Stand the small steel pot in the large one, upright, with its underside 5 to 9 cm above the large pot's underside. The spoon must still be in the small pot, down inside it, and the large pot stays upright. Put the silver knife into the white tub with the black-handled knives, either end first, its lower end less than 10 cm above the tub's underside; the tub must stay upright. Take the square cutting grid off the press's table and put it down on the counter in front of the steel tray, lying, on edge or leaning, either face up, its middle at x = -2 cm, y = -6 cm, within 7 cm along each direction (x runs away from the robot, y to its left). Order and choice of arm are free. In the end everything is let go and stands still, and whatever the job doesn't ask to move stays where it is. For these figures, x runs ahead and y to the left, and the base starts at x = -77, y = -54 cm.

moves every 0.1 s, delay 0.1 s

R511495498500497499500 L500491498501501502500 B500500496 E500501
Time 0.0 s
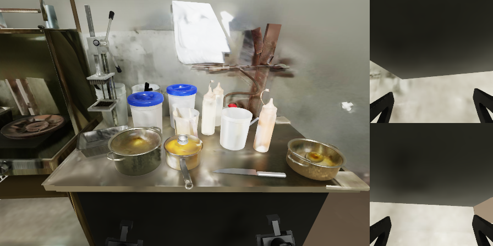C526 R586687366506562578599486504089e581657215 L442693362493565576599513498089e450657212 E500527

R521488496499494498500 L499480497501502505500
R533483494499493496500 L500473495502504507500
R542480494500493495500 L497469495502504508500
R537481493500492495500 L495471494502503508500
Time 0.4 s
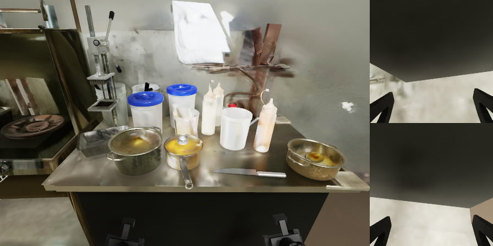C526 R593684365501563578598484511089e590656214 L443686361492563577598519495089e448657210 E500527

R534483492499492495500 L497470494502503508500
R534482492499492496500 L500469493502504508500
R535481493499491496500 L499468493502504509500
R525486496500494497500 L496478496502503506500
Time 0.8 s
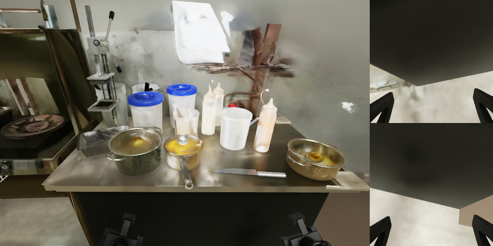C526 R607678361496564577595480522089e606651211 L443674359489560579595530491089e441656208 E500527

R524486496499495496500 L497479496502503506500
R524484494499493497500 L498474494501503507500
R528484492499491497500 L500468493502504508500
R528486496500495496500 L497476497502503506500e491497498
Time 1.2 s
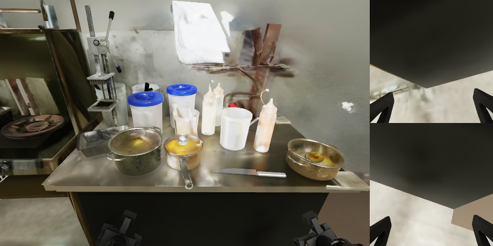C526 R616674359491566575592477531089e619646210 L443666357488557581592538487089e435655207 E500527

R527485496499495496500 L497478496502503506500e491497498
R524485494499492497500 L500475493501503507500
R530484492499491497500 L500468493502504508500
R528487496499495496500 L497476497502502506500
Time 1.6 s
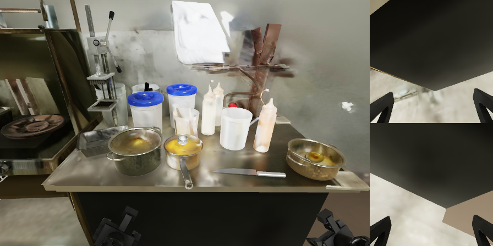C526 R626668357487566574588474540089e630639208 L444656355487554583587546483089e430653206 E500527

R525486496499495496500 L496477497502502506500
R523485494499492497500 L498472495502503507500
R530484492498491497500 L500466494503504508500e500500499
R527486496499495496500 L498475497502502506500
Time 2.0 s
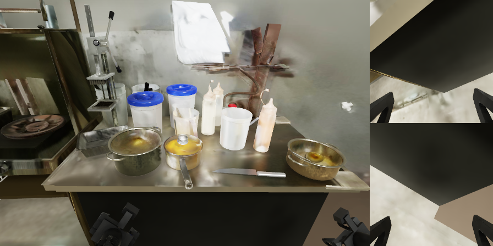C526 R636664354483568571583471548089e639631207 L444647353486551585581555480089e424651206 E500527

R525486497500495496500 L499478496502501504500
R523485494499492497500 L502475494502503505500
R530485491498491497500 L500467494503504508500
R526487495499495496500 L500476496502502506500e507502501
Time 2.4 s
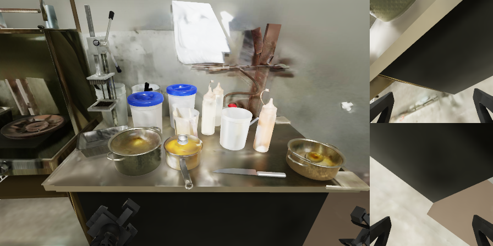C526 R647659352479570569577468555089e647623207 L444638351486548587575562478089e426652206 E500527

R524485496499495496500 L497476499502502506500e502501504
R523486494498492497500 L498471499503503506500
R530485492498491497500 L500465499503504508500
R525487496499495497500 L497472501503502507500e495498509
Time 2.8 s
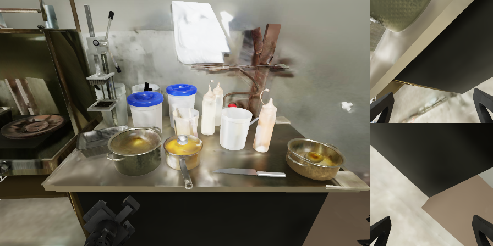C526 R658654350477571566571466562089e654616206 L444630349486546588569568475089e425651207 E500527

R523485497499495497500 L498474504503503506500
R523486494499492497500 L500472504503504507500
R531483492499491496500 L499468505503505509500e489496517
R524487495499495497500 L496472505503502507500e505502512
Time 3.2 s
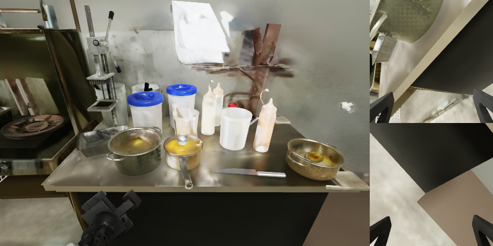C526 R668649347474573563563464568089e659609207 L444621350486543589559576473089e419649212 E500527

R527480495498493496500 L497468511504502507500
R534473491497487495500 L502462515503506509500
R540463490497485493500 L496453524505507512490e484489541
R539451493499485492500 L487448531507504513490e494492545
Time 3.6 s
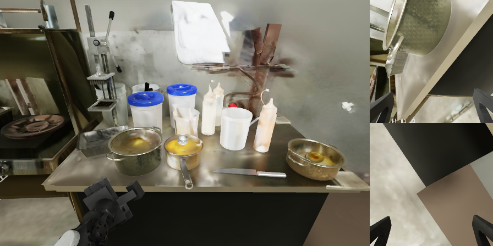C526 R681643343469577556552464578089e663600209 L445610354489539591548583470087e416647221 E500527

R520460496499485492492 L494460532505503509489
R508474498498486493492 L500470530502505508495
R501485498497488495500 L496474524502503507500e507496530
R501483497497486494494 L492471529503503508494e511496532
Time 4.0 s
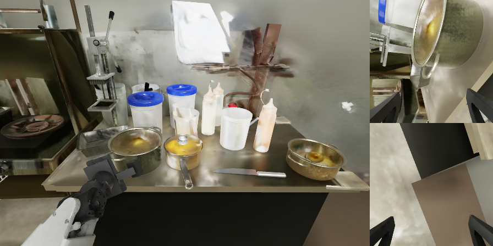C526 R689629342467580549531460586081e669588213 L443596366489533594534590472074e413644236 E500527

R502475498498484492494 L496470536504504507494
R500469499498482491490 L499471541503505508491
R499464501498482491493 L492466541504504509495
R496465500497482492490 L492465540504504509492
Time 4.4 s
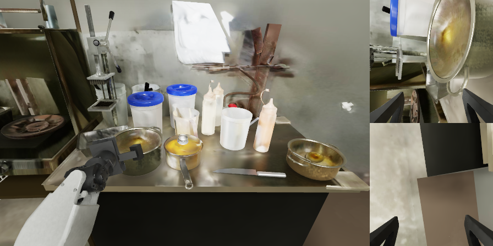C526 R690623339465586538508462592070e671580217 L442588380492529595521594473064e414640249 E500527

R495467499497482492493 L493466540504504509494
R494467499498482491490 L494468538504504509492
R492465499498482491493 L494470536503504508495
R493473500498486494490 L494477524502502505495
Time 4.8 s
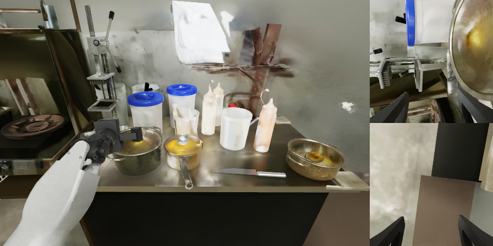C526 R688611338466591526481467592057e674569221 L439578396495524597507597476053e412632262 E500527

R494481501499491496494 L496483513502501503500
R497488500499494497500 L499489506
R496491499499495497500 L500494505
R496492498498495497500 L499494505501501501500
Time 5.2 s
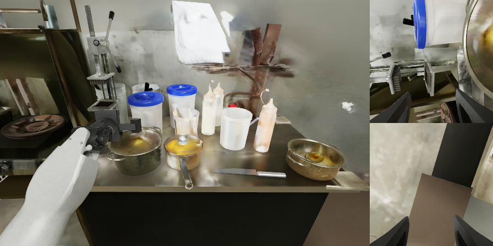C526 R686604338468592521468468589049e674562223 L438573401495522597503597478050e411628268 E500527

R496491499499495498500 L499491505
R497490500499495498500 L499491504501501501500
R497493500499497498500 L499494503
R498496500 L500495501
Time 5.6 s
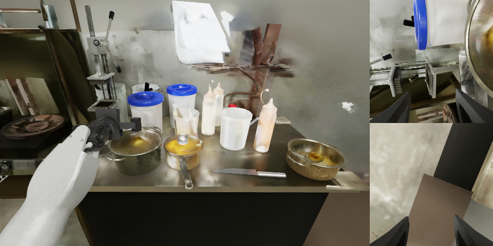C526 R686602338469593518463470588049e675561223 L438572403496522597501598478050e411627269 E500527

R498497500 L499496500
R499498500 L500496499
L500496499
L499497500
R499498500 L499497500
L500498500
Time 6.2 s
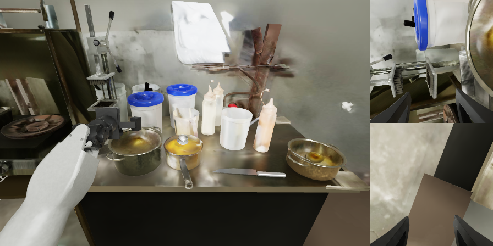C526 R685602338469594518462471588049e675560224 L438571403496522598501598478050e411626270 E500527

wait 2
B504502502
B509504504
B513506505
B516508505
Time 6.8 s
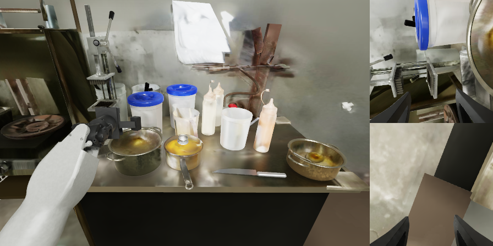C526 R685602338470594517461471588049e674559224 L438571404496522598501598478050e411626270 E500527

B517508505
B518508506
B518508506
B518508506
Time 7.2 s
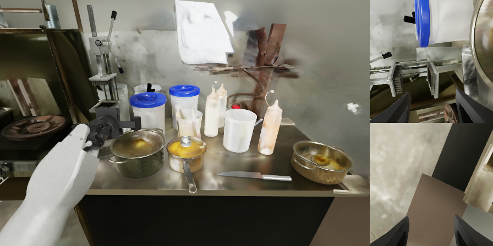C527 R685603338470594517462471588049e674560224 L438572404497522598501598478050e411627271 E500527

B518509506
B518509506
B518509506
B518509506
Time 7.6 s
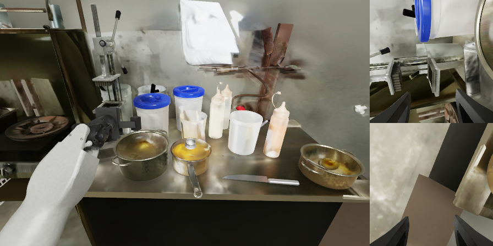C526 R689603338470594517462471588049e678561224 L442572405497522598501598478050e415627271 E500527

B518508506
B517508506
B517508506
B517508506
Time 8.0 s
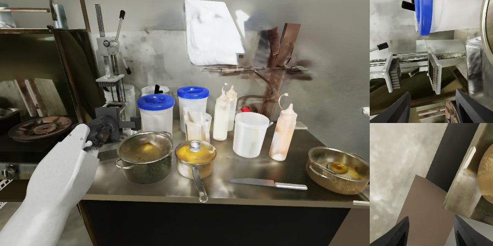C527 R681605340470594517462471588049e670563226 L434575407497522598501598478050e406630274 E500527

B518509506
B518509506
B518509506
B518509506
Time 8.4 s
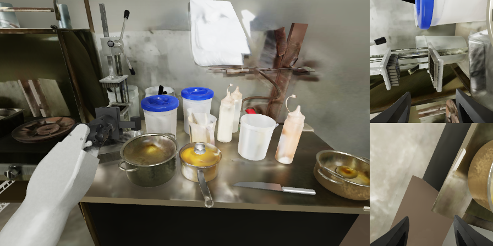C527 R683602341470594518462471588049e671560227 L436571410498522598501598478050e408626276 E500527

B518508506
B518508506
B518508506
B518508506
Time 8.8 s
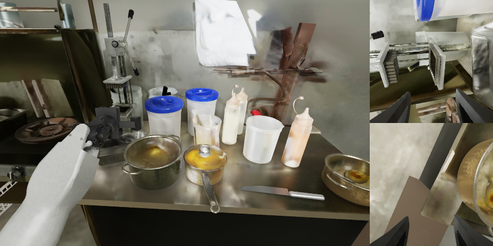C527 R684604340470594517461471588049e674561226 L436573405496522598501598478050e410628271 E500527

B517509506
B517509506
B517509506
B518508506
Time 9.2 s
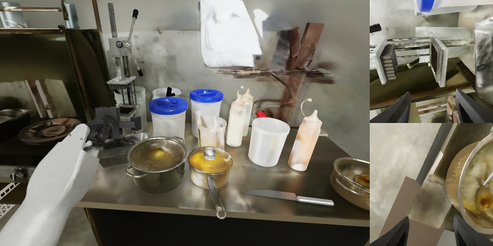C527 R683602338470594517461471588049e673560224 L436572403496522598501598478050e409627270 E500527

B518508506
B518508506
B518508506
B518509506
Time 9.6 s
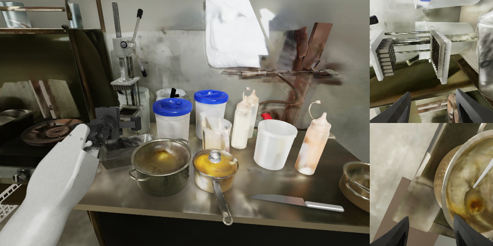C527 R686602339470594517461471588049e675560225 L438572404496522598501598478050e412627270 E500527

B513507504
B509505502
B505502501
hold
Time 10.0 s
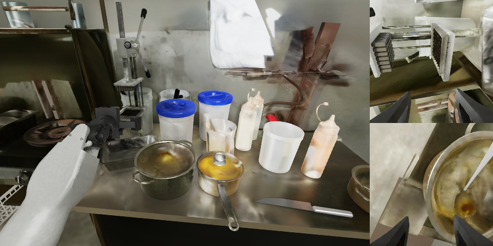C527 R686602333470594518462471588049e674560219 L440572402498522598501598478050e411627268 E500527

hold
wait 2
R498511502 L501507508502500500500
R496522503 L503514516504500500500
R494531502499500500495 L504524523504500500500
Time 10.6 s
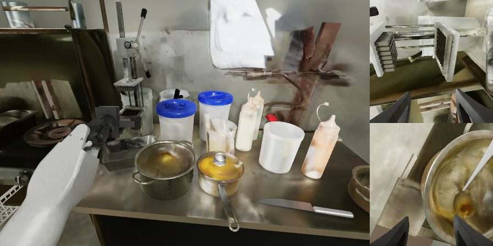C527 R686604334470594518463471588049e674559219 L439571403497518598501598482050e412627268 E500527

R492535502499499500495 L509529526504500500500
R494526502 L507525520
R495522502499499499493 L505520520501500500500
R494519504500500499493 L502513521503500501500
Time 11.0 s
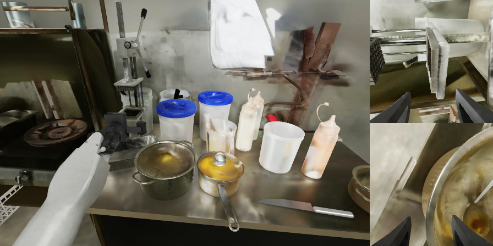C527 R683617335469593518463471588043e675556220 L441580413497513599501599487050e417630270 E500527

R495514501 L500510516
R498508498498500500462 L502505515
R500502499499500500462 L502501515
R501501499500500500478 L501498515
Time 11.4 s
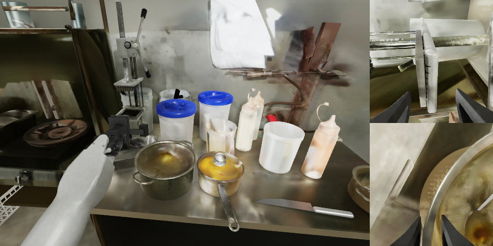C527 R681621336470594517462472588016e674553222 L441584419497512599500599488050e420630272 E500527

R500500500501500500491 L501499510
R500499501501500500491 L501501508501500500495
R500498501500500500491 L502501508501501500495
L502502508
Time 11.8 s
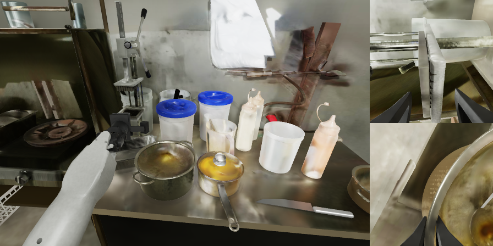C527 R681621335470594517462472588010e674553222 L441584423497510599500599490047e422628275 E500527

L502500508
L502499508
L502500508
L502501505
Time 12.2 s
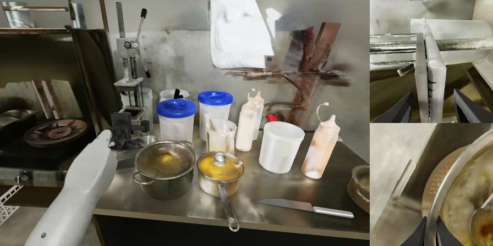C527 R681621335470594517462472588010e674553222 L441584426497510599500599490045e423627276 E500527

L502500502
L502500500
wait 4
L501503500
L501505500
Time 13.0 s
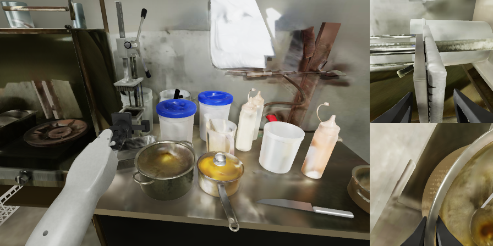C527 R681621335470594517462472588010e674553222 L441584427497510599500599490045e423627277 E500527

L501507500
L500507500
L500508500
L500508500
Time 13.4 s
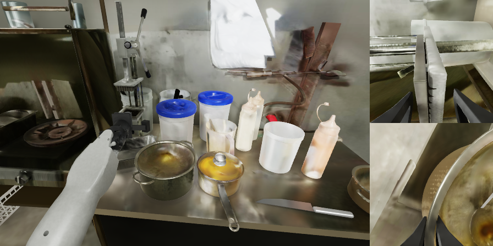C527 R681621335470594517462472588010e674553222 L441584427497509600500600491045e424627277 E500527

L500508500
L500508500
L500508500
L500508499
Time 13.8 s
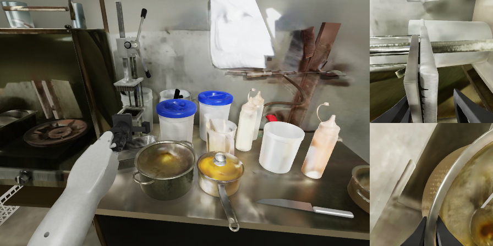C527 R681621335470594517462472588010e674553222 L441586427497509600500600491045e424628276 E500527

L500507497
L500507495
L499508492
L497508491
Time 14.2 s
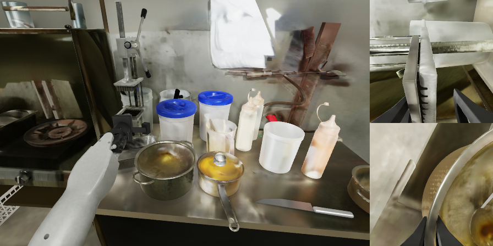C527 R681621335470594517462472588010e674553222 L442586426498508600500600492045e424628275 E500527

L497509491
L496507492
L495508492
L495508492
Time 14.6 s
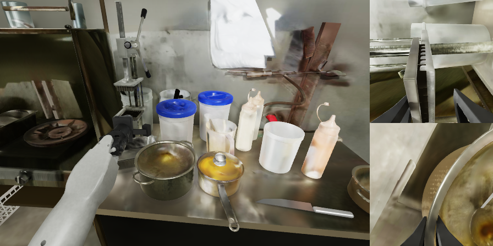C527 R681621335470594517462472588010e674553222 L443586423499508600500600492045e423630273 E500527

L496508495
L500500500500500500500
L500500500
hold
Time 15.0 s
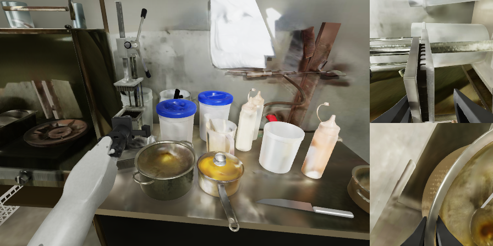C527 R681621335470594517462472588010e674553222 L443586422499507600499600493045e422630272 E500527

L498502499
L497499498502499500500
L497497496505498500500
L498497495505498500487
L498498495504498500487
L498494497502499500477
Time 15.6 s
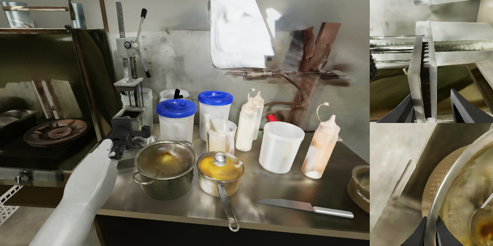C527 R681621335470594517462472588010e674553222 L443585421497502600499600498035e422631271 E500527

L498492499500500500484
L498493499499500500476
L497495500499499500485
L497498500499499500492
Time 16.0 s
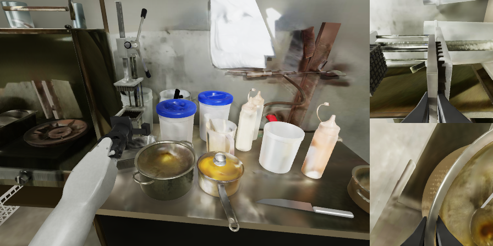C527 R681621335470594517462472588010e674553222 L443581420497500600500600500009e422631271 E500527

L498498500500500500492
L497499500500499500492
L498499500
L498499500
L497499500
L498499500
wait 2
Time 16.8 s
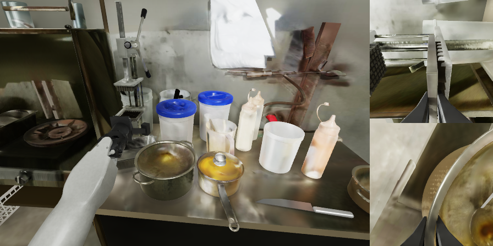C527 R681621335470594517462472588010e674553222 L443581420497501600500600499009e422631271 E500527

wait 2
R499487499 L500491497
R497475497 L500483495
R490463499 L500482487500501498492
R480458503506500503491 L499483481501501496491
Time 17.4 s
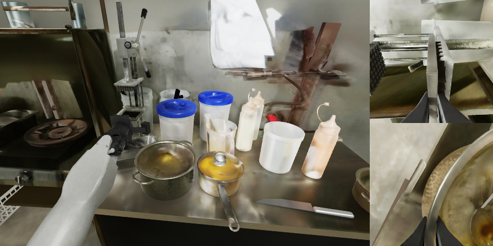C527 R683618332473596511461478590010e674556220 L443580419497503600500600497009e422631271 E500527

R475456504507499503491e498533493 L498486477501501495491
R470463501505500503491 L499495475499501495491
R467472498503500502491 L501502472498502494491
R464479495 L500502470499502494491
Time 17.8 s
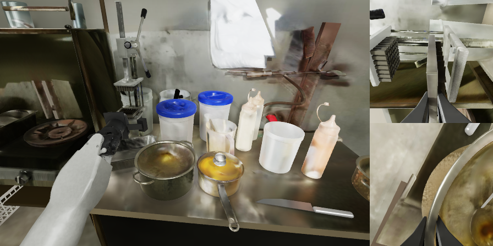C527 R674604331472595515462475589010e674568217 L443575410498504600507600496009e420632268 E500527

R475484498502499502491 L499501480500501496491
R475483499503499502491e500499496 L498503482499501496491
R471479498503500501491e501496496 L498505478498501494491
R463475497 L495502473500501493491
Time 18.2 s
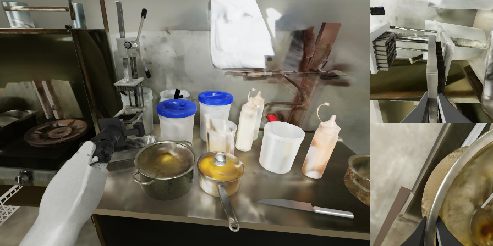C527 R664601329471595515463475589010e673572215 L442576402500507600514599493009e419636262 E500527

R470483498502498501491 L498504482500501496491
R473486499 L499507489498501495491e497504489
R471484499 L498506491498502492491
R463480499 L497501490499502491491
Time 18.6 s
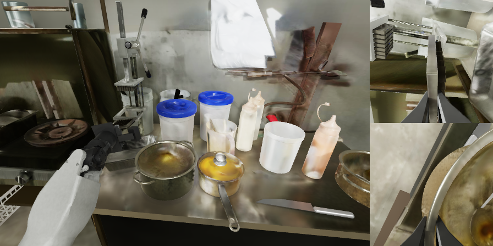C527 R653596327471595514463475589010e673571214 L441579395501510600522597490009e419639257 E500527

R472481501503498501491 L496500493499501494491
R474481504504499501491e502485502 L500504493499501494491
R470481505503500501491e503481504 L500505492498502492491
R460482503 L497505491498502491491
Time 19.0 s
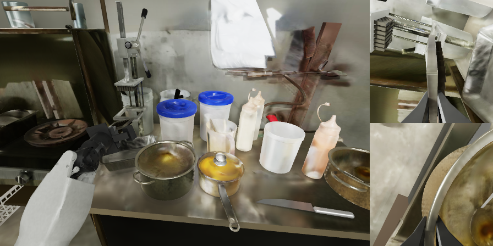C527 R643592327471594516463474589010e674569215 L439579392504512599530594488009e419640255 E500527

R467487501 L498505494499501494491
R472487503 L498505494499501493491
R470487506 L497506493498502491491
R463485506 L495506492498502490491
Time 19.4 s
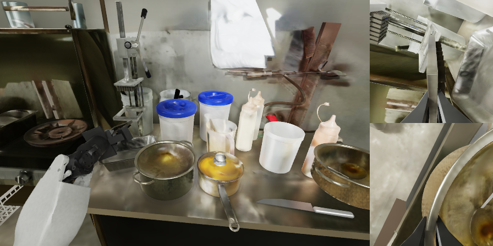C527 R630590328470594515463474589010e674563217 L437582390507515599540590484009e421642252 E500527

R471486504503498500491 L497504494500501494491
R474487505503499499491 L499505494499501494491
R469488507 L498506493498502492491
R462488507 L495507492498502491491
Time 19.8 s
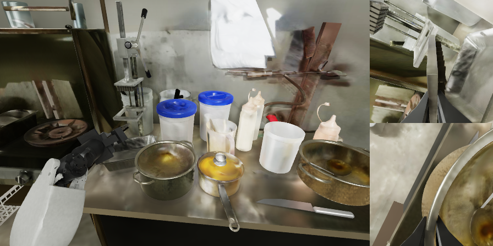C527 R619587329471594516463474589010e674555221 L436584388510517598548585480009e424644251 E500527

R472487504 L497504494499501494491
R473488506 L499506494499501494491
R469489508 L498506493499502492491
R462489509 L495507492498502490491
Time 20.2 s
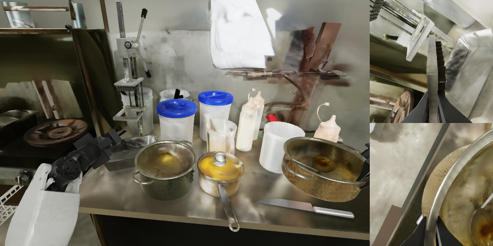C527 R607585330470594516463473589010e673544226 L434587386513519597556579477009e426645248 E500527

R472489505 L498505495499501493491
R472489506 L499505495499501494491
R469490509 L498505493499502492491
R463491510 L494506492498502490491
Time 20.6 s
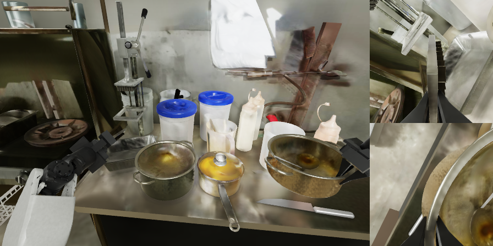C527 R595584332470594516462474589010e671534233 L432589384516520597564573474009e429647247 E500527

R473490506 L497504494499501494491
R472491507 L499506494499501494491
R468492508 L498506493498502492491
R463493511 L496507492498502490491
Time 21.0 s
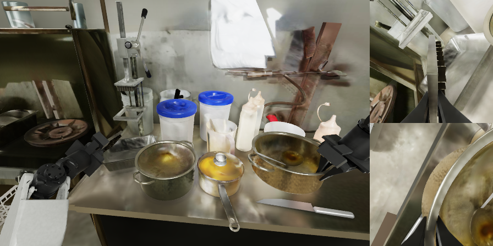C527 R584583334471594515462474589010e667525240 L430591381520521596570565471009e431648245 E500527

R473491508 L497505495499501494491
R473492509 L497506495499501493491
R469494510 L498507494498502491491
R463494512 L495508492498502490491e503503493
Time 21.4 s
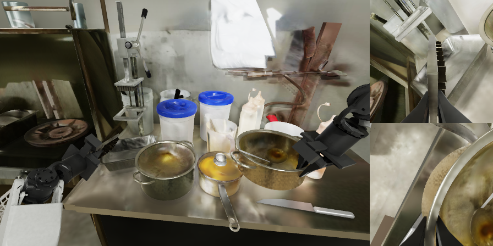C527 R573582337471594516462474589010e661517249 L428594379523522595576557468009e433649244 E500527

R472493509 L498506495499502494491e500502494
R472493510 L497507494498501494491
R469494513 L496507494498501492491
R464495515 L495506493498502491491
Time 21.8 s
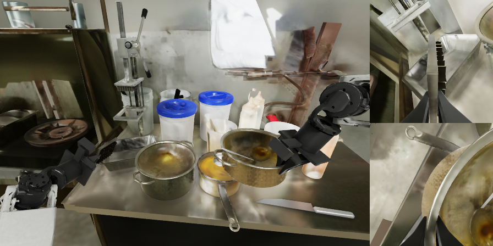C527 R561582340471594515462474589010e654511257 L426597377527523593581547465009e434650242 E500527

R473494509e479480516 L499506495499502494491
R472493509e478479515 L498506495499501493491
R469493512 L497507494499501491491
R462492518504500501491 L497509493498502490491
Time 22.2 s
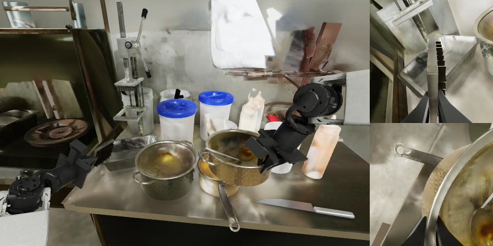C527 R549582344471595514462475589010e645504268 L424598377531522593585538463009e435650244 E500527

R472493512503499501491 L499506495498502494491
R473496509e474482514 L498505495498501494491
R469496512e469480516 L498506494499502492491
R463494518503500500491 L497508494499502490491
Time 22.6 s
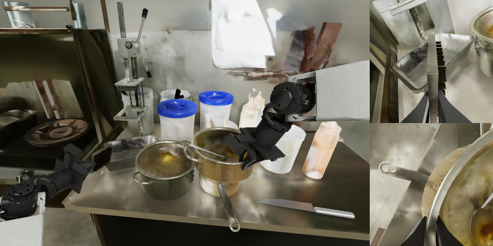C527 R539583348471595514463475589010e636500275 L422601375534522591587529460009e437651243 E500527

R468490513504499501491 L500506496499502493491
R470493511503499501491 L500506496498502493491
R470497512e468485513 L499506494498502492491
R464497517e460483515 L496508494498501491491
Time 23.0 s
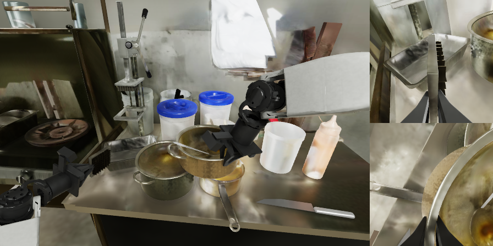C527 R527583351470594515462474589010e625496282 L421603373538521590589518458009e440651242 E500527

R471493512503498500491 L500506496499501493491
R468490510503498501491 L500512494499501494491
R466493513e468490510 L498518490499502494491
R464496518e460489512 L495523488499502493491
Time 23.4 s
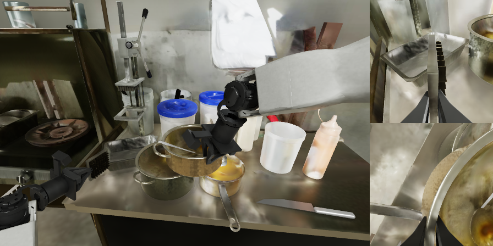C527 R515584355471594515462474589010e613492288 L420606371541520589590509457009e442652241 E500527

R473495513503499500491 L498517491499501495491
R470492509503498502491 L500516493499501496491
R470493510e471491505 L501516494500501496491
R474494515e467489504 L500515494500501496491
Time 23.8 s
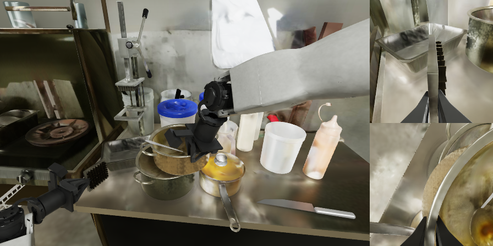C527 R504585358471594515462474589010e601490292 L418615368543520588590503456009e444654237 E500527

R476492512503499500491 L501514495500501496491
R478489507 L501510496500501497491
R483490507 L501507497
R489493510e481489497 L502505498
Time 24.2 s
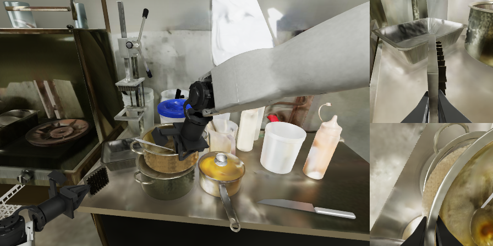C527 R496585361471595515461474588010e592488294 L418620367543519588590499456009e446654235 E500527

R489494509e479487495 L501505499
R488490508503500500491 L501505499
R483486505503499501491 L501504499
R486488507503499502491 L501503498
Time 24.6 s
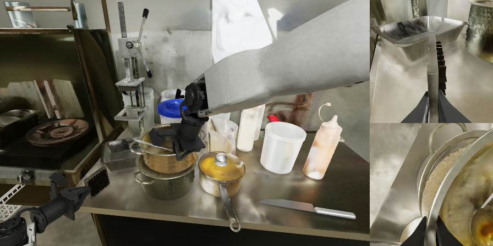C527 R494587362472595515462475589010e586486294 L418622367544519588590499456009e447655234 E500527

R491490509503500502491e487491495 L501504498
R494491508e486489494 L501503498
R496489507 L501502499
R492487504503499501491
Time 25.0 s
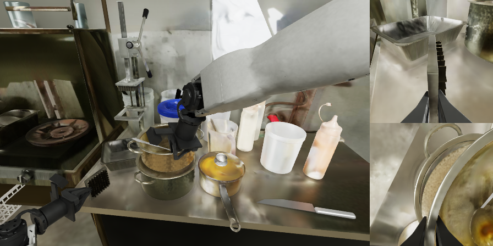C527 R493587363472595515462475589010e582485293 L418623367544518588590499455009e447655234 E500527

R494488504502499502491
R497489506
R498489507
R498491505
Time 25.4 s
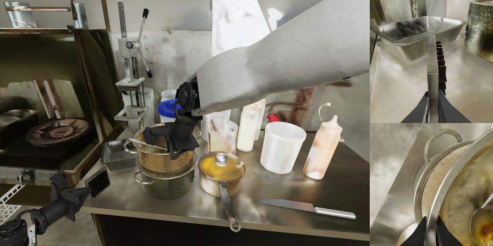C527 R491586363471595515461474588010e580484293 L418623367544518588589499455009e447655234 E500527

R498494503
R499497501
hold
hold
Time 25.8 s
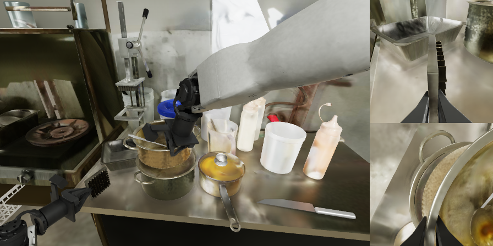C527 R490584364470594516462472588010e581484293 L419623367544518588589499455009e447655233 E500527

hold
R502504501 L500500500500500500517
R504508503 L500500500500500500517
R505513504 L500500500500500500534
R506516505500501499491e491500501 L500500500500500500522
R504520503e487500502 L496496491501500500515
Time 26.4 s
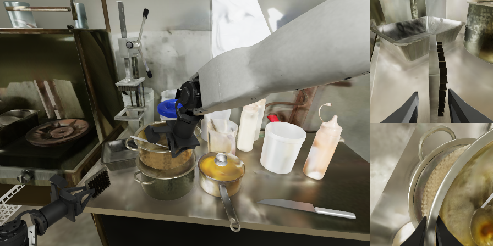C527 R492587365470594517462472588010e581485293 L419623367544518588589499455038e447655233 E500527

R501521501 L492493483501500500505
R495520497 L488487475501500499508
R496522496 L487483473501500499506
R499518496e486500502 L490485480
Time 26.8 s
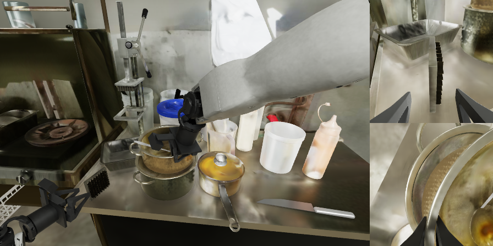C527 R493594367471594518462471588010e578486295 L415620360545515588589498455051e447655230 E500527

R500515497e485497499 L494485485501500500500
R499510499 L496482488
R496506499 L497482489502501500500
R498507499 L496484491
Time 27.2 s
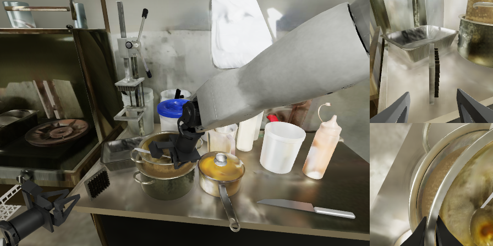C527 R493599366471594517462472588010e574486295 L413614354545513588589498455052e445656227 E500527

R500507499 L496490493
R500507499e490497499 L498492495
R500507499e488496498 L499492495
R500505500 L498492495
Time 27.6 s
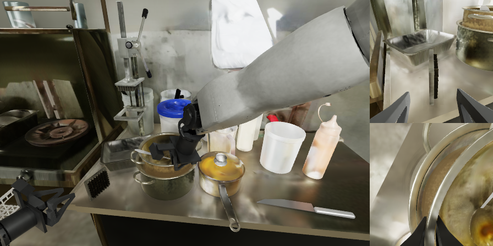C527 R493601366470594517462472588010e573486296 L411610351545512588589498455052e444655227 E500527

R497504498 L498491496501500500500
R498504499 L498492496
R500504499 L498492496
R500504499 L499494497
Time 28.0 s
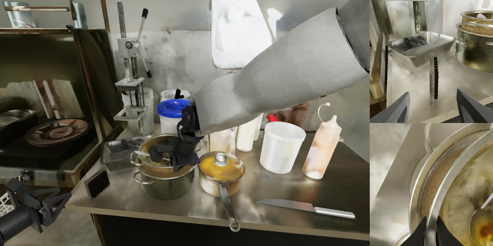C527 R492602366471594517462472588010e571486296 L410607349545512589589499455052e443655227 E500527

R500504499 L500496499
R500503499e494498499
R500503499e494498499
R501502499
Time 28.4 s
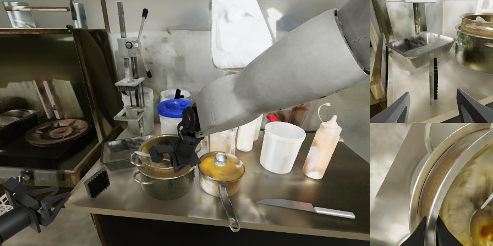C527 R493602366471594517462472588010e571486296 L410606349545512589589499455052e443655227 E500527

hold
hold
hold
hold
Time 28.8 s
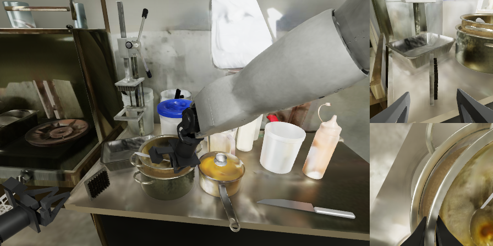C527 R493603366471594517462472588010e570486295 L410606349545512589589499455052e443655227 E500527

hold
hold
R500501500500500500514
R500502501500500500514
R501502500500500500526
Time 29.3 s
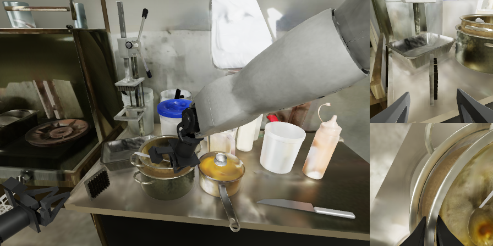C527 R492602367471594518462471588016e570486295 L410606349545512589589499455052e443655227 E500527

R503504496498500499516
R506497492497500499509
R508488490497500498500
R515476490
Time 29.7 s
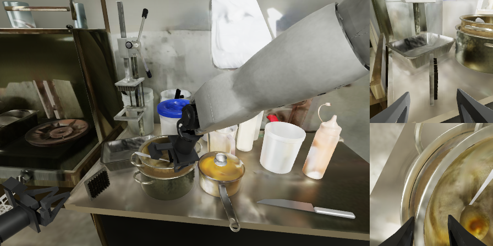C527 R492599368470593520462469587036e571484294 L410606349545512589589499455052e443655227 E500527

R520469489
R531479493497503499500
R538490497496505499500
R535502497495505499500
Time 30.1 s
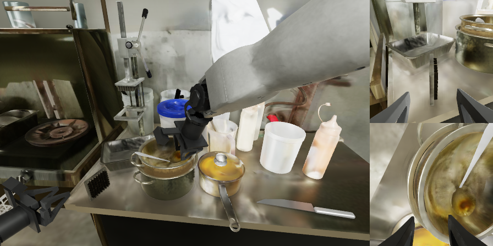C527 R499586367470593522463468587037e576477287 L410606349545512589589499455052e443655227 E500527

R535509496494505498505
R535509497494505499505
R532509498495504499500
R535509499495505499500
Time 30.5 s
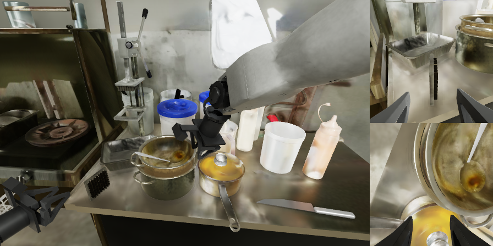C527 R512586368472594520469471591041e583476285 L410606349545512589589499455052e443655227 E500527

R538509498494505498500
R532509497494504498500
R533509498495505499505e523507500
R536509498495505499505e525508500
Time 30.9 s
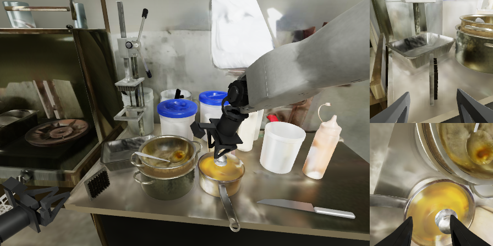C527 R524587370474595518475475594042e590476284 L410606349545512589589499455052e443655227 E500527

R534509498494505499500
R536511498494505499500
R536510499495506499500
R531509498495505499500
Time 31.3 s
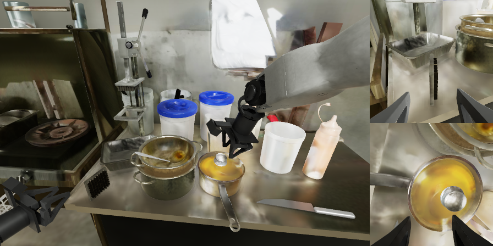C527 R536587371475595517481478596045e597478283 L410606349545512589589499455052e443655227 E500527

R534510498494505498505
R536509499494505498505
R531509498495504499500e519508499
R534510497495505499500e522509498
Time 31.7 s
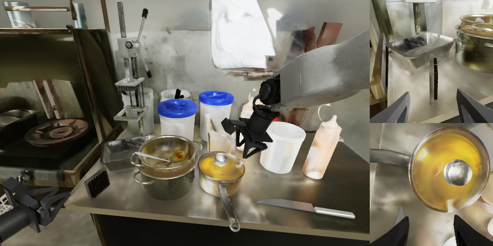C527 R549588373477596515487482597049e603479282 L410606349545512589589499455052e443655227 E500527

R538511496494506499500
R533512495495505499500
R533513494495505499505
R535513493494506499505
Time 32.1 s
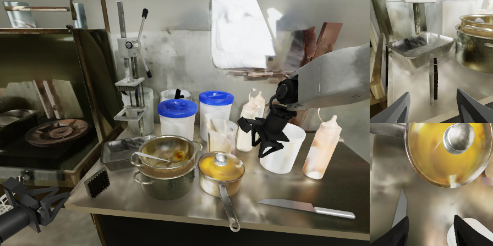C527 R561589374478597514494484599050e609481280 L410606349545512589589499455052e443655227 E500527

R531513492494505499500
R533514492495506499500e519510497
R534515490494506499500e521511496
R531515489494505500500
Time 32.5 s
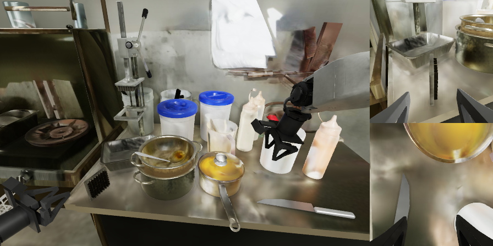C527 R573591374480597513501487599053e615483278 L410606349545512589589499455052e443655227 E500527

R533516488495504500500
R534518486495504500500
R529517486495503499500
R529517485495503499500
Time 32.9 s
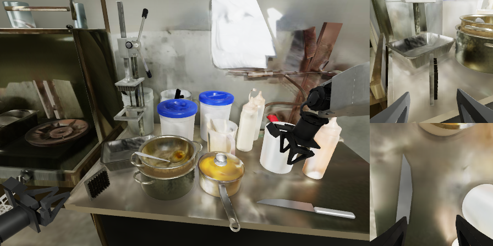C527 R587595372481598512507490599053e621486276 L410606349545512589589499455052e443655227 E500527

R529518484495503500500
R526516484495502500500e519510494
R529519481495503500500e521512492
R530521480495503501500
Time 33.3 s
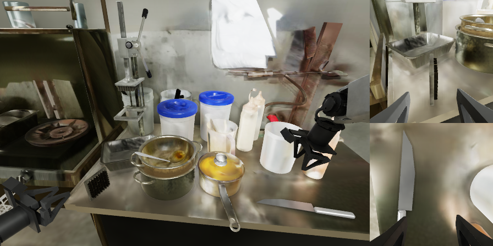C527 R597598369482598510510491599053e627488273 L410606349545512589589499455052e443655227 E500527

R526520480495503500500
R525521480495503500500
R525521477495502500500
R522519479496502500500
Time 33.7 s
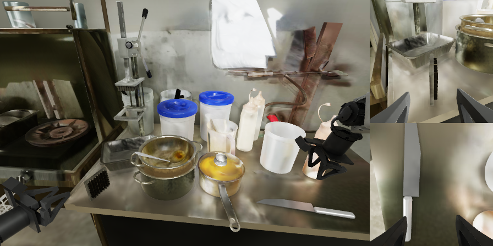C527 R608604364483598508515494599053e633491270 L410606349545512589589499455052e443655227 E500527

R525521477496503500500e519511490
R525522476496502500500e520513489
R521521478495502501500
R520520479495502500500
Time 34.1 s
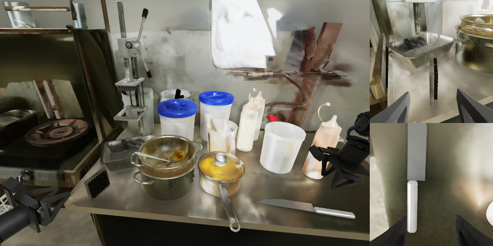C527 R618609358483598508517495598053e639493266 L410606349545512589589499455052e443655227 E500527

R516517481496502500500
R514515482496501500500
R511514483496501501500
R508513485496501501500
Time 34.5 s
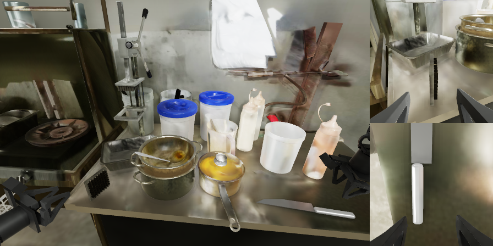C527 R625613354484598507520496598053e642495263 L410606349545512589589499455052e443655227 E500527

R506511487496501500500
R505510488497500500500
R505510488497500500500e506506497
R505511487496501500500
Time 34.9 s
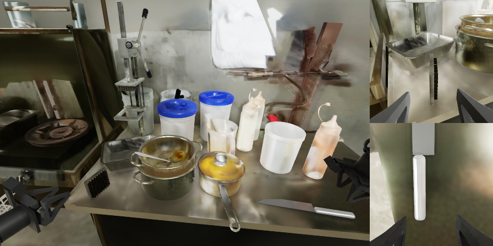C527 R627615353484598507521496598053e643496262 L410606349545512589589499455052e443655227 E500527

R505512486496501501500
R505511487496501501500
R504510488496500500500
R501508489496500500500
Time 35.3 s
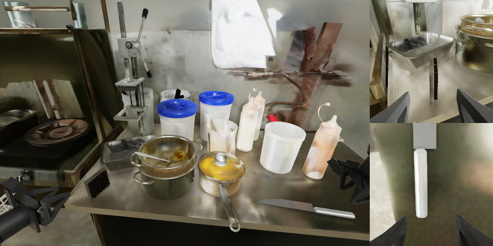C527 R630617351484598507522497598053e645498261 L410606349545512589589499455052e443655227 E500527

R499507490496500500500
R499507491497500500500
R499507491497500500500
R499506491496500500500
R499505494
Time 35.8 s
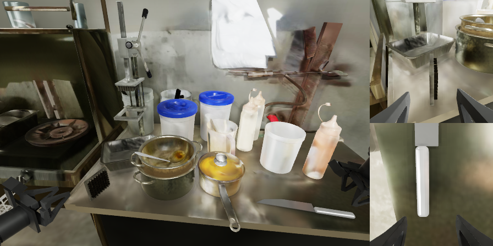C527 R630617351484598506522498598053e645498261 L410606349545512589589499455052e443655227 E500527

R500503496
R500502497
hold
hold
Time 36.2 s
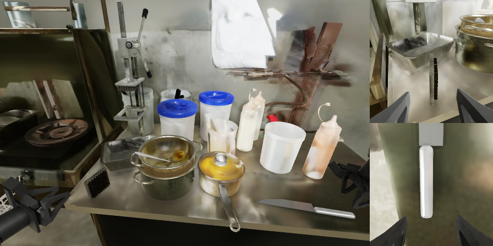C527 R630618350484599505521499598053e645498261 L410606349545512589589499455052e443655227 E500527

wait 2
R500511497
R500520495
R500518494500501501500
R500517495
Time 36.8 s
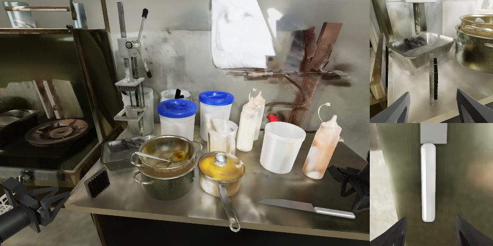C527 R630622348484599504522500598053e646499262 L410606349545512589589499455052e443655227 E500527

R501515499
R500515500
R499512499
R500509500
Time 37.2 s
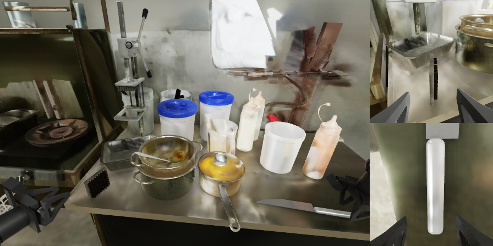C527 R629628346483598503523501597053e647502263 L410606349545512589589499455052e443655227 E500527

R500507501
R500507502
R500505501e504507500
R500505501e505507499
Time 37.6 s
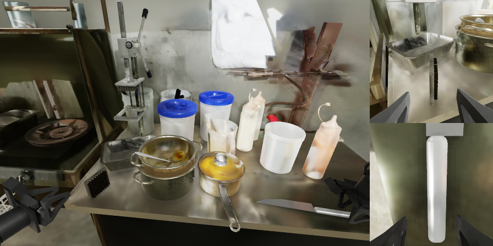C527 R629631346483599503522501597053e647504264 L410606349545512589589499455052e443655227 E500527

R500505501
R501505501500500500480
R501504501500500500480
R501501502500500500460
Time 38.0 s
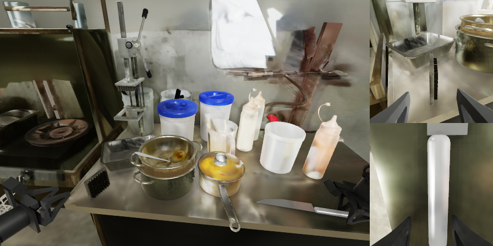C527 R629633346483598503522501597038e648506265 L410606349545512589589499455052e443655227 E500527

R500500502501500500467
R500499502501500500480
R500499501500500500480
R500499501500500500480
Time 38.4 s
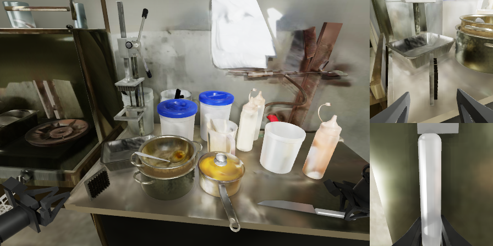C527 R630633347483598504522500597020e648506264 L410606349545512589589499455052e443655227 E500527

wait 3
R500486501505500499490
R500473501511500498490
R499463502513500498490
R497464505512500499490
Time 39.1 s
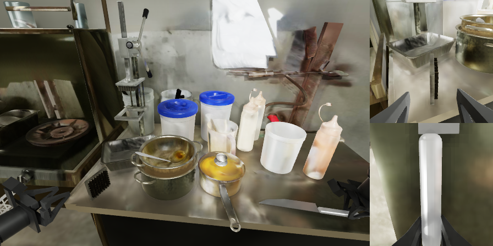C527 R631629346486598511523492597020e650503259 L410606349545512589589499455052e443655227 E500527

R497465505512500498490
R499470503510500498490e509493472
R499468501510499498490e511494468
R498471502510500499490
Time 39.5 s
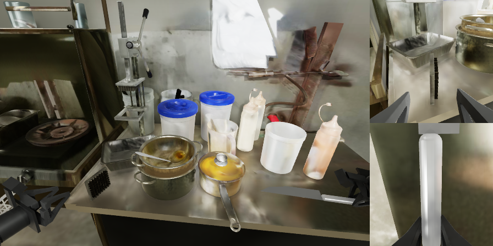C527 R630617347490596526522477595020e652498248 L410606349545512589589499455052e443655227 E500527

R499467502512500499490
R498469503511500499490
R499464503512500498490
R498469503511499498490
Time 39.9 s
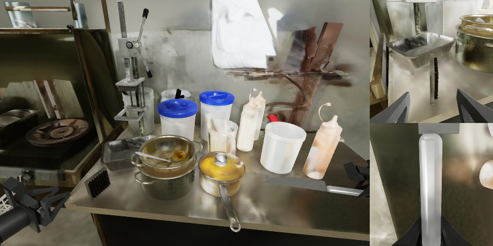C527 R630606347492592539521464591020e654496238 L410606349545512589589499455052e443655227 E500527

R499465503512499498490
R498470503510500498490
R499464502512500498490e505499472
R499469503510500498490e505501475
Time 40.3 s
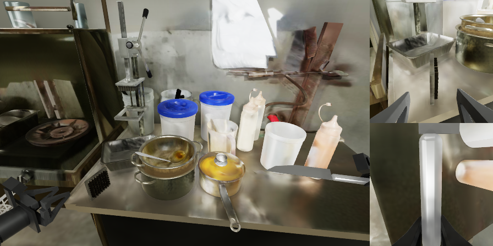C527 R630595347495586551520451585020e655493228 L410606349545512589589499455052e443655227 E500527

R500462502513500498490
R498469502511500498490
R499462503513499497490
R499470503511499498490
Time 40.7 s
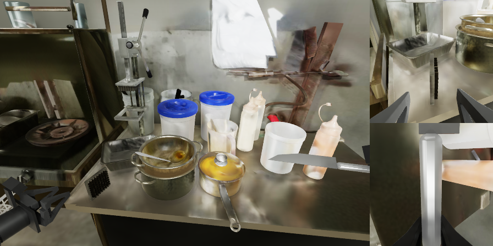C527 R630584348498578563518438577020e656493219 L410606349545512589589499455052e443655227 E500527

R500462501513500498490e502501474
R500469502510500498490
R500457503514500497490
R499448503518499496490
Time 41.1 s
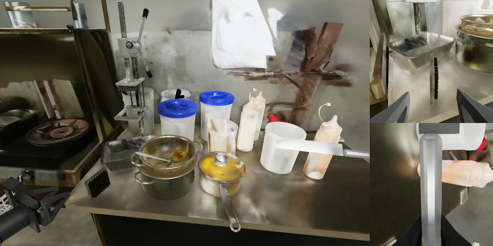C527 R630573348500568574516427567020e656492211 L410606349545512589589499455052e443655227 E500527

R499442505521500496490
R496438508522500495490e505509477
R494441514516496491490e501503490
R492444519511493487490
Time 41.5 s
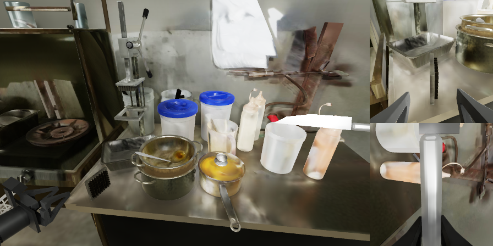C527 R629552350503546589508412546020e656492204 L410606349545512589589499455052e443655227 E500527

R490448526508491484490
R491451529507492483490
R490452532507492483490e488483521
R491455532506492483490e488484522
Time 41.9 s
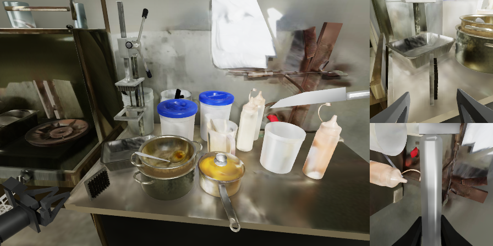C527 R624530361500535594483408535020e652487208 L410606349545512589589499455052e443655227 E500527

R491455532506492484490
R491454532506493483490
R488453533507492483490
R487452534507491483490e482483525
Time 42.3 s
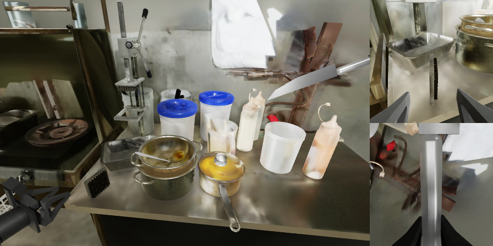C527 R619512373496527596458412523020e647480217 L410606349545512589589499455052e443655227 E500527

R488458536507492483490e482486529
R488462538507492483490
R488471537506492483490
R486476536506492483490
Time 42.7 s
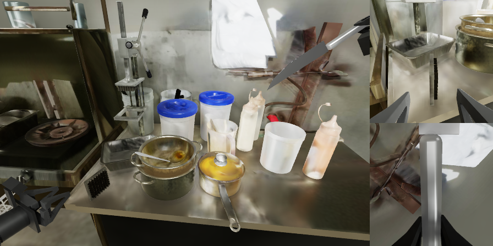C527 R614495387489520597436424508020e640475228 L410606349545512589589499455052e443655227 E500527

R487482533506492483490
R488485530507492483490
R488487529507492483490
R487488530506492483490
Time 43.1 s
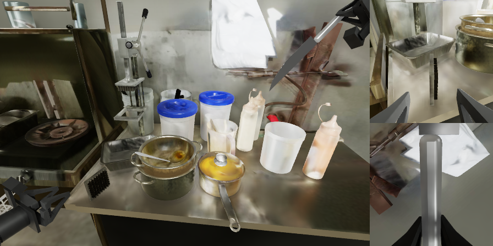C527 R609489400481515597419441493020e632471239 L410606349545512589589499455052e443655227 E500527

R486490532506492483490e485502532
R485491532507491483490e485504533
R486493533507491484490
R489496533506493484490
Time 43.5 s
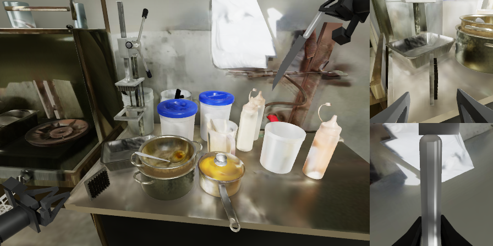C527 R604484412471512595410464477020e626472251 L410606349545512589589499455052e443655227 E500527

R492498521503496490490
R491497518503496492490
R490492518505494490490
R492491520506495490490
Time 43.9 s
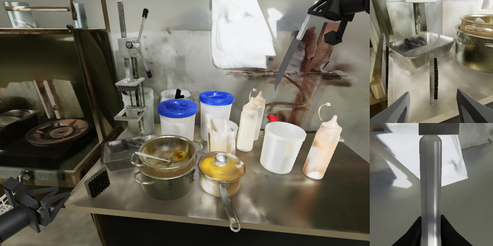C527 R601484421466512593407480469020e621473261 L410606349545512589589499455052e443655227 E500527

R492496514503497493490
R493498511502498495490
R494494509503497495490
R495493509503498495490
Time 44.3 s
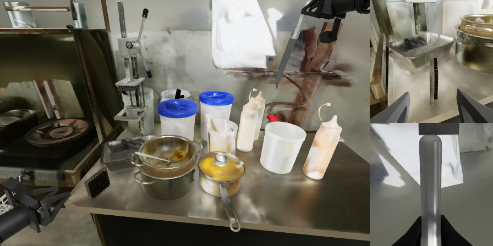C527 R599484426462513592407490463020e617475267 L410606349545512589589499455052e443655227 E500527

R495494508503498496490
R495495507502498496490
R496495507502498496490
R496494508502498496490
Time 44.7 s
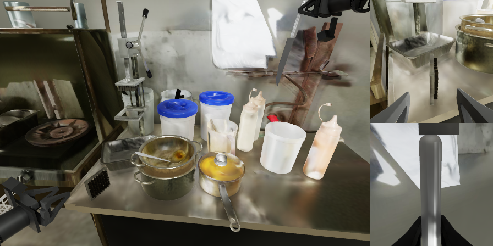C527 R598483429460513591408496460020e615477271 L410606349545512589589499455052e443655227 E500527

R496495505502499498490
R497497503
R498496500
R498495500
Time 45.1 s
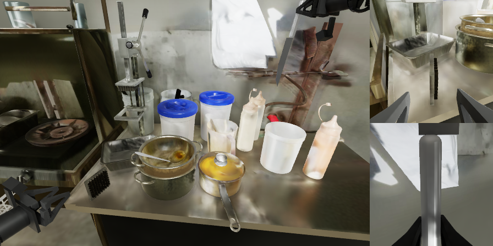C527 R597483431459513590409499459020e614477273 L410606349545512589589499455052e443655227 E500527

R498495500
R498494500
R499495500
R499496500
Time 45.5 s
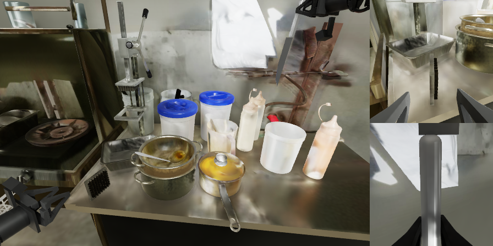C527 R597483431459513590409499459020e614477273 L410606349545512589589499455052e443655227 E500527

R500497500
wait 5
B505502506
B509504511
B514506516
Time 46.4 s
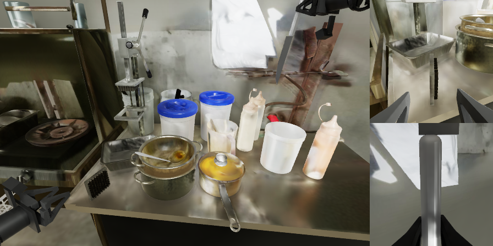C527 R597482431459512590409499459020e613477274 L410606349545512589589499455052e443655227 E500527

B517507516
R499502500 B518507518
R499502500 B518507518
R500502500 B518507518
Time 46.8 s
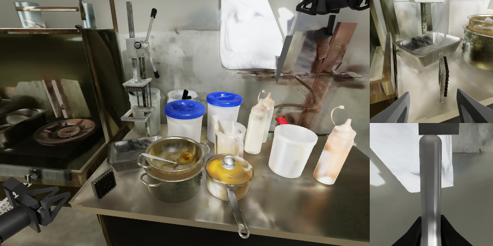C527 R596481434458512590409499458020e615477277 L411606350544512589590499456052e445655229 E500527

B518507518
B518508518
B518508518
B518508518
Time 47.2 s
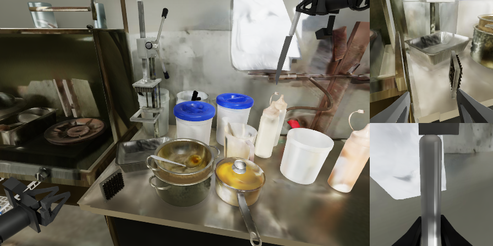C527 R595481430458512590409499458020e613477272 L409606346544512589590499456052e443655225 E500527

B518507518
B518507517
B518507518
B518507518
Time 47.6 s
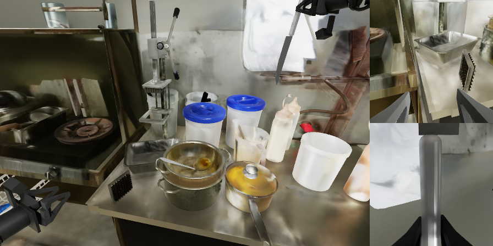C527 R594486433458512590409499458020e614481276 L409610349544512589590499456052e444659228 E500527

B518507518
B518507518
B518507518
B518507517
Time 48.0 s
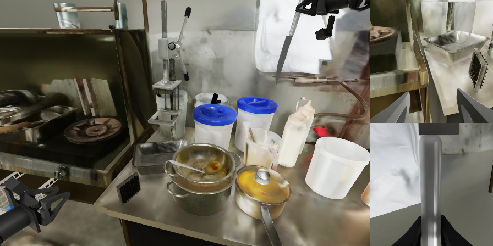C527 R594483434457512590410499457020e615478277 L410607349543512589590499457052e445656227 E500527

B518507517
B518508518
B518508518
B518508518
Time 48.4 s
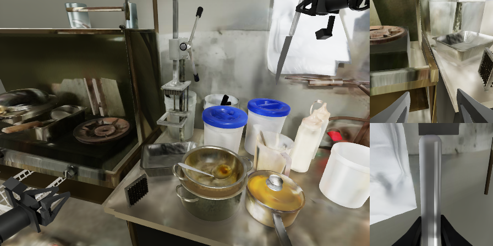C527 R594483432458512590409499458020e613478274 L409607348544512589590499456052e443656226 E500527

B518507518
B518507518
B518507518
B518507518
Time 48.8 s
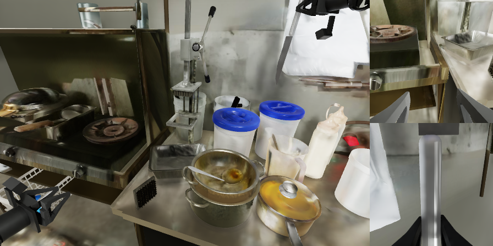C527 R597483432458512590409499458020e616478274 L412607348544512589590499456052e446657226 E500527

B518507517
B518507517
B518507518
B518507518
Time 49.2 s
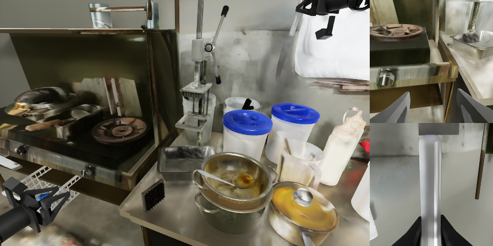C527 R595481431460512591408499460020e611476273 L408605351546512588589499454052e440654229 E500527

B518507518
B518507518
B518507518
B519507517
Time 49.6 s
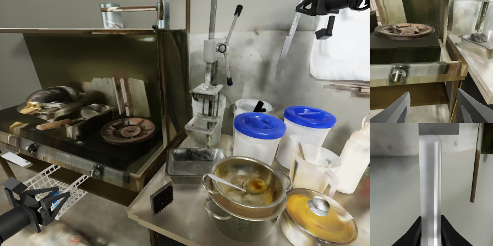C527 R597486434458512590410499457020e617481276 L412610349543512589590499456052e447659227 E500527

B519507517
B519507517
B518507518
B518507518
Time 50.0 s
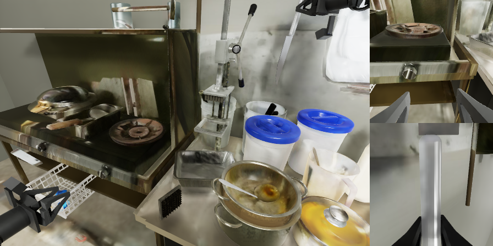C527 R595484433458512590409499458020e614480275 L410609349544512589590499456052e444658227 E500527

B513505513
B509504507
B505502503
hold
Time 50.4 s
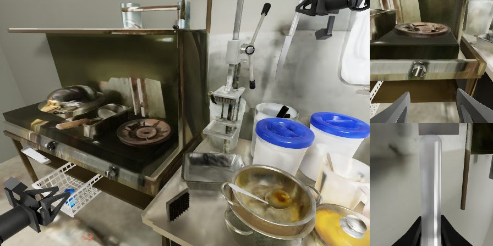C527 R593480432459512590409499458020e611475275 L407604350544512589589499455052e440653228 E500527

hold
hold
hold
R500512503499497498490
R499524506497495497490
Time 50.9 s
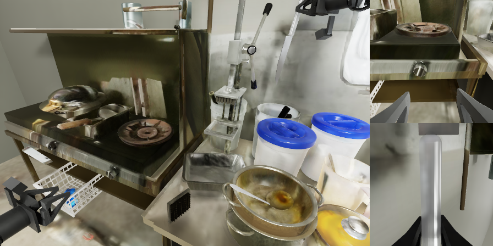C527 R595482432457512589410500457020e615478276 L410606348543512589590499457052e445655226 E500527

R500535510495494497490
R500545512494493496490
R500543511494493496490
R498540511495494497490
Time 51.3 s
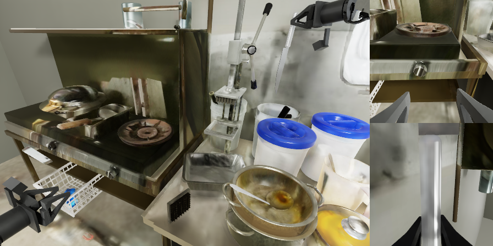C527 R594494435449519584415501448020e615483281 L410606348543512589590499457052e445655226 E500527

R496538510495494497490
R494537510495493496490
R495525508497496497490
R495526508498498498490e502516511
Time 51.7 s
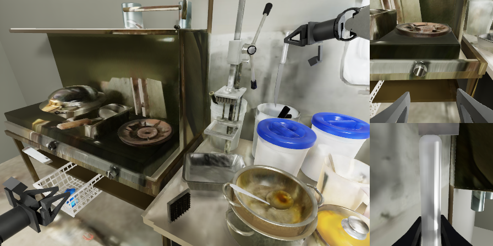C527 R593508439443526578420501440020e614490288 L410606348543512589590499457052e445655226 E500527

R493530508498497498490e503518512
R493536509497496499490
R499529507497498499490
R497531507497498498490
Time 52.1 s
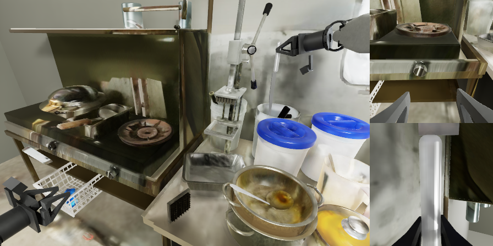C527 R589518442440529574423502437020e614496293 L410606347543512589590499457052e445655226 E500527

R493531507497497498490
R491533509498496498490
R491526506498497499490
R492529505498498499490
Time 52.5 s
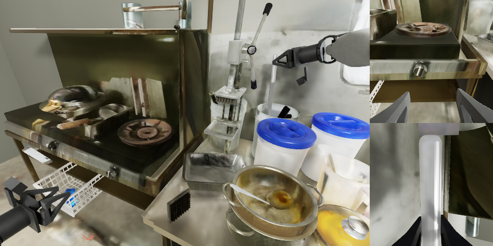C527 R589529444438533571425502434020e613503298 L410606347543512589590499457052e445655226 E500527

R495533503498498498490
R495536504498497498490e502521510
R495527503498498499490e503517507
R499528501498499501490
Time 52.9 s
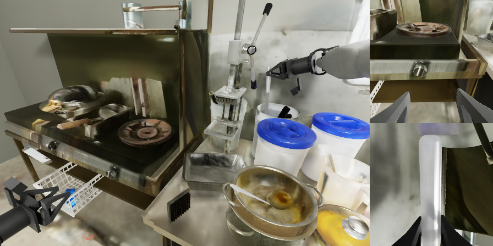C527 R585540446436535568428502431020e612508301 L410606347543512589590499457052e445655226 E500527

R503529500498499500490
R504527500
R504525500499499499490
R500518500
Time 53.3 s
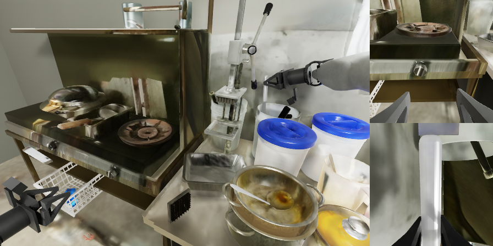C527 R587551446435536567428501431020e611513303 L410606347543512589590499457052e445656226 E500527

R489511501
R487507501e492514502 Le495514506
R496512500499499499490
R499514500
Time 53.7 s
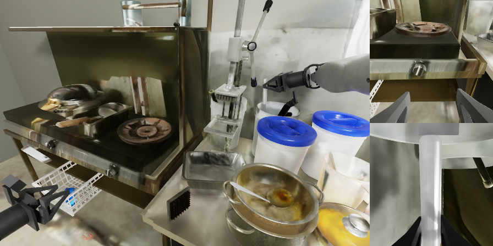C527 R590553445436537568428502431020e609512304 L413605350545512588589498455052e445656229 E500527

R501513500
R500512500
R500511500
R500508500e500511500 Le495509505
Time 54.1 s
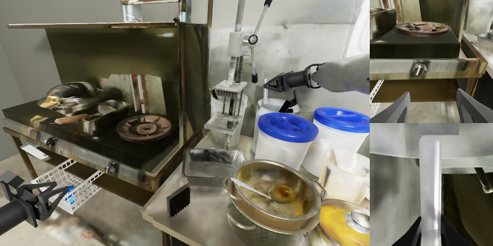C527 R588554446436537567428501431020e606513304 L411603350545512589589498455052e442656230 E500527

R499507500
R499504500
R501503500
R501503500
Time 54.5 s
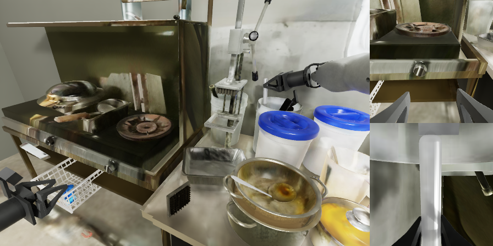C527 R586552447435537566429501430020e606512306 L410599350544512589590499456052e441655231 E500527

R501502500
R500502500
R499502500
hold
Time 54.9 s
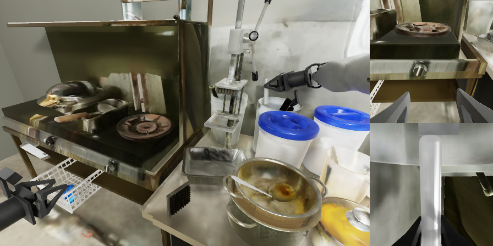C527 R587552447436537567428501430020e606511306 L410599350544512589590499456052e441655231 E500527

hold
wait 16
R500501500500500500514
R500501500500500500512
R500501500500500500524
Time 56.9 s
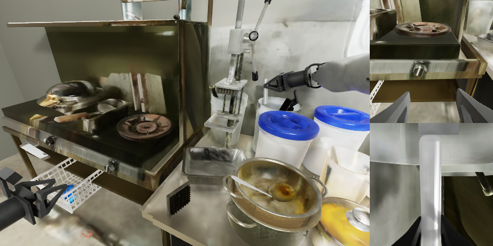C527 R587552447435537567429501430025e606512306 L410599350544512589590499456052e441655231 E500527

R500503500500500500515
R500492500500500500510e507501497
R500481499e507498496
R503462499500500500507
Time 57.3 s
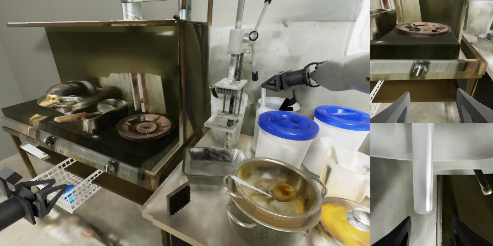C527 R584550447434537566430501429045e606511305 L410599350544512589590499456052e441655231 E500527

R508451500500501500506
R506447494502501501505
R503451488503501502500
R502462484503500503500e516477479
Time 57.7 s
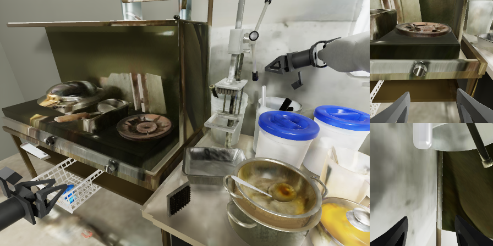C527 R585532446434536567429502429052e607506303 L410599350544512589590499456052e441655231 E500527

R504470484503500503500e520483479
R509486489501501503500
R511502496
R504507500
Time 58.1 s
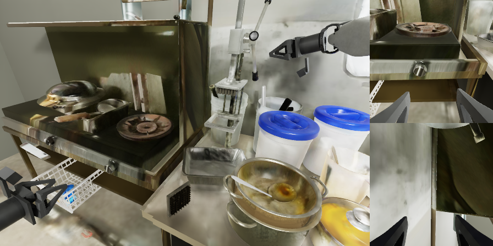C527 R585519441433531567429502429052e611499296 L410599350544512589590499456052e441655232 E500527

R502508500
R502506500
R502504500
R501504500
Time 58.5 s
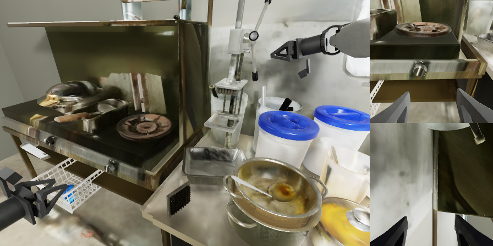C527 R586520441433531568429501429052e612499296 L410599350544512589590499456052e441655231 E500527

R501503500
R500503500
hold
hold
hold
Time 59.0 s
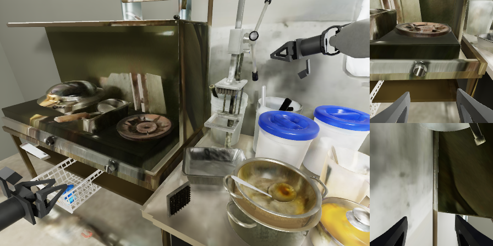C527 R586521441433531568429501429052e612499296 L410599350544512589590499456052e441655231 E500527

hold
hold
hold
hold
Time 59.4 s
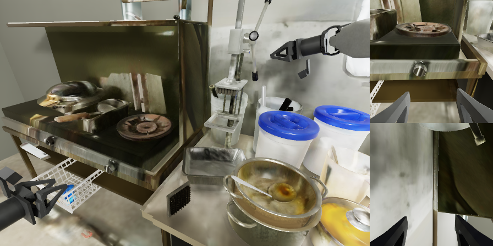C527 R586521441433531568429501429052e612499296 L410599350544512589590499456052e441655231 E500527

hold
hold
hold
hold
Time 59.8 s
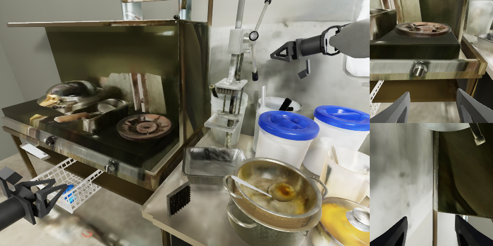C527 R586521441433531568429501429052e612499296 L410599350544512589590499456052e441655231 E500527

hold
hold
hold
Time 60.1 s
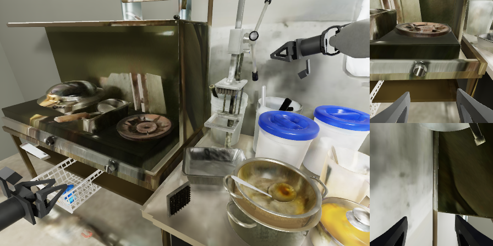C527 R586521441433531568429501429052e612499296 L410599350544512589590499456052e441655231 E500527

hold
hold
hold
hold
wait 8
done
